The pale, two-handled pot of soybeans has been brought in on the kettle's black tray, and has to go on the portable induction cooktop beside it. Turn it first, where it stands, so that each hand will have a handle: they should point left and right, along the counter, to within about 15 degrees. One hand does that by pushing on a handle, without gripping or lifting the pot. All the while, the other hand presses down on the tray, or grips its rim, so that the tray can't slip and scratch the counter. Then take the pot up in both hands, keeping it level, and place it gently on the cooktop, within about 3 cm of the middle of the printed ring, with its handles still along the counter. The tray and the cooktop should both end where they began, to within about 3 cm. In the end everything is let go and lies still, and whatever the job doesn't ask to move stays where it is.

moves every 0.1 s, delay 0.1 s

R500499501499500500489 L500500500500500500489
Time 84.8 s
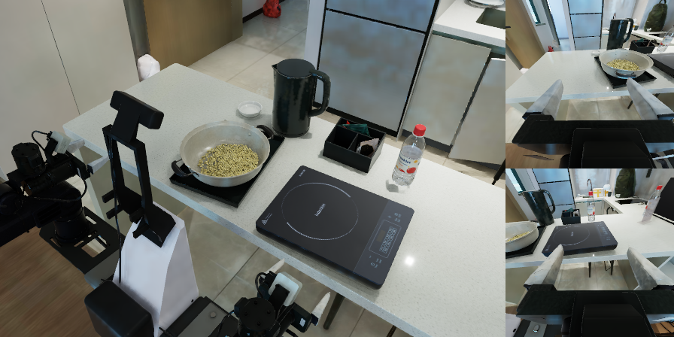C542 R529674364561507579578505438098 L398675462562507578578502437098

R501498501499500500489 L500500501499500500489
R505489505496500501482 L502499502497500503482
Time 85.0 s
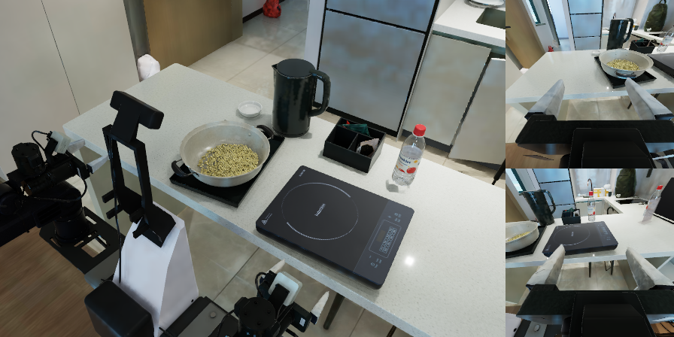C542 R529674364561507579579505438092 L398675463562507578578502437092

R508482510493499503488 L504497504495500505487
R517473523488499504482 L506495508491500508482
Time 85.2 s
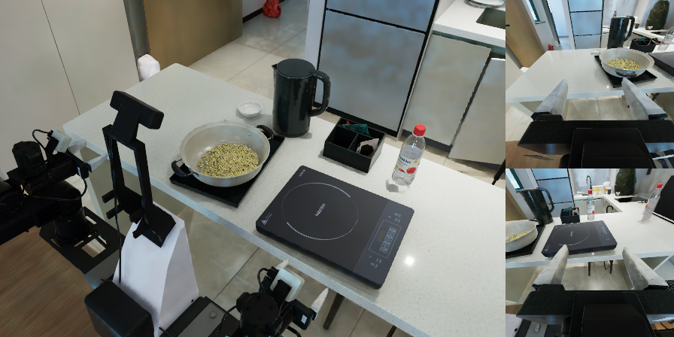C542 R530671366561512578578504438078 L399674463562511578578503437077

R524469533485498505488 L508495511489500511488
R526475548483494506482 L511496514488501513483
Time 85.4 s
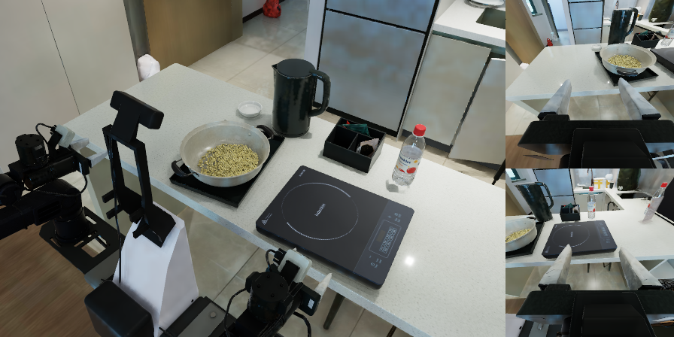C542 R535665372560522577579500439067 L400673465561521576578504437067

R523482558484489507488 L512497516487501513488
R504494570485480506482 L514500517486501513482
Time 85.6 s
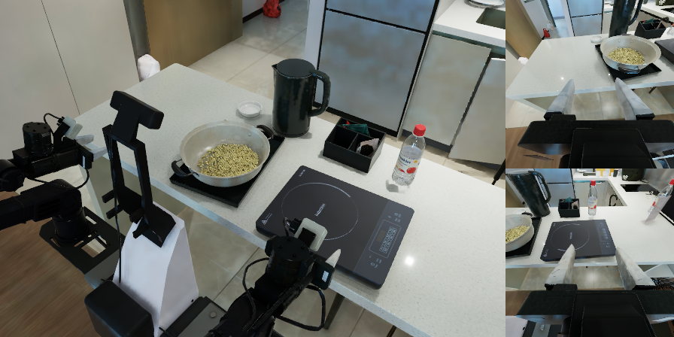C542 R539661382553532578583498445056 L402672468559532574577506436056

R489500576487475505488 L516501518486502513487
R473508576489473504482 L525504511487509512482
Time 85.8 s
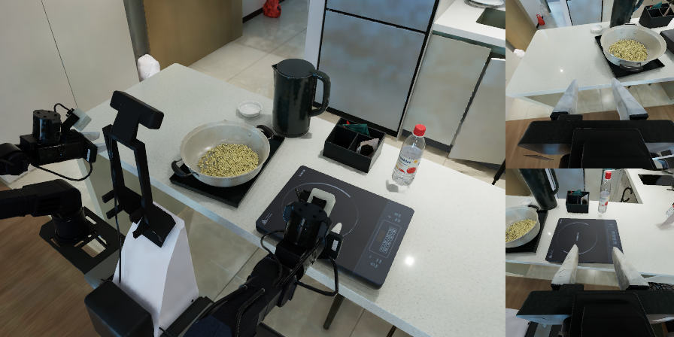C542 R539660393543539581589497454048 L404672470557541571576506435048

R468513572489475504488 L533506504488516511488
R462520566490476502482 L538508495489520510483
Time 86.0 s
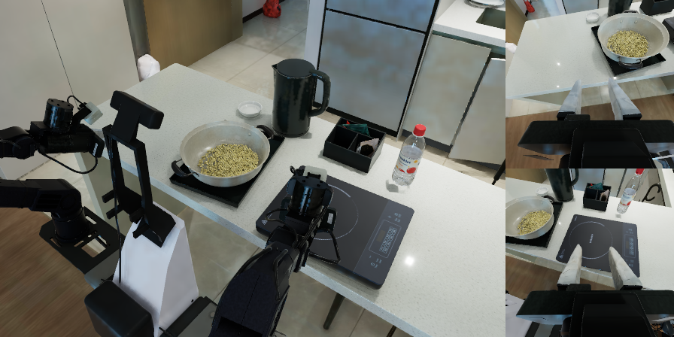C542 R534662407528546584595497470037 L409673472558551563571507430037

R460524563490478502488 L539508490490521510488
R457530558490480501482 L540509485491522510482
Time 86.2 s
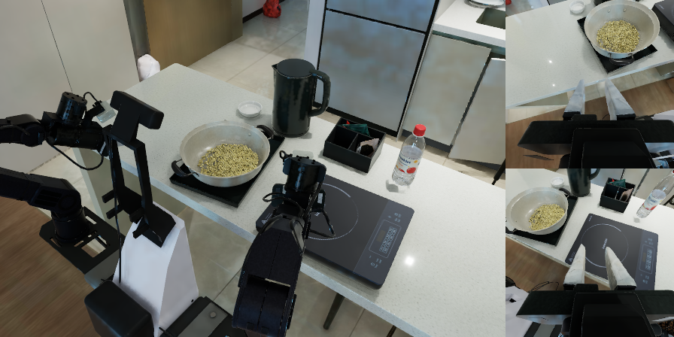C542 R525667423511554584599498489024 L418675470563561548557506418024

R455533555490481501487 L538511484492520510487
R453539549491482500482 L536513482492519510482
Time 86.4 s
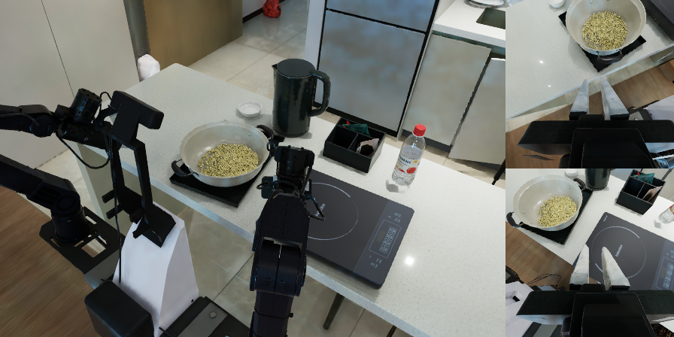C542 R517673434500559580600498501012 L425677468564567537546505411012

R453542546491483500488 L535514481493518511488
R452548540491484499500 L533516481494517511500
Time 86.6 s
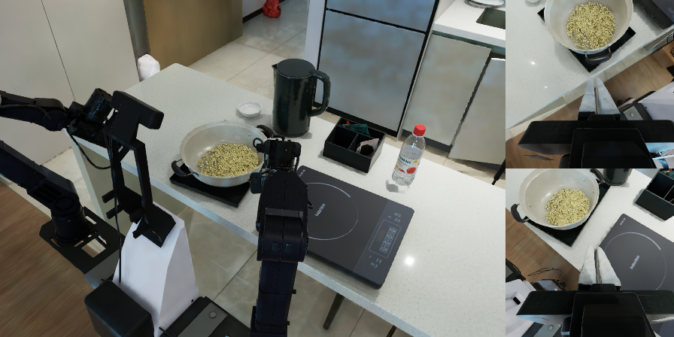C542 R509681443491564576599499513000 L432679464563573526534504406000

R453550537491485499500 L532518481494516511500
R458548528492487499500 L527518483495513511500
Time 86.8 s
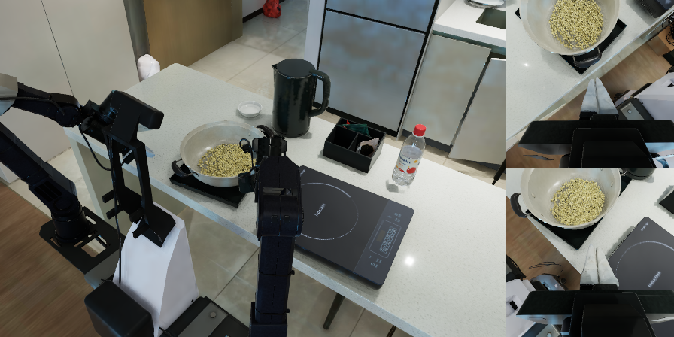C542 R502688448486567573598499520000 L436681461561577519526503404000

R464544522494490499500 L524517485496511510500
R476531514496493499500 L516513489497508507500
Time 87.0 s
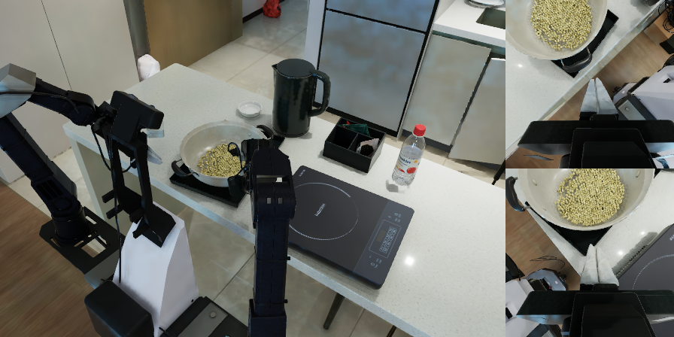C542 R495697454481571567596500527000 L441685458556582512518502402000

R484519509498495499500 L510509493498505504500
R492508504 L505504496499502502500
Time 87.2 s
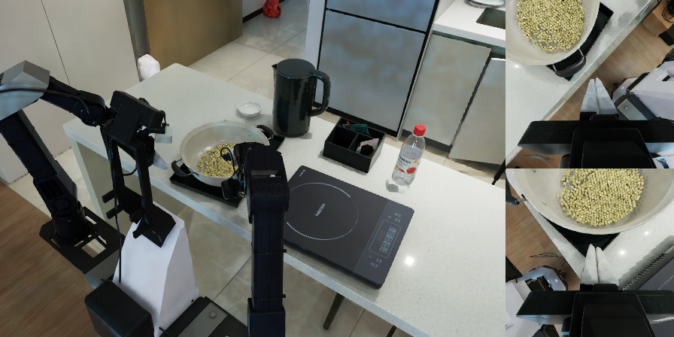C542 R491703456478573564595501531000 L444687457553584508513501401000

R496502501 L503501498
R498499500
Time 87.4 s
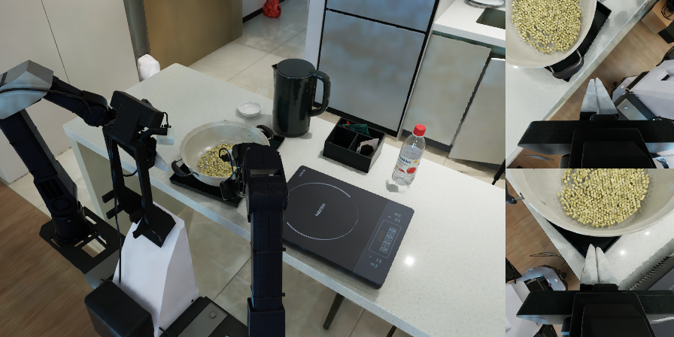C542 R490704457478574564595501532000 L445687456553585507512500401000

R498499500
R498500499
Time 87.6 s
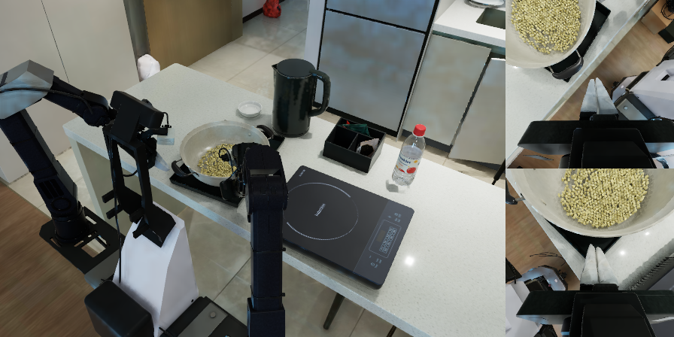C542 R490704457478573564595500532000 L445687456553585506512500401000

R498500499
hold
hold
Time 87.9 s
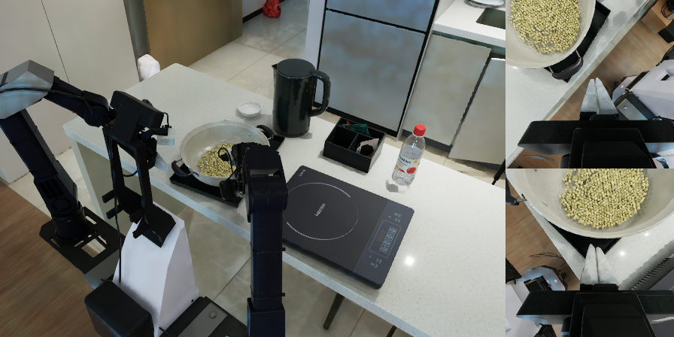C542 R490704457478573565595500532000 L445688456553585506512500401000

hold
R499503500 L504501500
R499506501 L508502501
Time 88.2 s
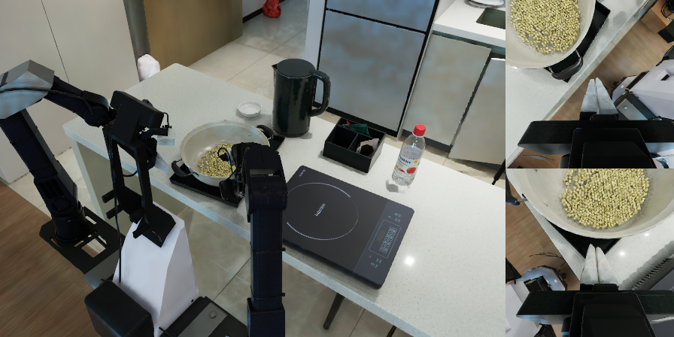C542 R489703457478573565595500533000 L445688455552585506511500401000

R498518502 L523507502
R497530503 L536510504
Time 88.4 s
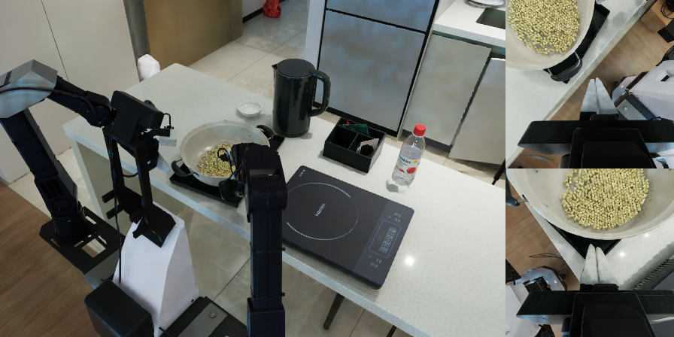C542 R489705458477572566595500533000 L448688456553585506511500401000

R497535502 L539517504
R497534501 L536521503
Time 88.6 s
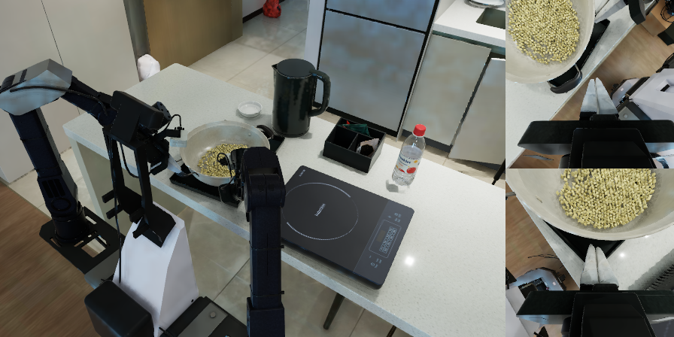C542 R488712459477572565594500533000 L456691457553585506511500401000

R499525500 L525526502
R500519499 L516529502
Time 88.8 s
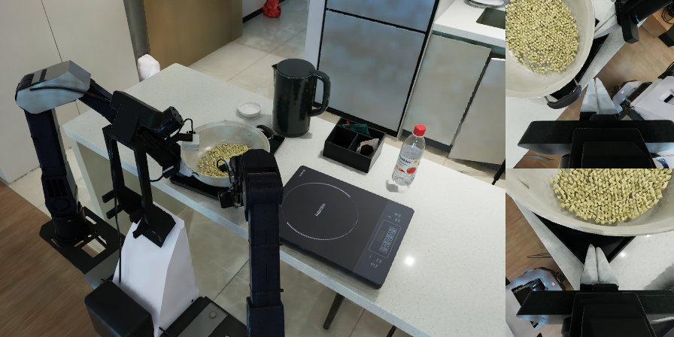C542 R488716459477572565594500533000 L461694457553585506511500401000

R500512499 L505528502
R500511498 L499527502
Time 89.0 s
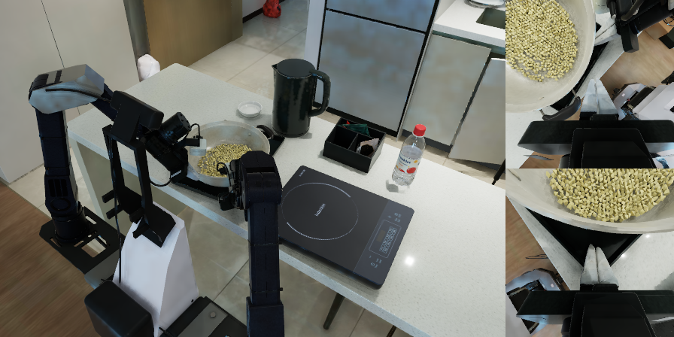C542 R488717460477571566594500533000 L465699457554584506511500401000

R501510496 L492518507
R501510496497500500500 L488511513
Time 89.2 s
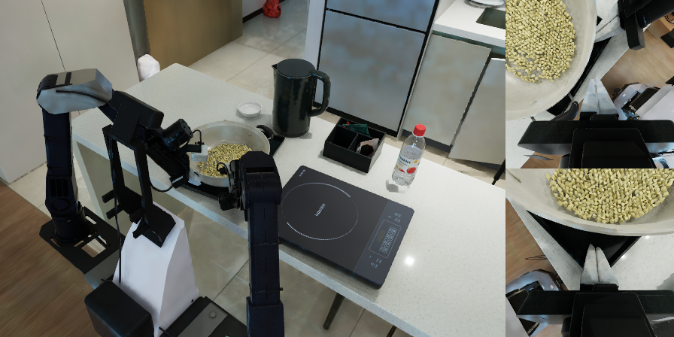C542 R488717460477571567594499533000 L464704458553585506511500401000

R501510495496500500500 L481505520
R501510495496500500500 L476501524500499501500
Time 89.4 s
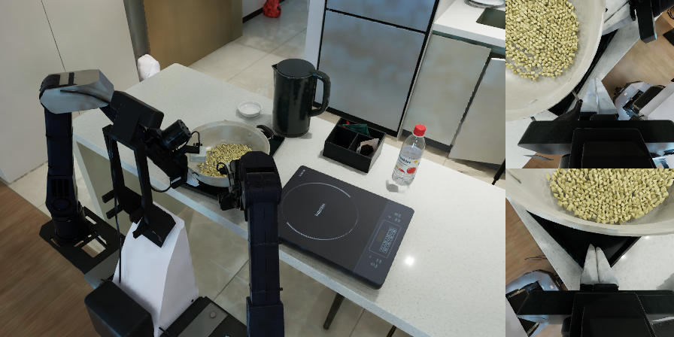C542 R488717460477571567594499533000 L461706460553585504509499400000

R501510495497500500500 L472499529
R501510495497500500500 L473499531500498502500
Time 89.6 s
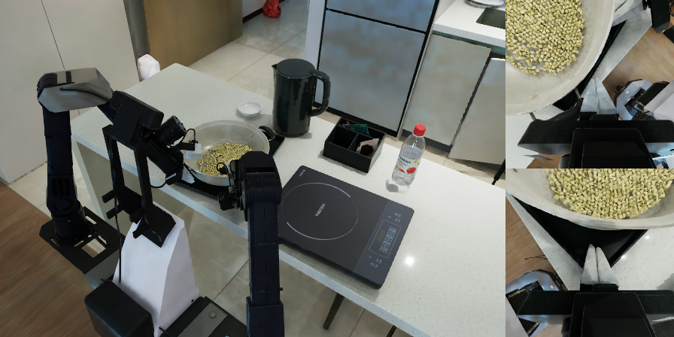C542 R488717460477571567594499533000 L457705465553585504509500400000

R501510495497500499500 L474500534500498502500
R500509495497500499500 L478499536500497502500
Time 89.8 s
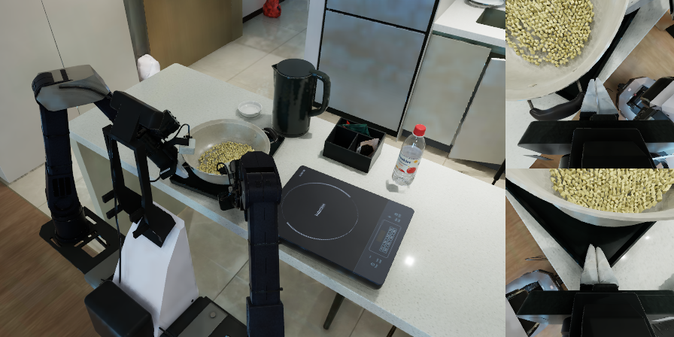C542 R488717460477570567594499533000 L452706471550586503508499400000

R500508496497500500500 L483498539501497501500
R501508496497500500500 L486498539
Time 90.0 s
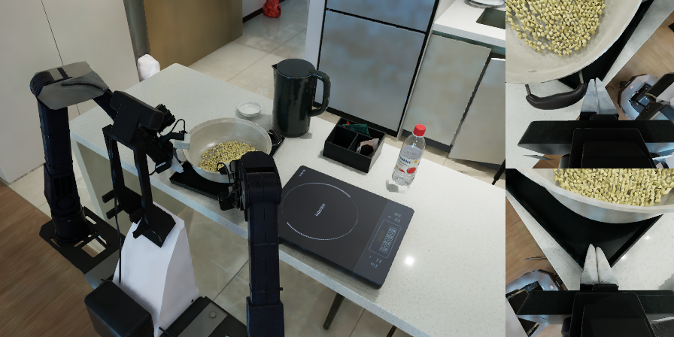C542 R488717460477570567594499533000 L449705478550587505509501400000

R501508496497500499500 L489500540
R500508496497500499500 L491501541
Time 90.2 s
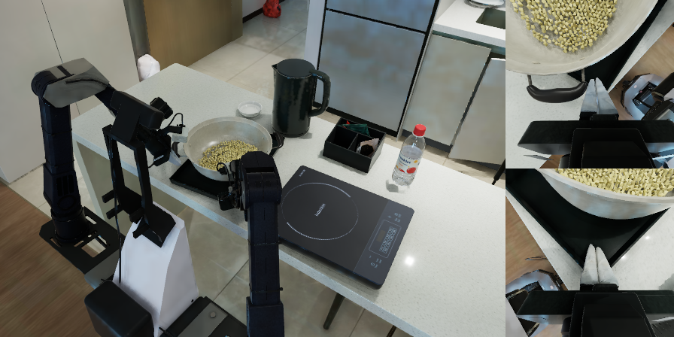C542 R488717460477570567594500533000 L447705484550587504509500400000

R500508496497500500500 L495501542
R501508496497500500500 L498501542
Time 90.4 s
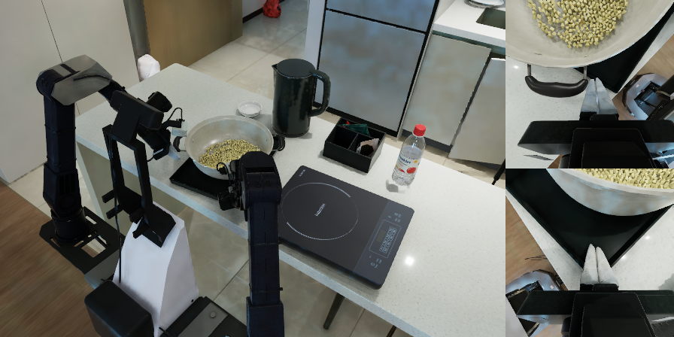C542 R488717460477570567594500533000 L445706492549587505509500400000

R501508496497500499500 L502500540
R501508496497500499500 L504499538
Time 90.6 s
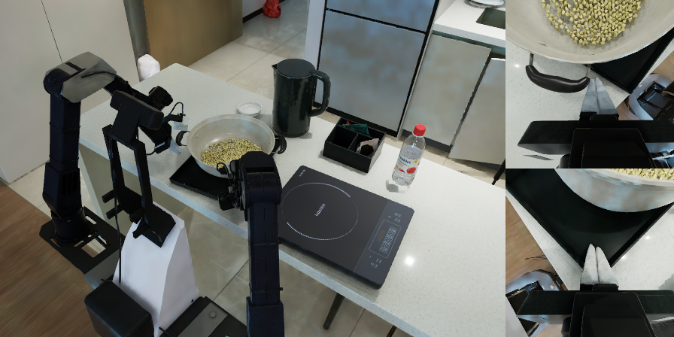C542 R488717460477570567594500533000 L446706497549587505510500400000

R501508496 L505499532500499497500
R501508496 L505499527501499496500
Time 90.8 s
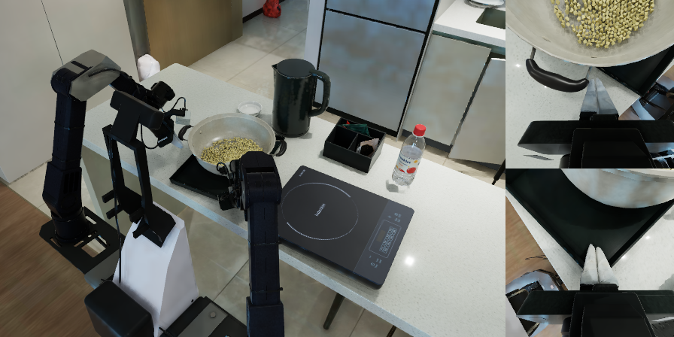C542 R488717460477571567594500533000 L447705505550586505510500401000

R500508496 L501497517
R500507495 L498494509
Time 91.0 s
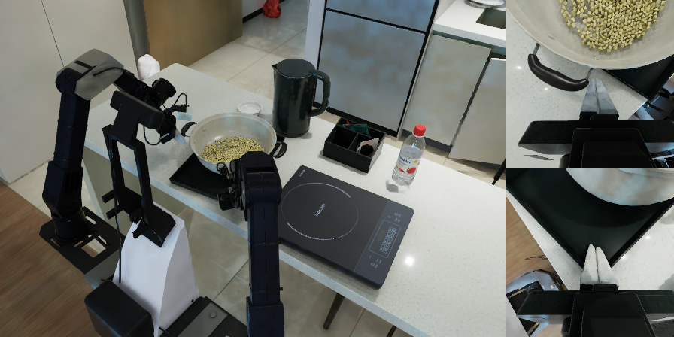C542 R488717460477571567594500533000 L448706509552586506511500401000

R501497496 L491485502500499499500
R502486496 L486476499499498498500
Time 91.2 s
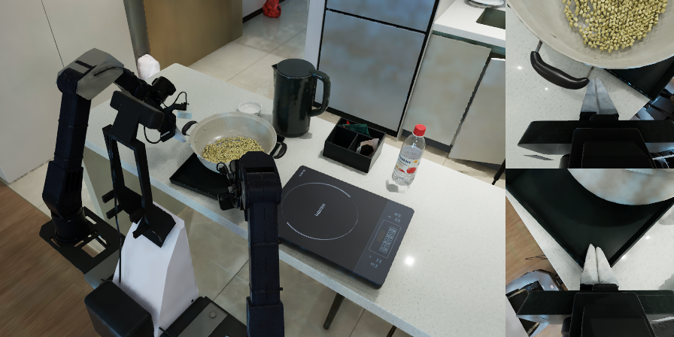C542 R488717460477571566594500533000 L447704509551586505511499401000

R509470499498502501514 L486476502493491494514
R516454505501503502505 L490481508488484490508
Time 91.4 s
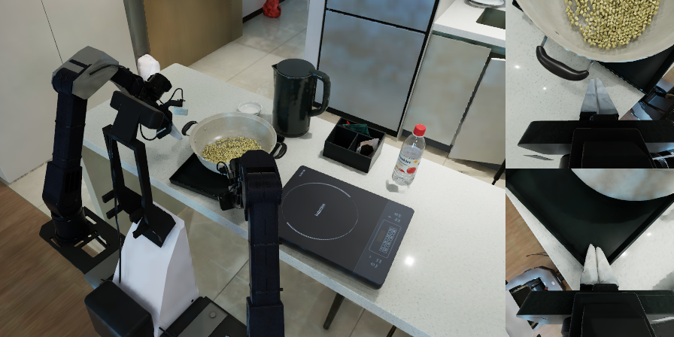C542 R488716458477576561594502533003 L445699508555584503515495401003

R525451513502510511506 L492491513481478488510
R531453519503518518500 L495495515478476487505
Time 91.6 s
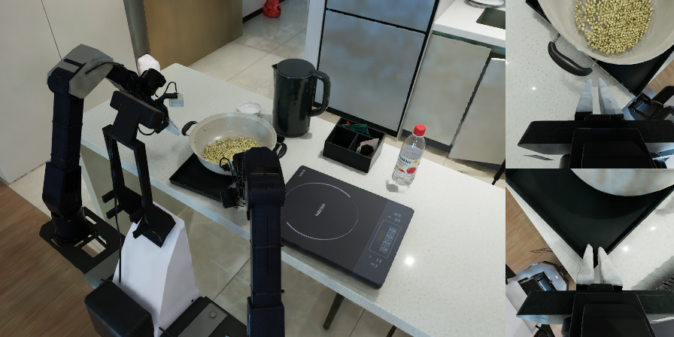C542 R492710458475576560596509528004 L444697510561579501528480406009

R536464519501523523511 L496499518477475486512
R536471517500525525509 L496500518477475486510
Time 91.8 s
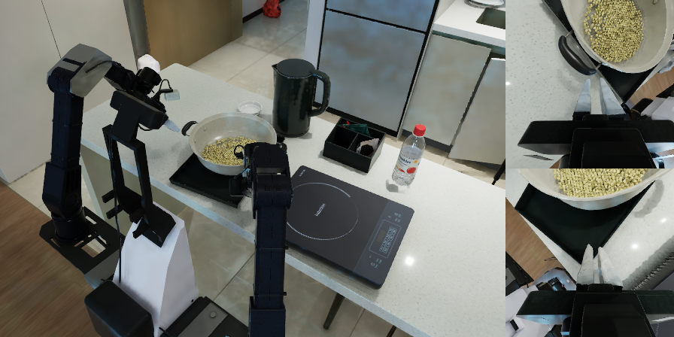C542 R498705460473574562596525512010 L444696513569573499541461418016

R537473517500526526513 L495500517477475486514
R536473517499526526509 L495501516476475486509
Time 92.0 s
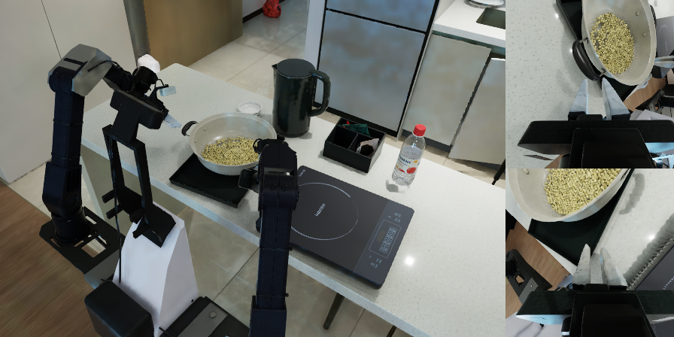C542 R505703462471571564590543493018 L444695517576565501550443434025

R536473516499526525514 L495501513480479488510
R535474516499526524510 L496501511485483490506
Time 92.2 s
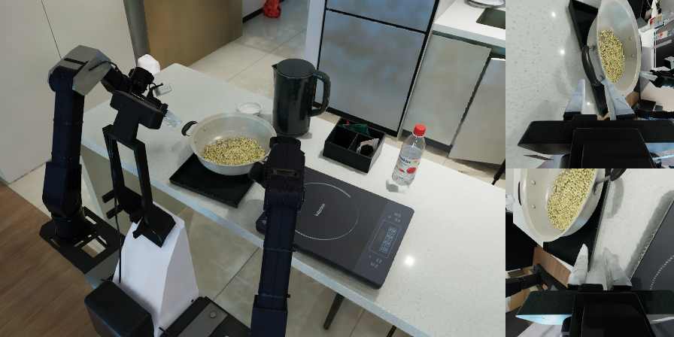C542 R511700464470568567577559474026 L443695520581558504553430453031

R528477513501519518509 L497501506492490495500
R521479511503513511500 L497502502497497498500
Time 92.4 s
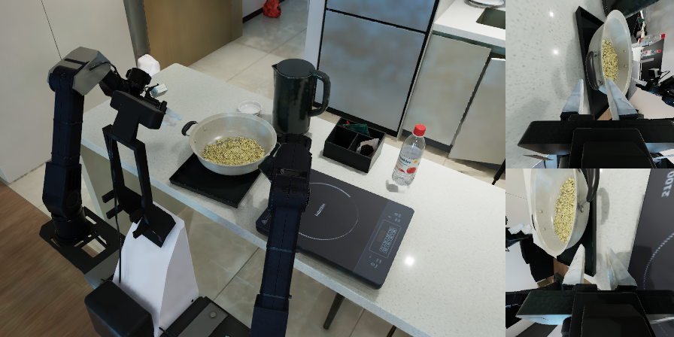C542 R517698466471566569562568462032 L443695521583555507553424462034

R511483508504507505500 L498501500
R505484506505502501500 L498501500
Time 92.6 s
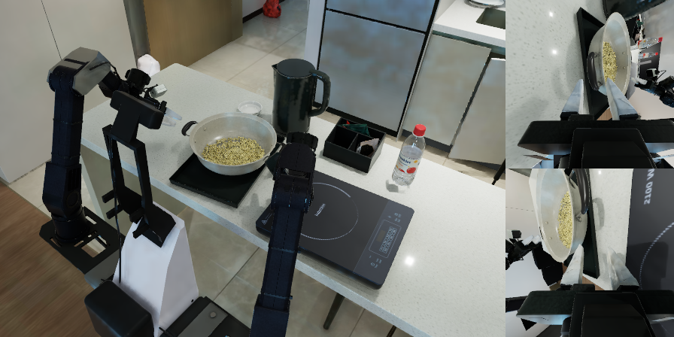C542 R519698466471565570557570458034 L443695521583555506553424462034

R502485505505500500500
R503485505505500499500
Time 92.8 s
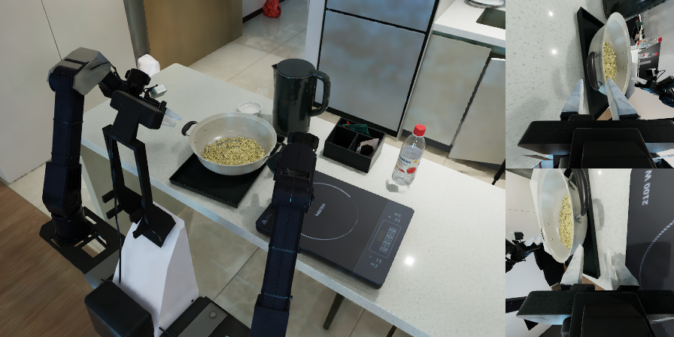C542 R519698466471565570556571458034 L443695521583555506553424463034

R503485506505501499500
R503486506505501499500
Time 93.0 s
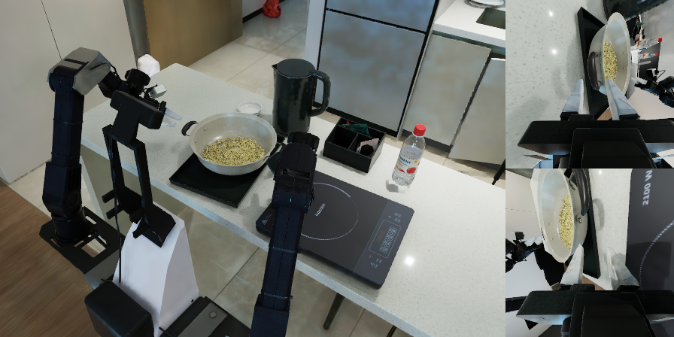C542 R519697467471565571556571458034 L443695521583555506553424463034

R502489504503500499500
R501492502
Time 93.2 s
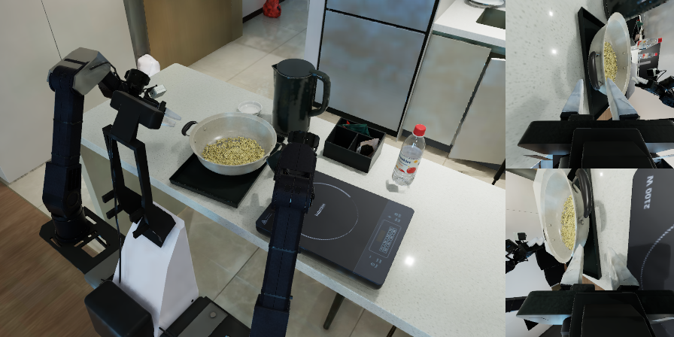C542 R519696467471564571556572459034 L443695521583555506553424463034

R501494501
R501498500
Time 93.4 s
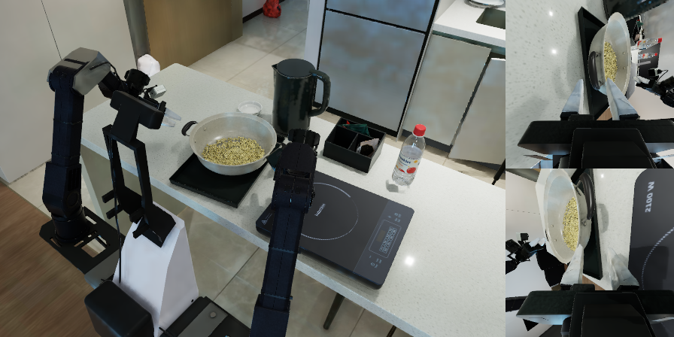C542 R519695468471563572557572460034 L442695521583555506553424463034

hold
hold
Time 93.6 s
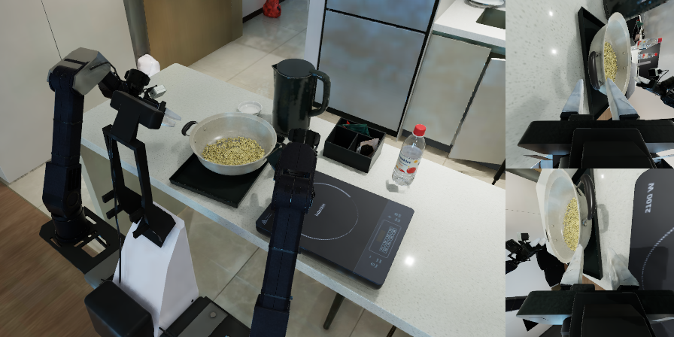C542 R519694468471563572557572460034 L442695521583555506553424463034

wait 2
R497501500501498498500 L500500498503502502500
R495503499501496495500 L500500497505504503500
R486507497503488487492 L502501490512512507492
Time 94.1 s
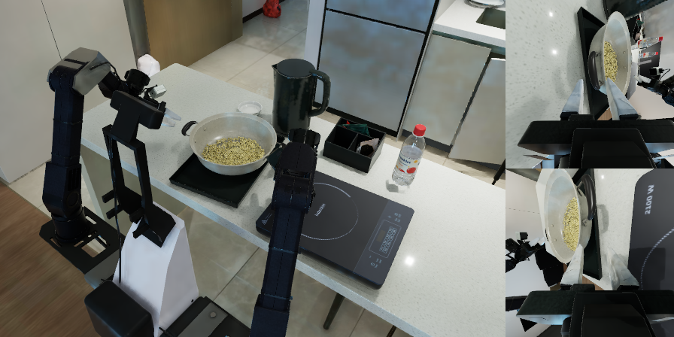C542 R520694468472563573560570462034 L442696521583556506553425460034

R477512496504480479492 L503501485519519511492
R470515495505476476486 L505500480523523513487
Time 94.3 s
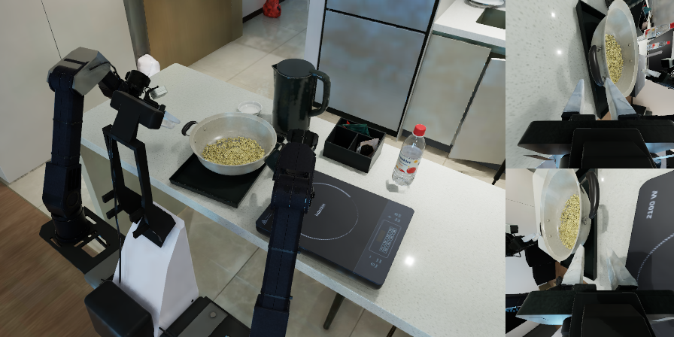C542 R516696467473565571575561474028 L442697518579562503552436444027

R469517494505476475490 L505499479524525513491
R469518493505476474486 L505499478524525513487
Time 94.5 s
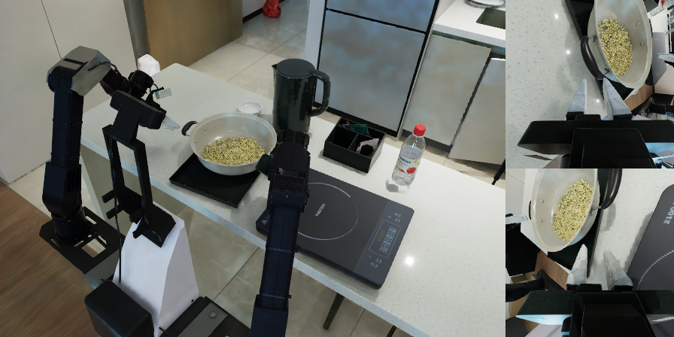C542 R511698466473567570588546490019 L442698514573568501546452425019

R468519493504475473491 L505499479524525513491
R468519494504476474491 L506500479524525513491
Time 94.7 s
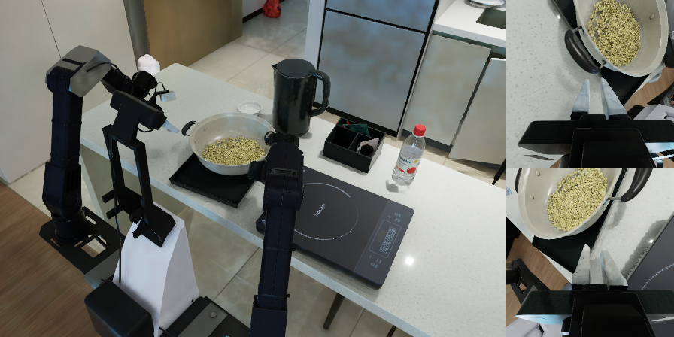C542 R507700466474569568595532504013 L443698511568573501538466414014

R469520495504477476495 L506501479524524513495
R472525497502484484493 L508506483517518510492
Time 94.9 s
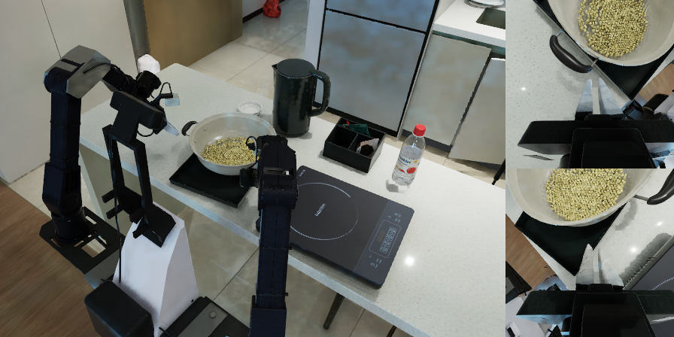C542 R500704465477572566597508525003 L443698507559580505521490403004

R477530499501490491500 L511510489511512506495
R483532499500495496500 L513514497505506503500
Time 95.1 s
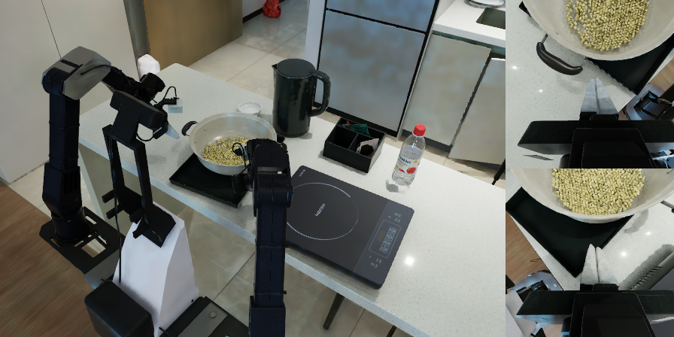C542 R496708465478572566595501531000 L445699505557582507513499401000

R487532499 L514519499
R492526499 L510516500
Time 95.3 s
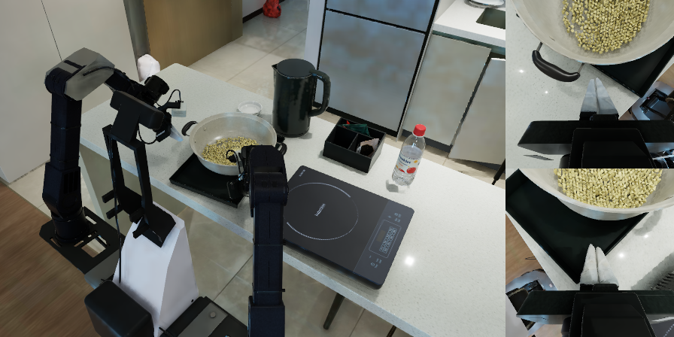C542 R494713465478572566595500533000 L447701505556582507512500401000

R495521498 L506511500
R498514498 L505504505
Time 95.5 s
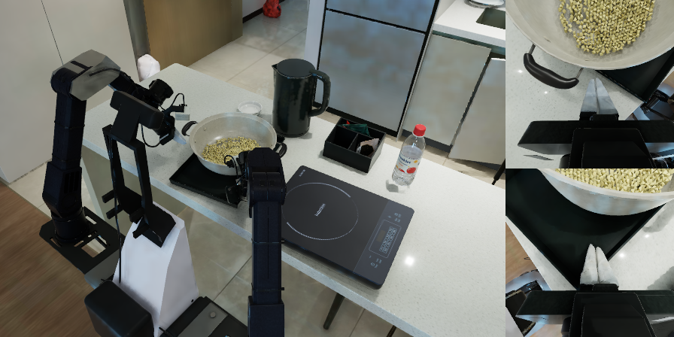C542 R493717466477572566594500533000 L449704505556583506511500401000

R498511498 L506502509
R499510497 L508501516
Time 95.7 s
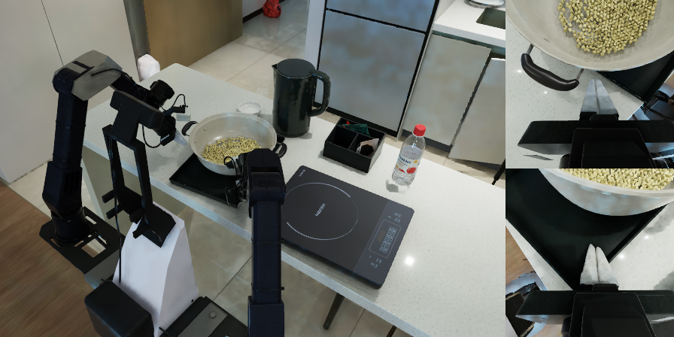C542 R492717466477571567594499533000 L449705506556583506511500401000

R499510496497500500500 L508501521
R499510495497500500500 L508501524
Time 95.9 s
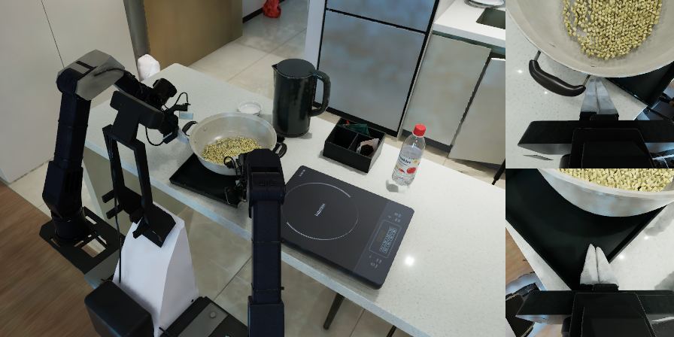C542 R492717466477571567594499533000 L451705508556583505511499401000

R499510496497500500500 L507501526
R499510496497500500500 L506500525
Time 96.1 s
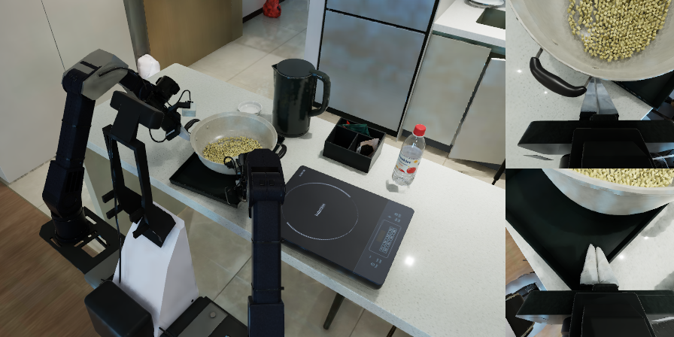C542 R492717466477571567594499533000 L453705514555583505511499401000

R499510496497500500500 L506500523
R499508496497500500500 L501495514
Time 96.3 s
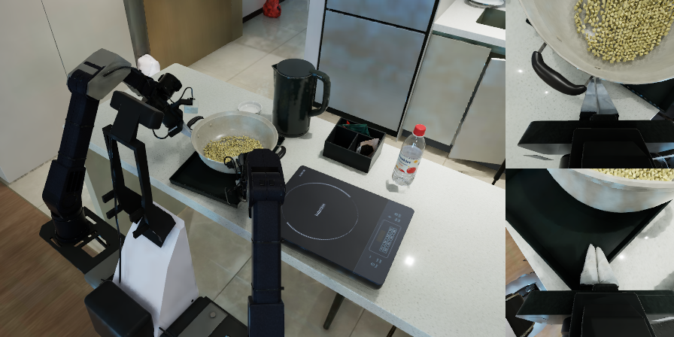C542 R492717466477571567595499533000 L454705518555583505511499401000

R499506496497500500500 L497491506
R500494496 L490483499500499499514
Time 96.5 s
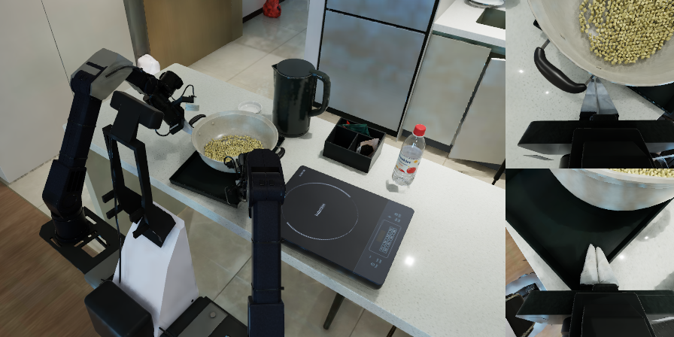C542 R492717466477571567595500533000 L453705519555583505511499401000

R502481497 L486475498499497498506
R513467501498501501514 L487477503491490494506
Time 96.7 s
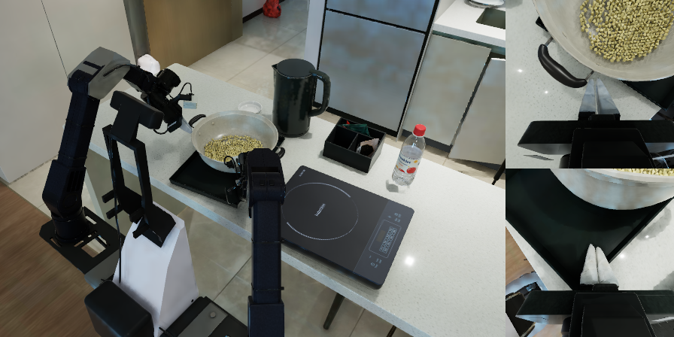C542 R492717465477574563594501533000 L451701519556583505513498401007

R525454510502502502505 L491485509484483490500
R535452519503511510506 L494494515479478488510
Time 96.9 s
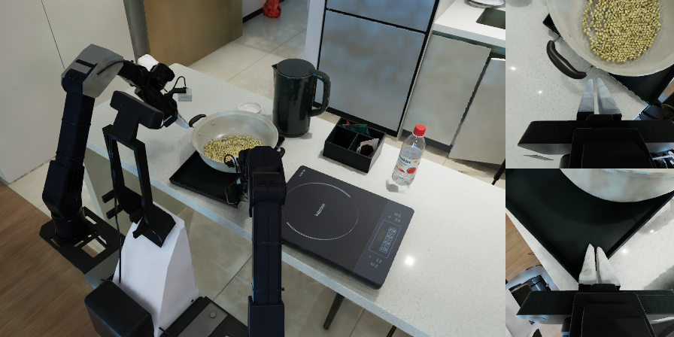C542 R494715464476576560594503533005 L449697519560580503520489403006

R538457522502518518500 L496499516477476488508
R536467522500522523511 L497500518477476487513
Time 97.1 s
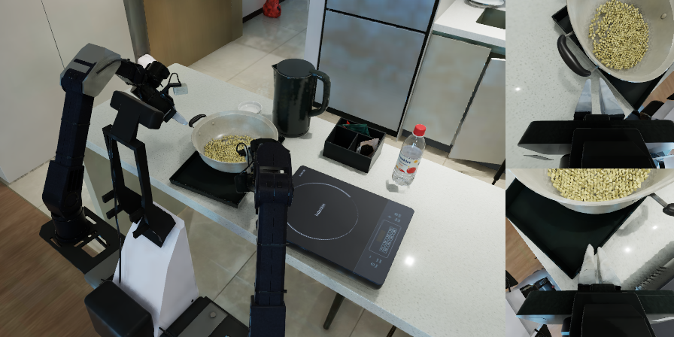C542 R502706467475574562597516520006 L448696522568574501538466414014

R536472521498524525509 L497500518477476487509
R535475520498525526514 L496500517477476487513
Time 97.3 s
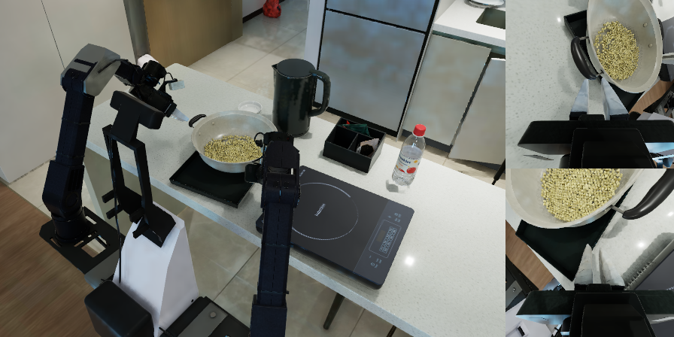C542 R509703470472572564594535502014 L449695526575566502548448429022

R535474520498525526510 L496502516477476487509
R534474519499524525513 L496502512482482490509
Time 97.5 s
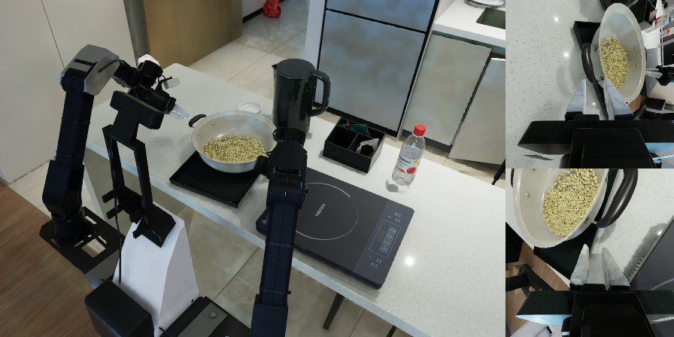C542 R515701473471569566584552483023 L448694530580559505553432449030

R534474520499524524509 L497502509487487493505
R527477516500518518509 L499501505493493496500
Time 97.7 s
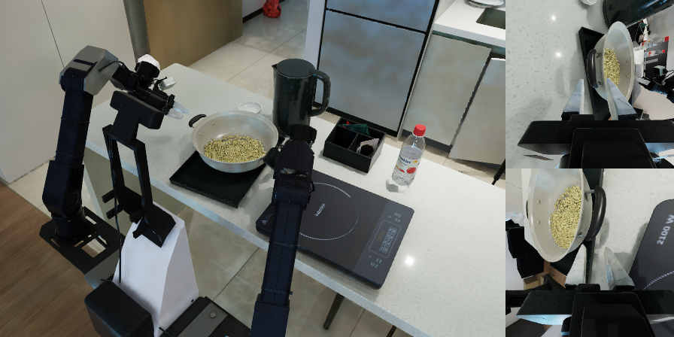C542 R521699476470567568569565467030 L447695531583556507554425462034

R520479512502512512505 L499502501
R510483507503506506500 L500502500
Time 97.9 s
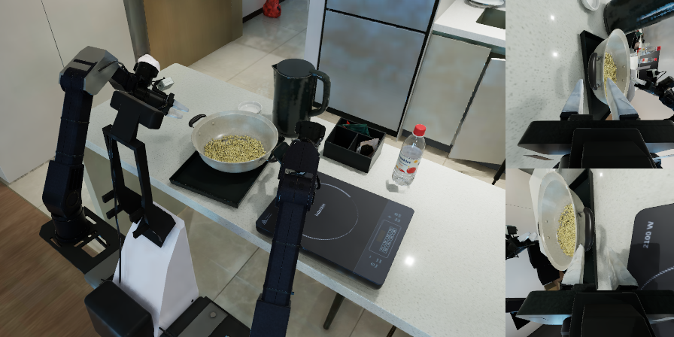C542 R524697478470565570561569461033 L447695532583555508553424463034

R504485505504502501500
R502486504504500500500
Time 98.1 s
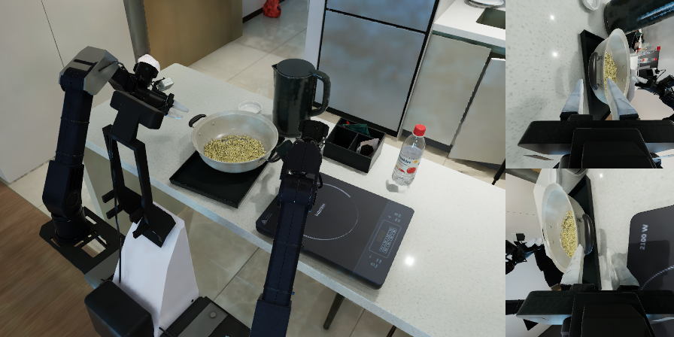C542 R526697478471564571557571459034 L447695532583555508553424463034

R501486503504500499500
R501487503504500499500
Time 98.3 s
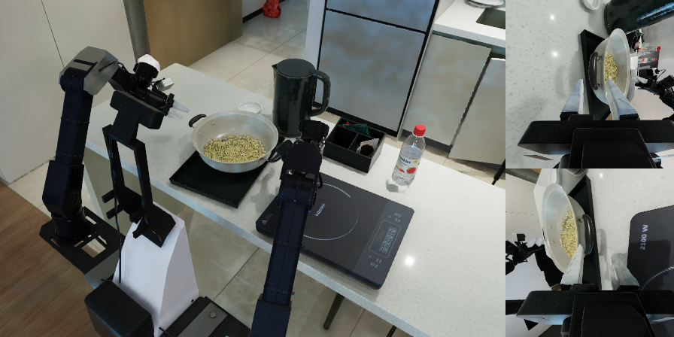C542 R526697478470564571557571459034 L447695532583555507553424463034

R502486503504500499500
R501489503
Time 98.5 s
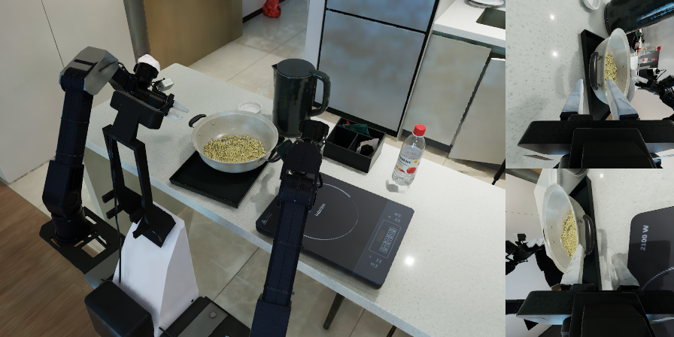C542 R526696479471564571557572459034 L447695532583555507553424464034

R501492502
R501495501
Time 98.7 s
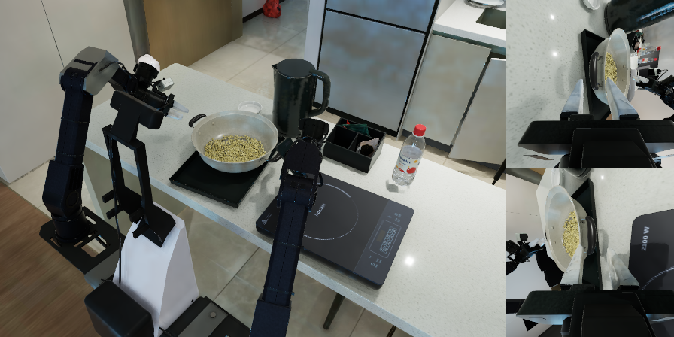C542 R526695479471563572557572460034 L447695532583555507553424464034

R500498500
hold
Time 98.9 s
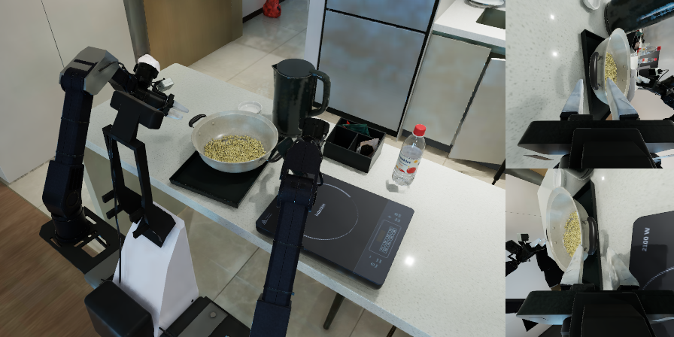C542 R526694479471563572557572461034 L447695532583555507553424464034

hold
hold
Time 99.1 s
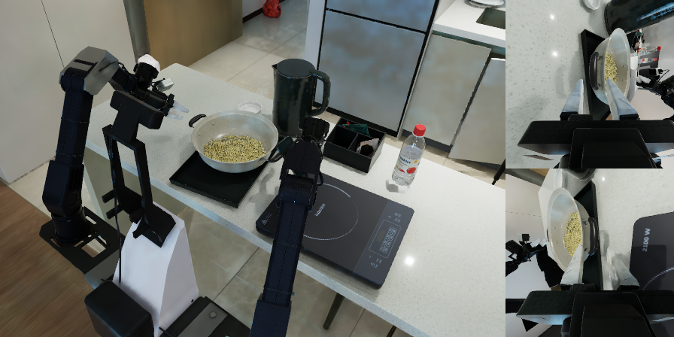C542 R526694479471562573557572461034 L447695532583555507553424464034

hold
R499502502 L502501500
R498503504 L504503500
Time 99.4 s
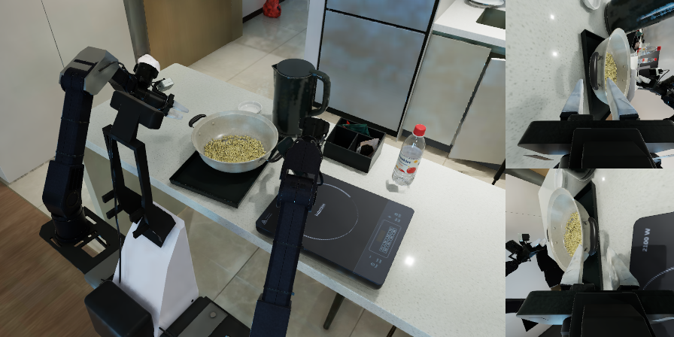C542 R526694479471562573557572461034 L447695532583555507553424464034

R495508510 L511507501
R493515515 L518511501
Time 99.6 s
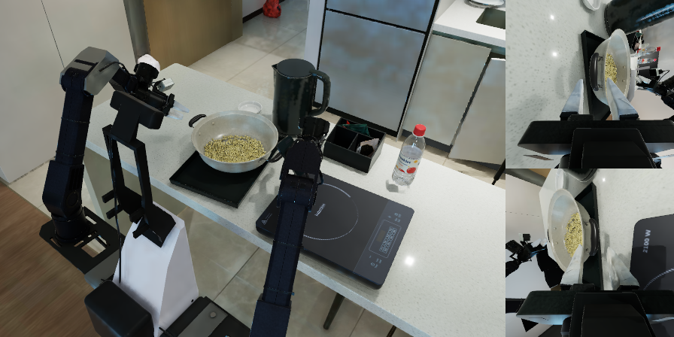C542 R526694481472562573557572461034 L449696532584554508553423464034

R491518516 L520513501
R491517515 L518512501
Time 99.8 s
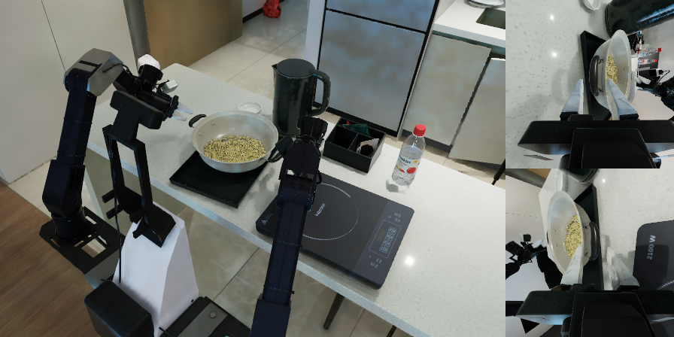C542 R525697484471562573557572461034 L452699532584555507553423464034

R494511511 L513508501
R495508508 L510505501
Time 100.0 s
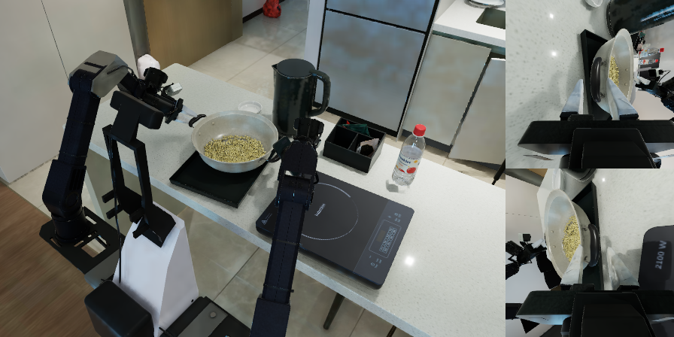C542 R524699486471562573557572461035 L455701532583555507553423464034

R497505504499500500465 L505502500501501500466
R498503502499500500465 L503500500501501500466
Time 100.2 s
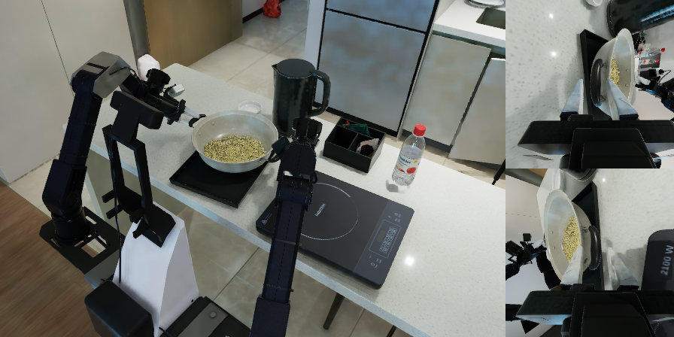C542 R523699487471562573557572461022 L456701533583555507553423464021

R498502500499500500479 L501499500501500500479
R498501500500500500484 L500500501501500501484
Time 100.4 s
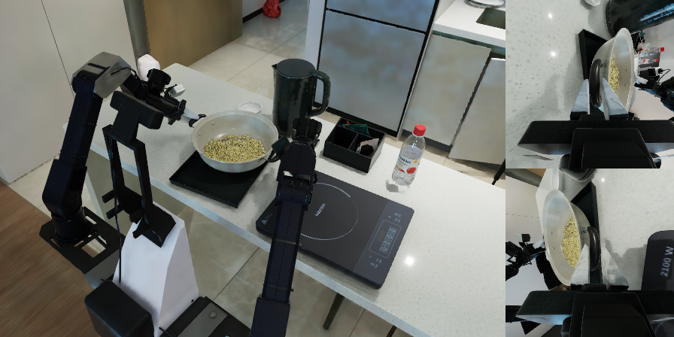C542 R524700487472562573557572461017 L456701532584554506553423464017

R498501500500500501484 L500500501500500501484
R497502501500500501484 L501499501501500500484
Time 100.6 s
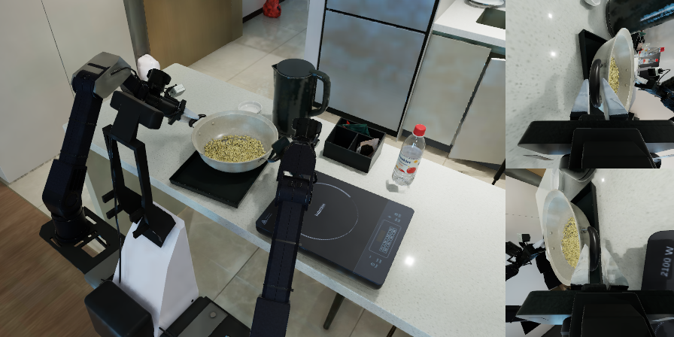C542 R524700487472562573557572460017 L456701533584554506553423464017

R498501501
hold
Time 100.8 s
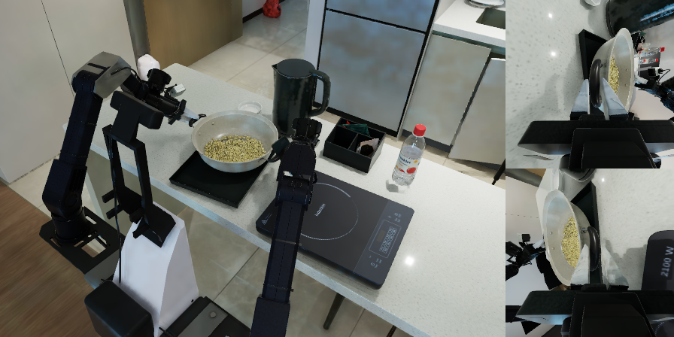C542 R524700487472562573557572461017 L456701533584554507553423464017

hold
hold
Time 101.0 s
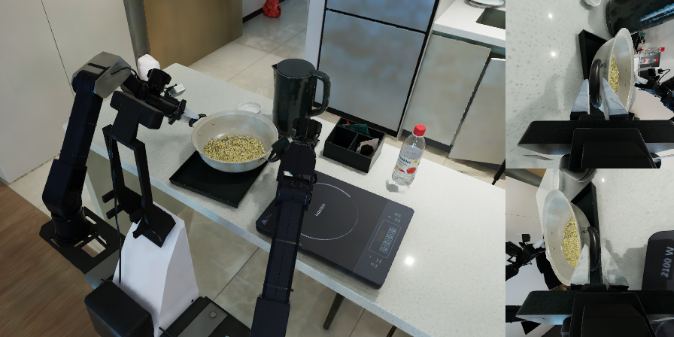C542 R524700487472562573557572460017 L456701533584554507553423464017

hold
R499499500 L500499500
R499497500 L500498500
R499489500 L500489500
R499482499 L500482499
R502470496 L504469496
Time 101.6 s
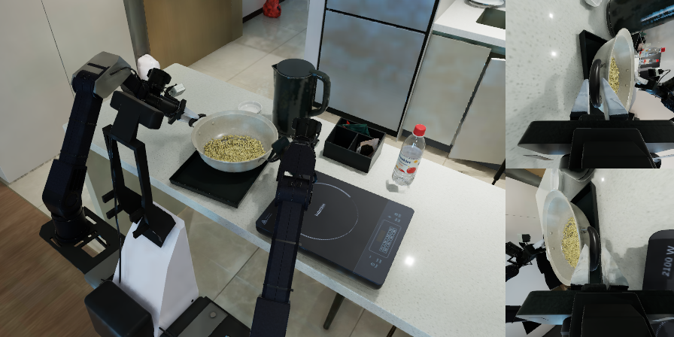C542 R523699487471564571556572458017 L456701532583556506554423466017

R507459493 L508457493
R517452485504499498490 L518450486504501497490
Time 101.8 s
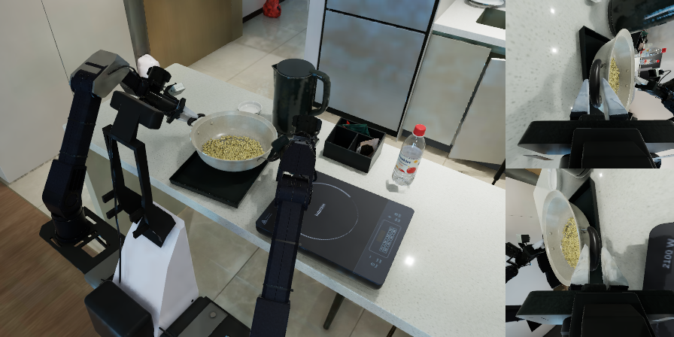C542 R523697485471565570555571457017 L456698531582557505556424467017

R523452478504499498490 L525451478504501497490
R531462467503499498490 L533462466503502497490
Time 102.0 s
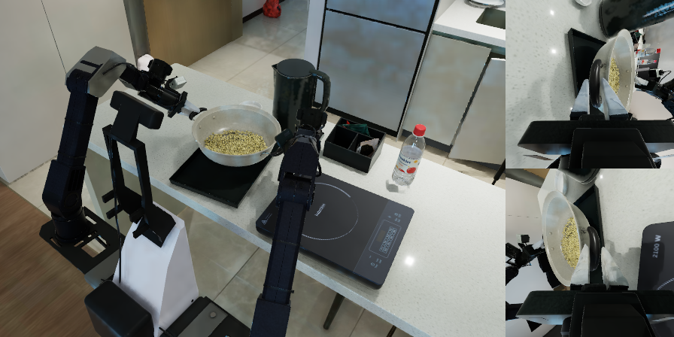C542 R528688481471564571555572458017 L460689527582557506556424467017

R535471460503500499490 L536470460503502498490
R539479453 L541478453502502498490
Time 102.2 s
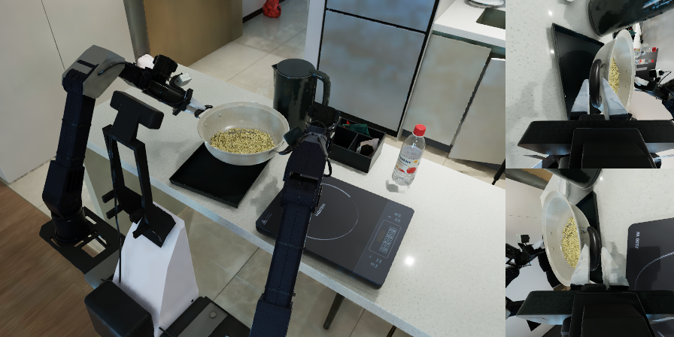C542 R534684474471564571555572458017 L467684520582557507556424466017

R541482450 L543483450502502497490
R543485448502500498490 L545486448502503497490
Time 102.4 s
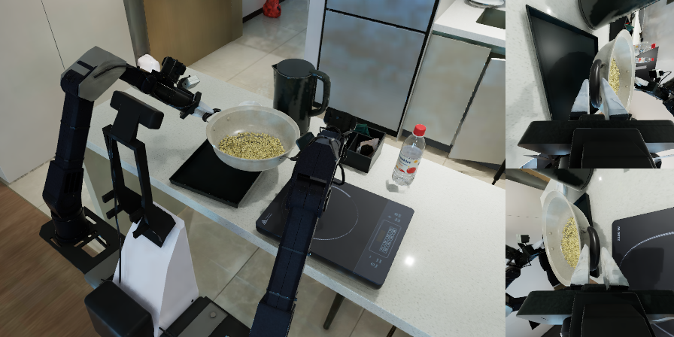C542 R542682464472564571555572458017 L475683511582557507556424466017

R543487447 L545488447502503498490
R544490447 L546491447502503498490
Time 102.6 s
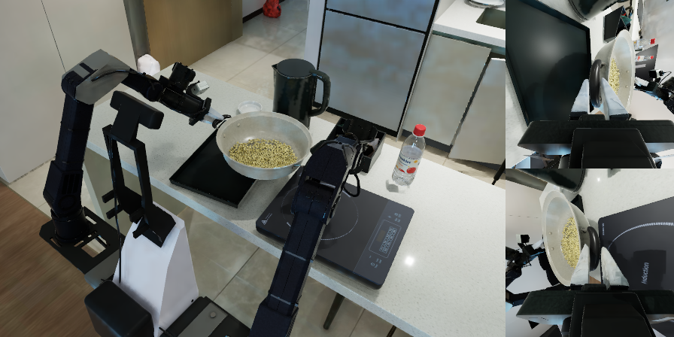C542 R548682457472564571555572457017 L481682503582557507556424466017

R544492447503500499490 L546493446502502497490
R544493447 L546495447502502497490
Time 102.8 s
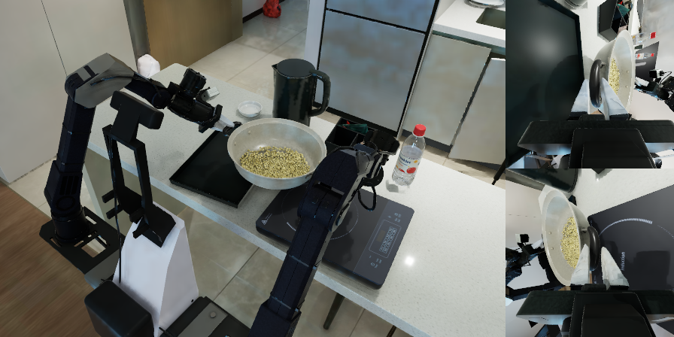C542 R558681444472564572556572458017 L491682491582557507556424465017

R543494447 L546497447501503498490
R540496451 L543498451501503498490
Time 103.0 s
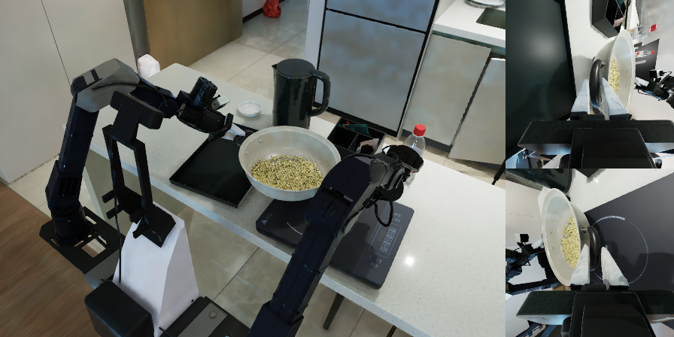C542 R564682436472564572556572458017 L497682483582557507555424465017

R538497456 L540500456501502498490
R531501463 L533504463
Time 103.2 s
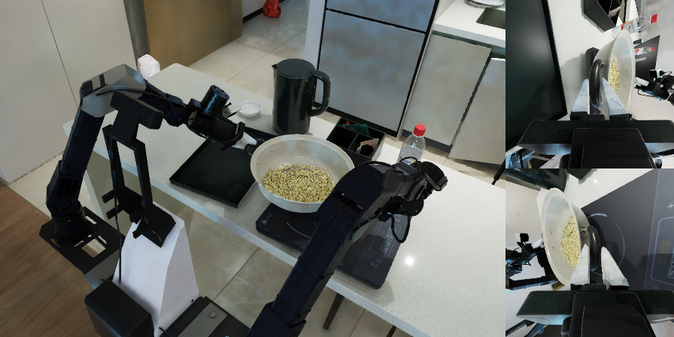C542 R573682425472564572556572458017 L507683472582557507555424465017

R527504469 L529507468
R519506478 L520509478
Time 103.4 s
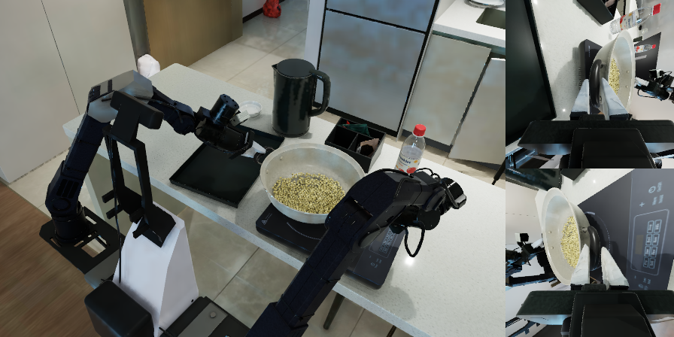C542 R578684419472564572556572458017 L512685466582557507555424465017

R513507484 L515511484
R506506492 L508510492
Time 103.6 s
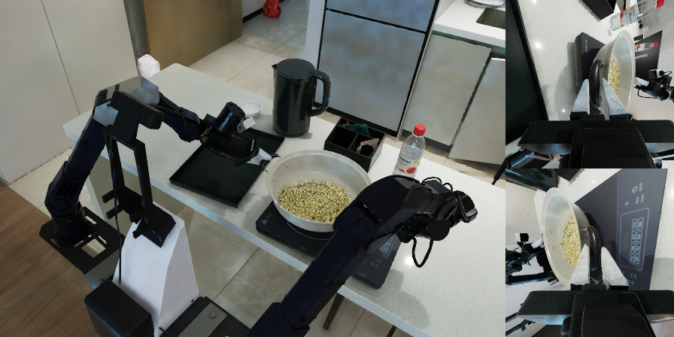C542 R581687416472564572556571458017 L515688463582556507555424464017

R503506495 L505508495
R500503498 L502505497
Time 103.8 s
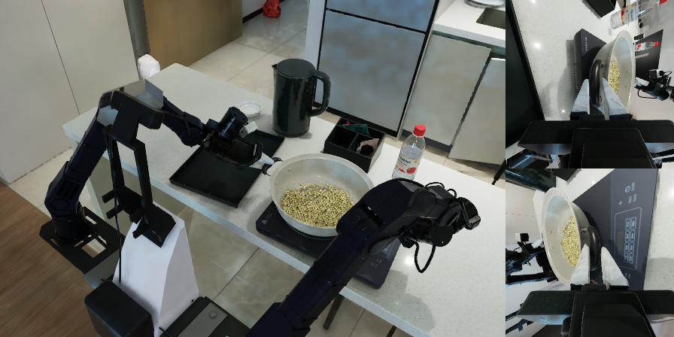C542 R582688415473563573557572459017 L516689462583555507554424464017

R500503498 L501505497
R499503498 L501504498
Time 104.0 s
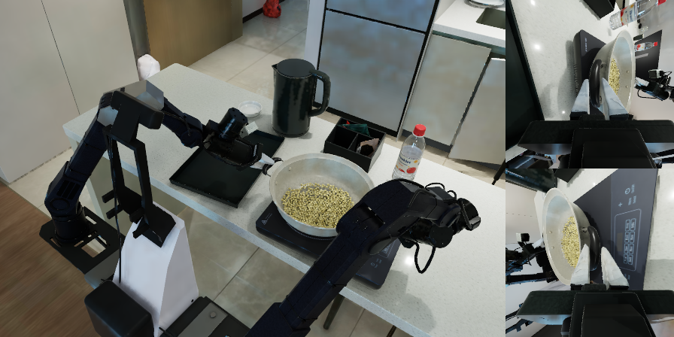C542 R582688415473562573557572460017 L516689462583555508554424463017

R499502497 L501504497
R499502497 L501503498
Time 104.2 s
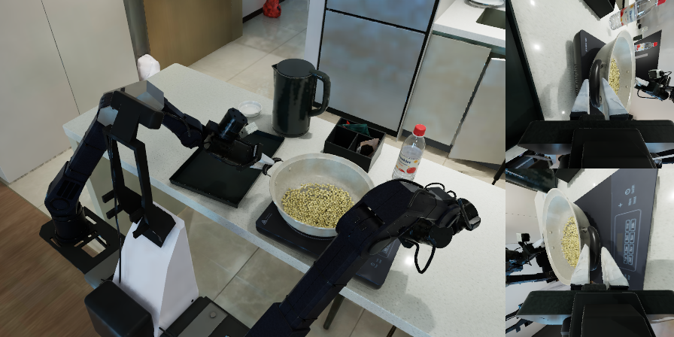C542 R582688415473562574557572460017 L516689462583555508553424463017

R499502498 L501503498
R500501498 L501503498
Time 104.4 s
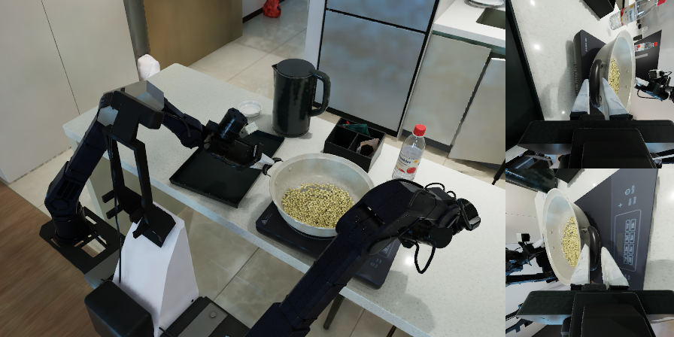C542 R582688415473562574557572460017 L516689462583555507553424463017

R499501498 L501503498
R500502498 L501503498
R500502498 L500503498
R499501498 L500503498
L500503498
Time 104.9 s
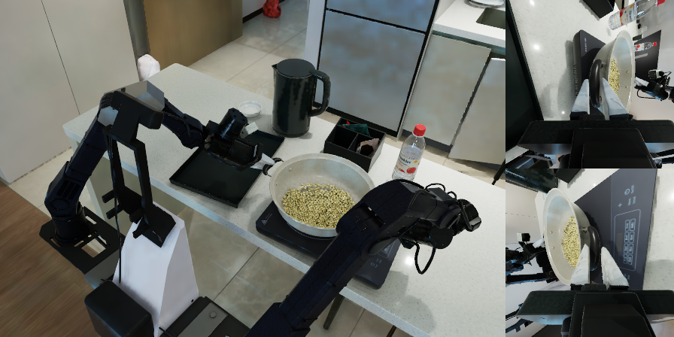C542 R582688415473562574557572460017 L516689462584554507553424463017

L500503499
L499502499
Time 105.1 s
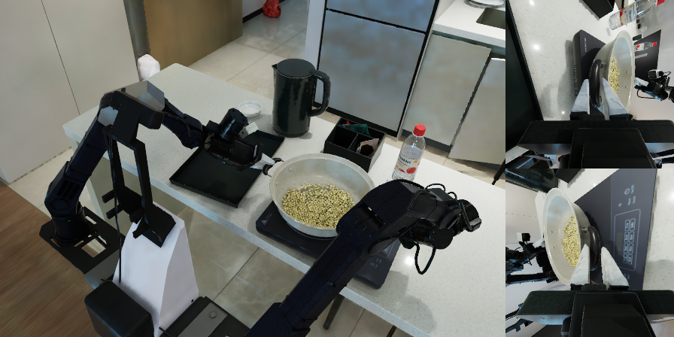C542 R582688415473562574557572460017 L516689462584554507553423463017

L500502499
hold
R499501500499500500519 L500501499500501500519
R499501500499500500519 L500501499500501500519
R500500501500501500516 L500500500500500500515
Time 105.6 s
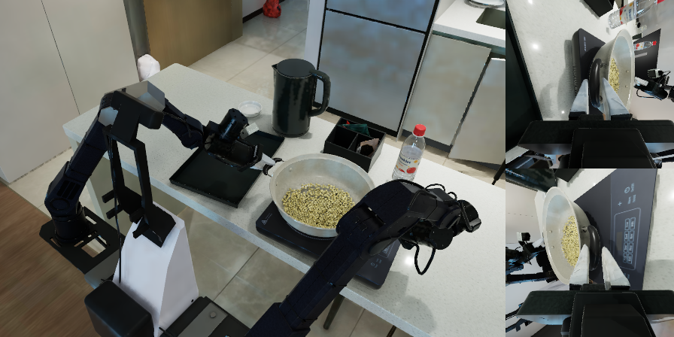C542 R581689414471563572556572459032 L516691461583555505553424463032

R504497501 L499494504
R503497501 L499494504
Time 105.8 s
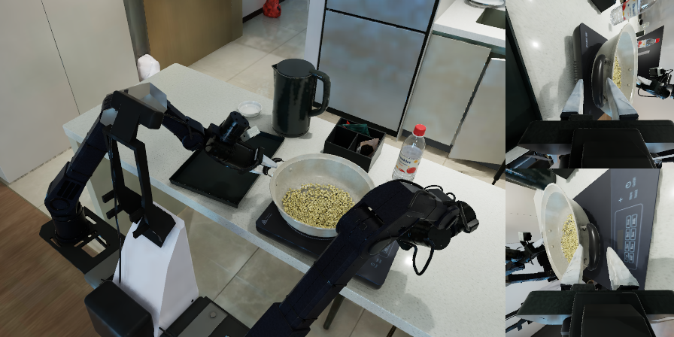C542 R581689415472563573556572459034 L516691461583555505553424463034

R502497500 L499494503
R502497500 L499496502
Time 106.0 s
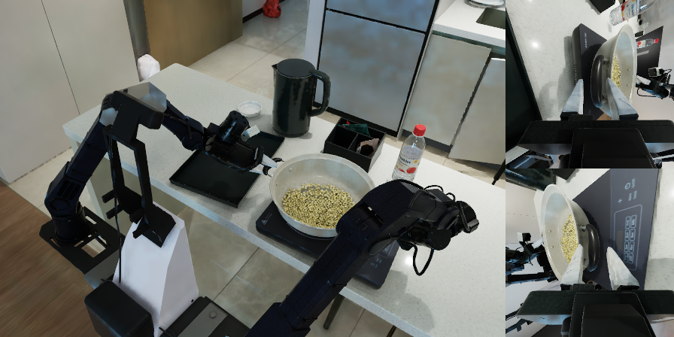C542 R581689415472563573556572459034 L516690461584555505552423463034

R502498500 L499498502
hold
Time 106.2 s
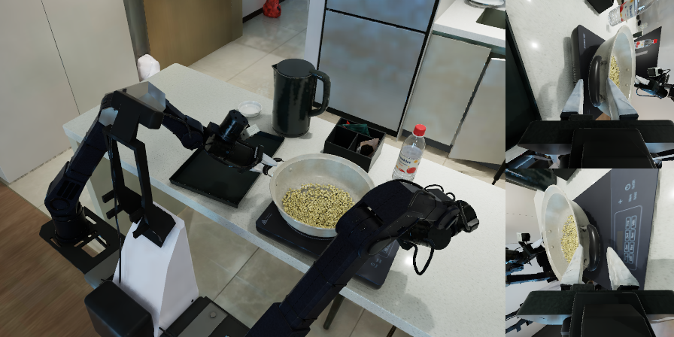C542 R581689415472563573556572460034 L516690461584554505552423463034

R501498499 L497499501
R501497497 L495497501
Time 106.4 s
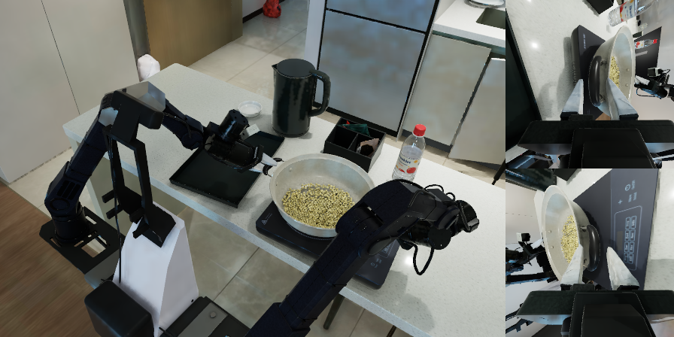C542 R581689415472562573556572460034 L516690461584555505552423463034

R505489489 L487490500
R508483481 L480485499
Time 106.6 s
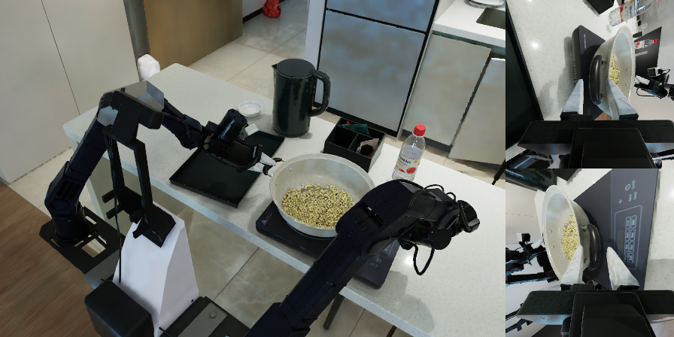C542 R581688414472562573556572460034 L515689461584555505553423463034

R512475475 L473476498
R513471473 L469471498
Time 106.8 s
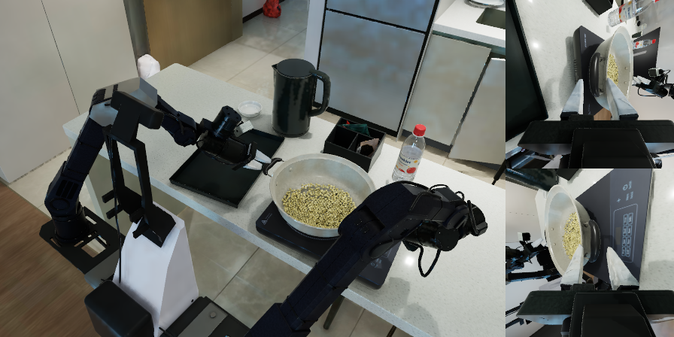C542 R583684410472562573557572460034 L511686461584555506553423463034

R511476479 L475476498
R509484485 L482482499
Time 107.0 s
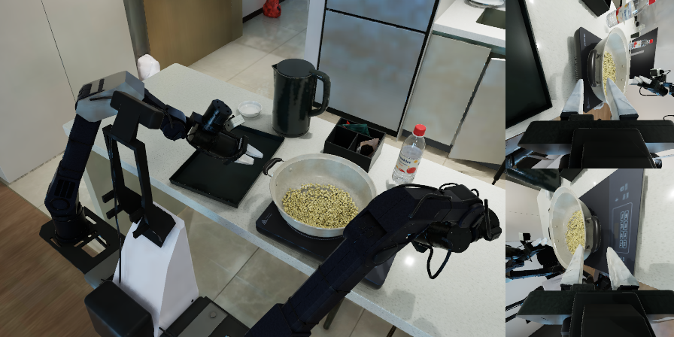C542 R585677404473562573557572460034 L504679461584554506552423463034

R505493493 L491493499
R503498497 L496499500
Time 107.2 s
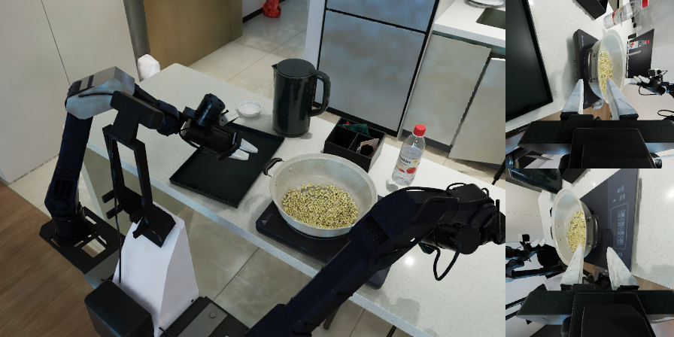C542 R586675402473562573557572460034 L502677460584554506552423463034

hold
hold
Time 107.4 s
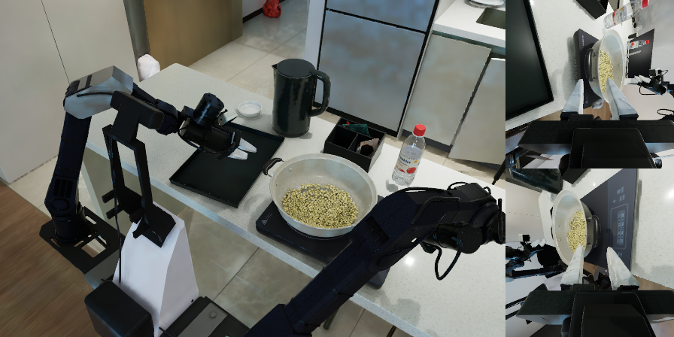C542 R586675402473562573557572460034 L502677461584554506552423463034

hold
hold
hold
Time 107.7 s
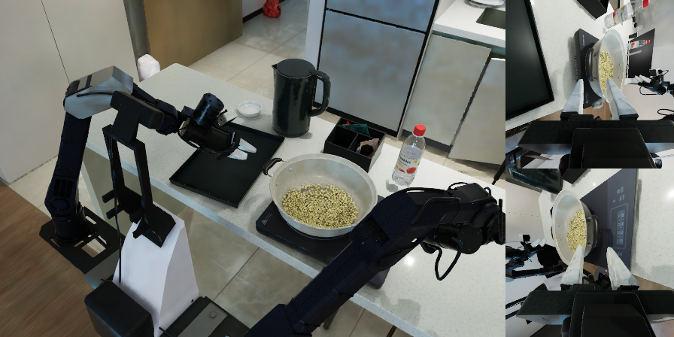C542 R586675402473562573556572460034 L502677461584554506552423463034

hold
hold
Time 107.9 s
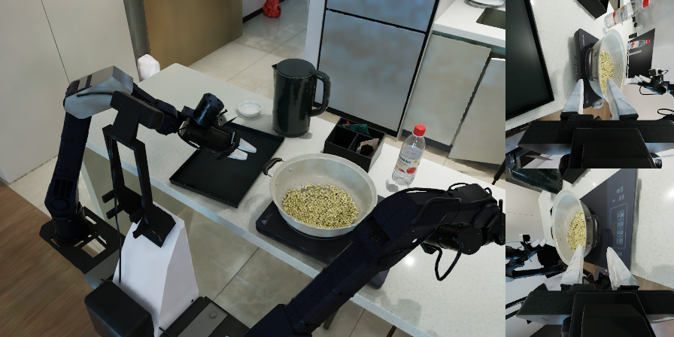C542 R586675402473562573556572460034 L502677461584554506552423463034

hold
hold
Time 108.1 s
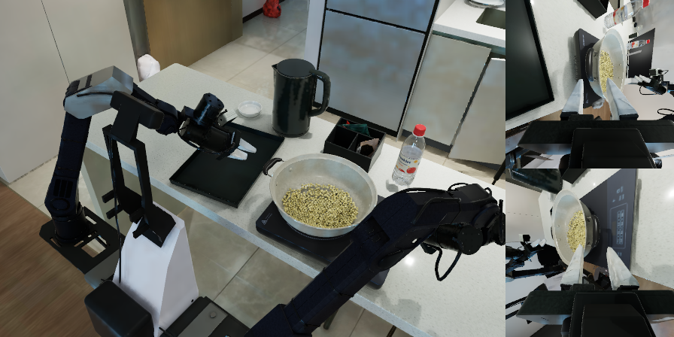C542 R586675402473562573556572460034 L502677461584554506552423463034

hold
hold
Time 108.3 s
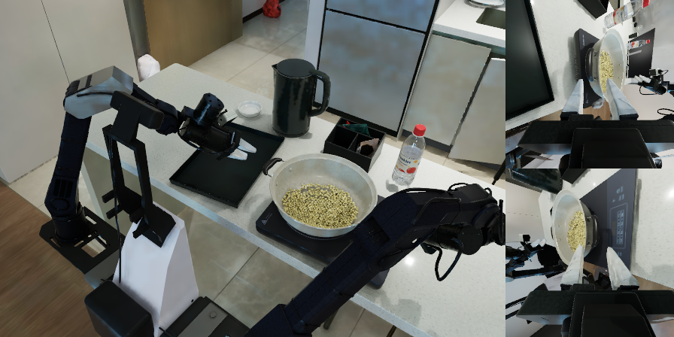C542 R586675402473562573556572460034 L502677461584554506552423463034

hold
hold
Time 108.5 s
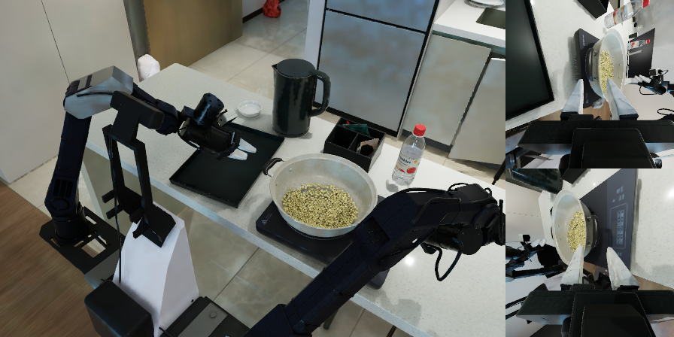C542 R586675402473562573556572460034 L502677461584554506552423463034

hold
hold
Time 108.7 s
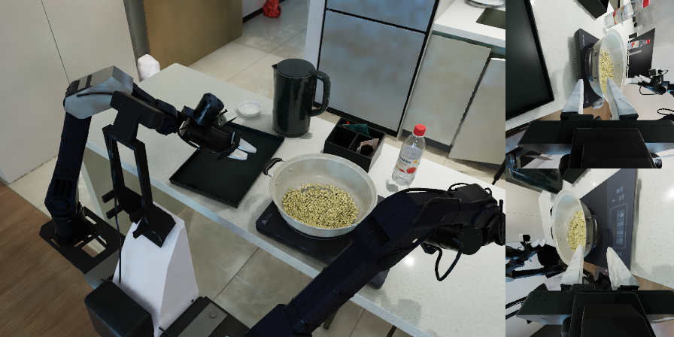C542 R586675402473562573556572460034 L502677461584554506552423463034

hold
hold
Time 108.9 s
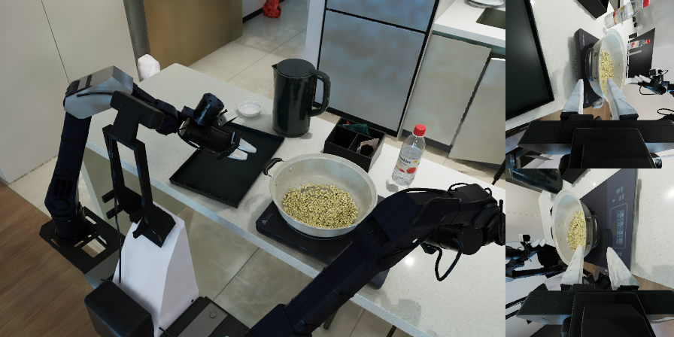C542 R586675402473562573556572460034 L502677461584554506552423463034

done
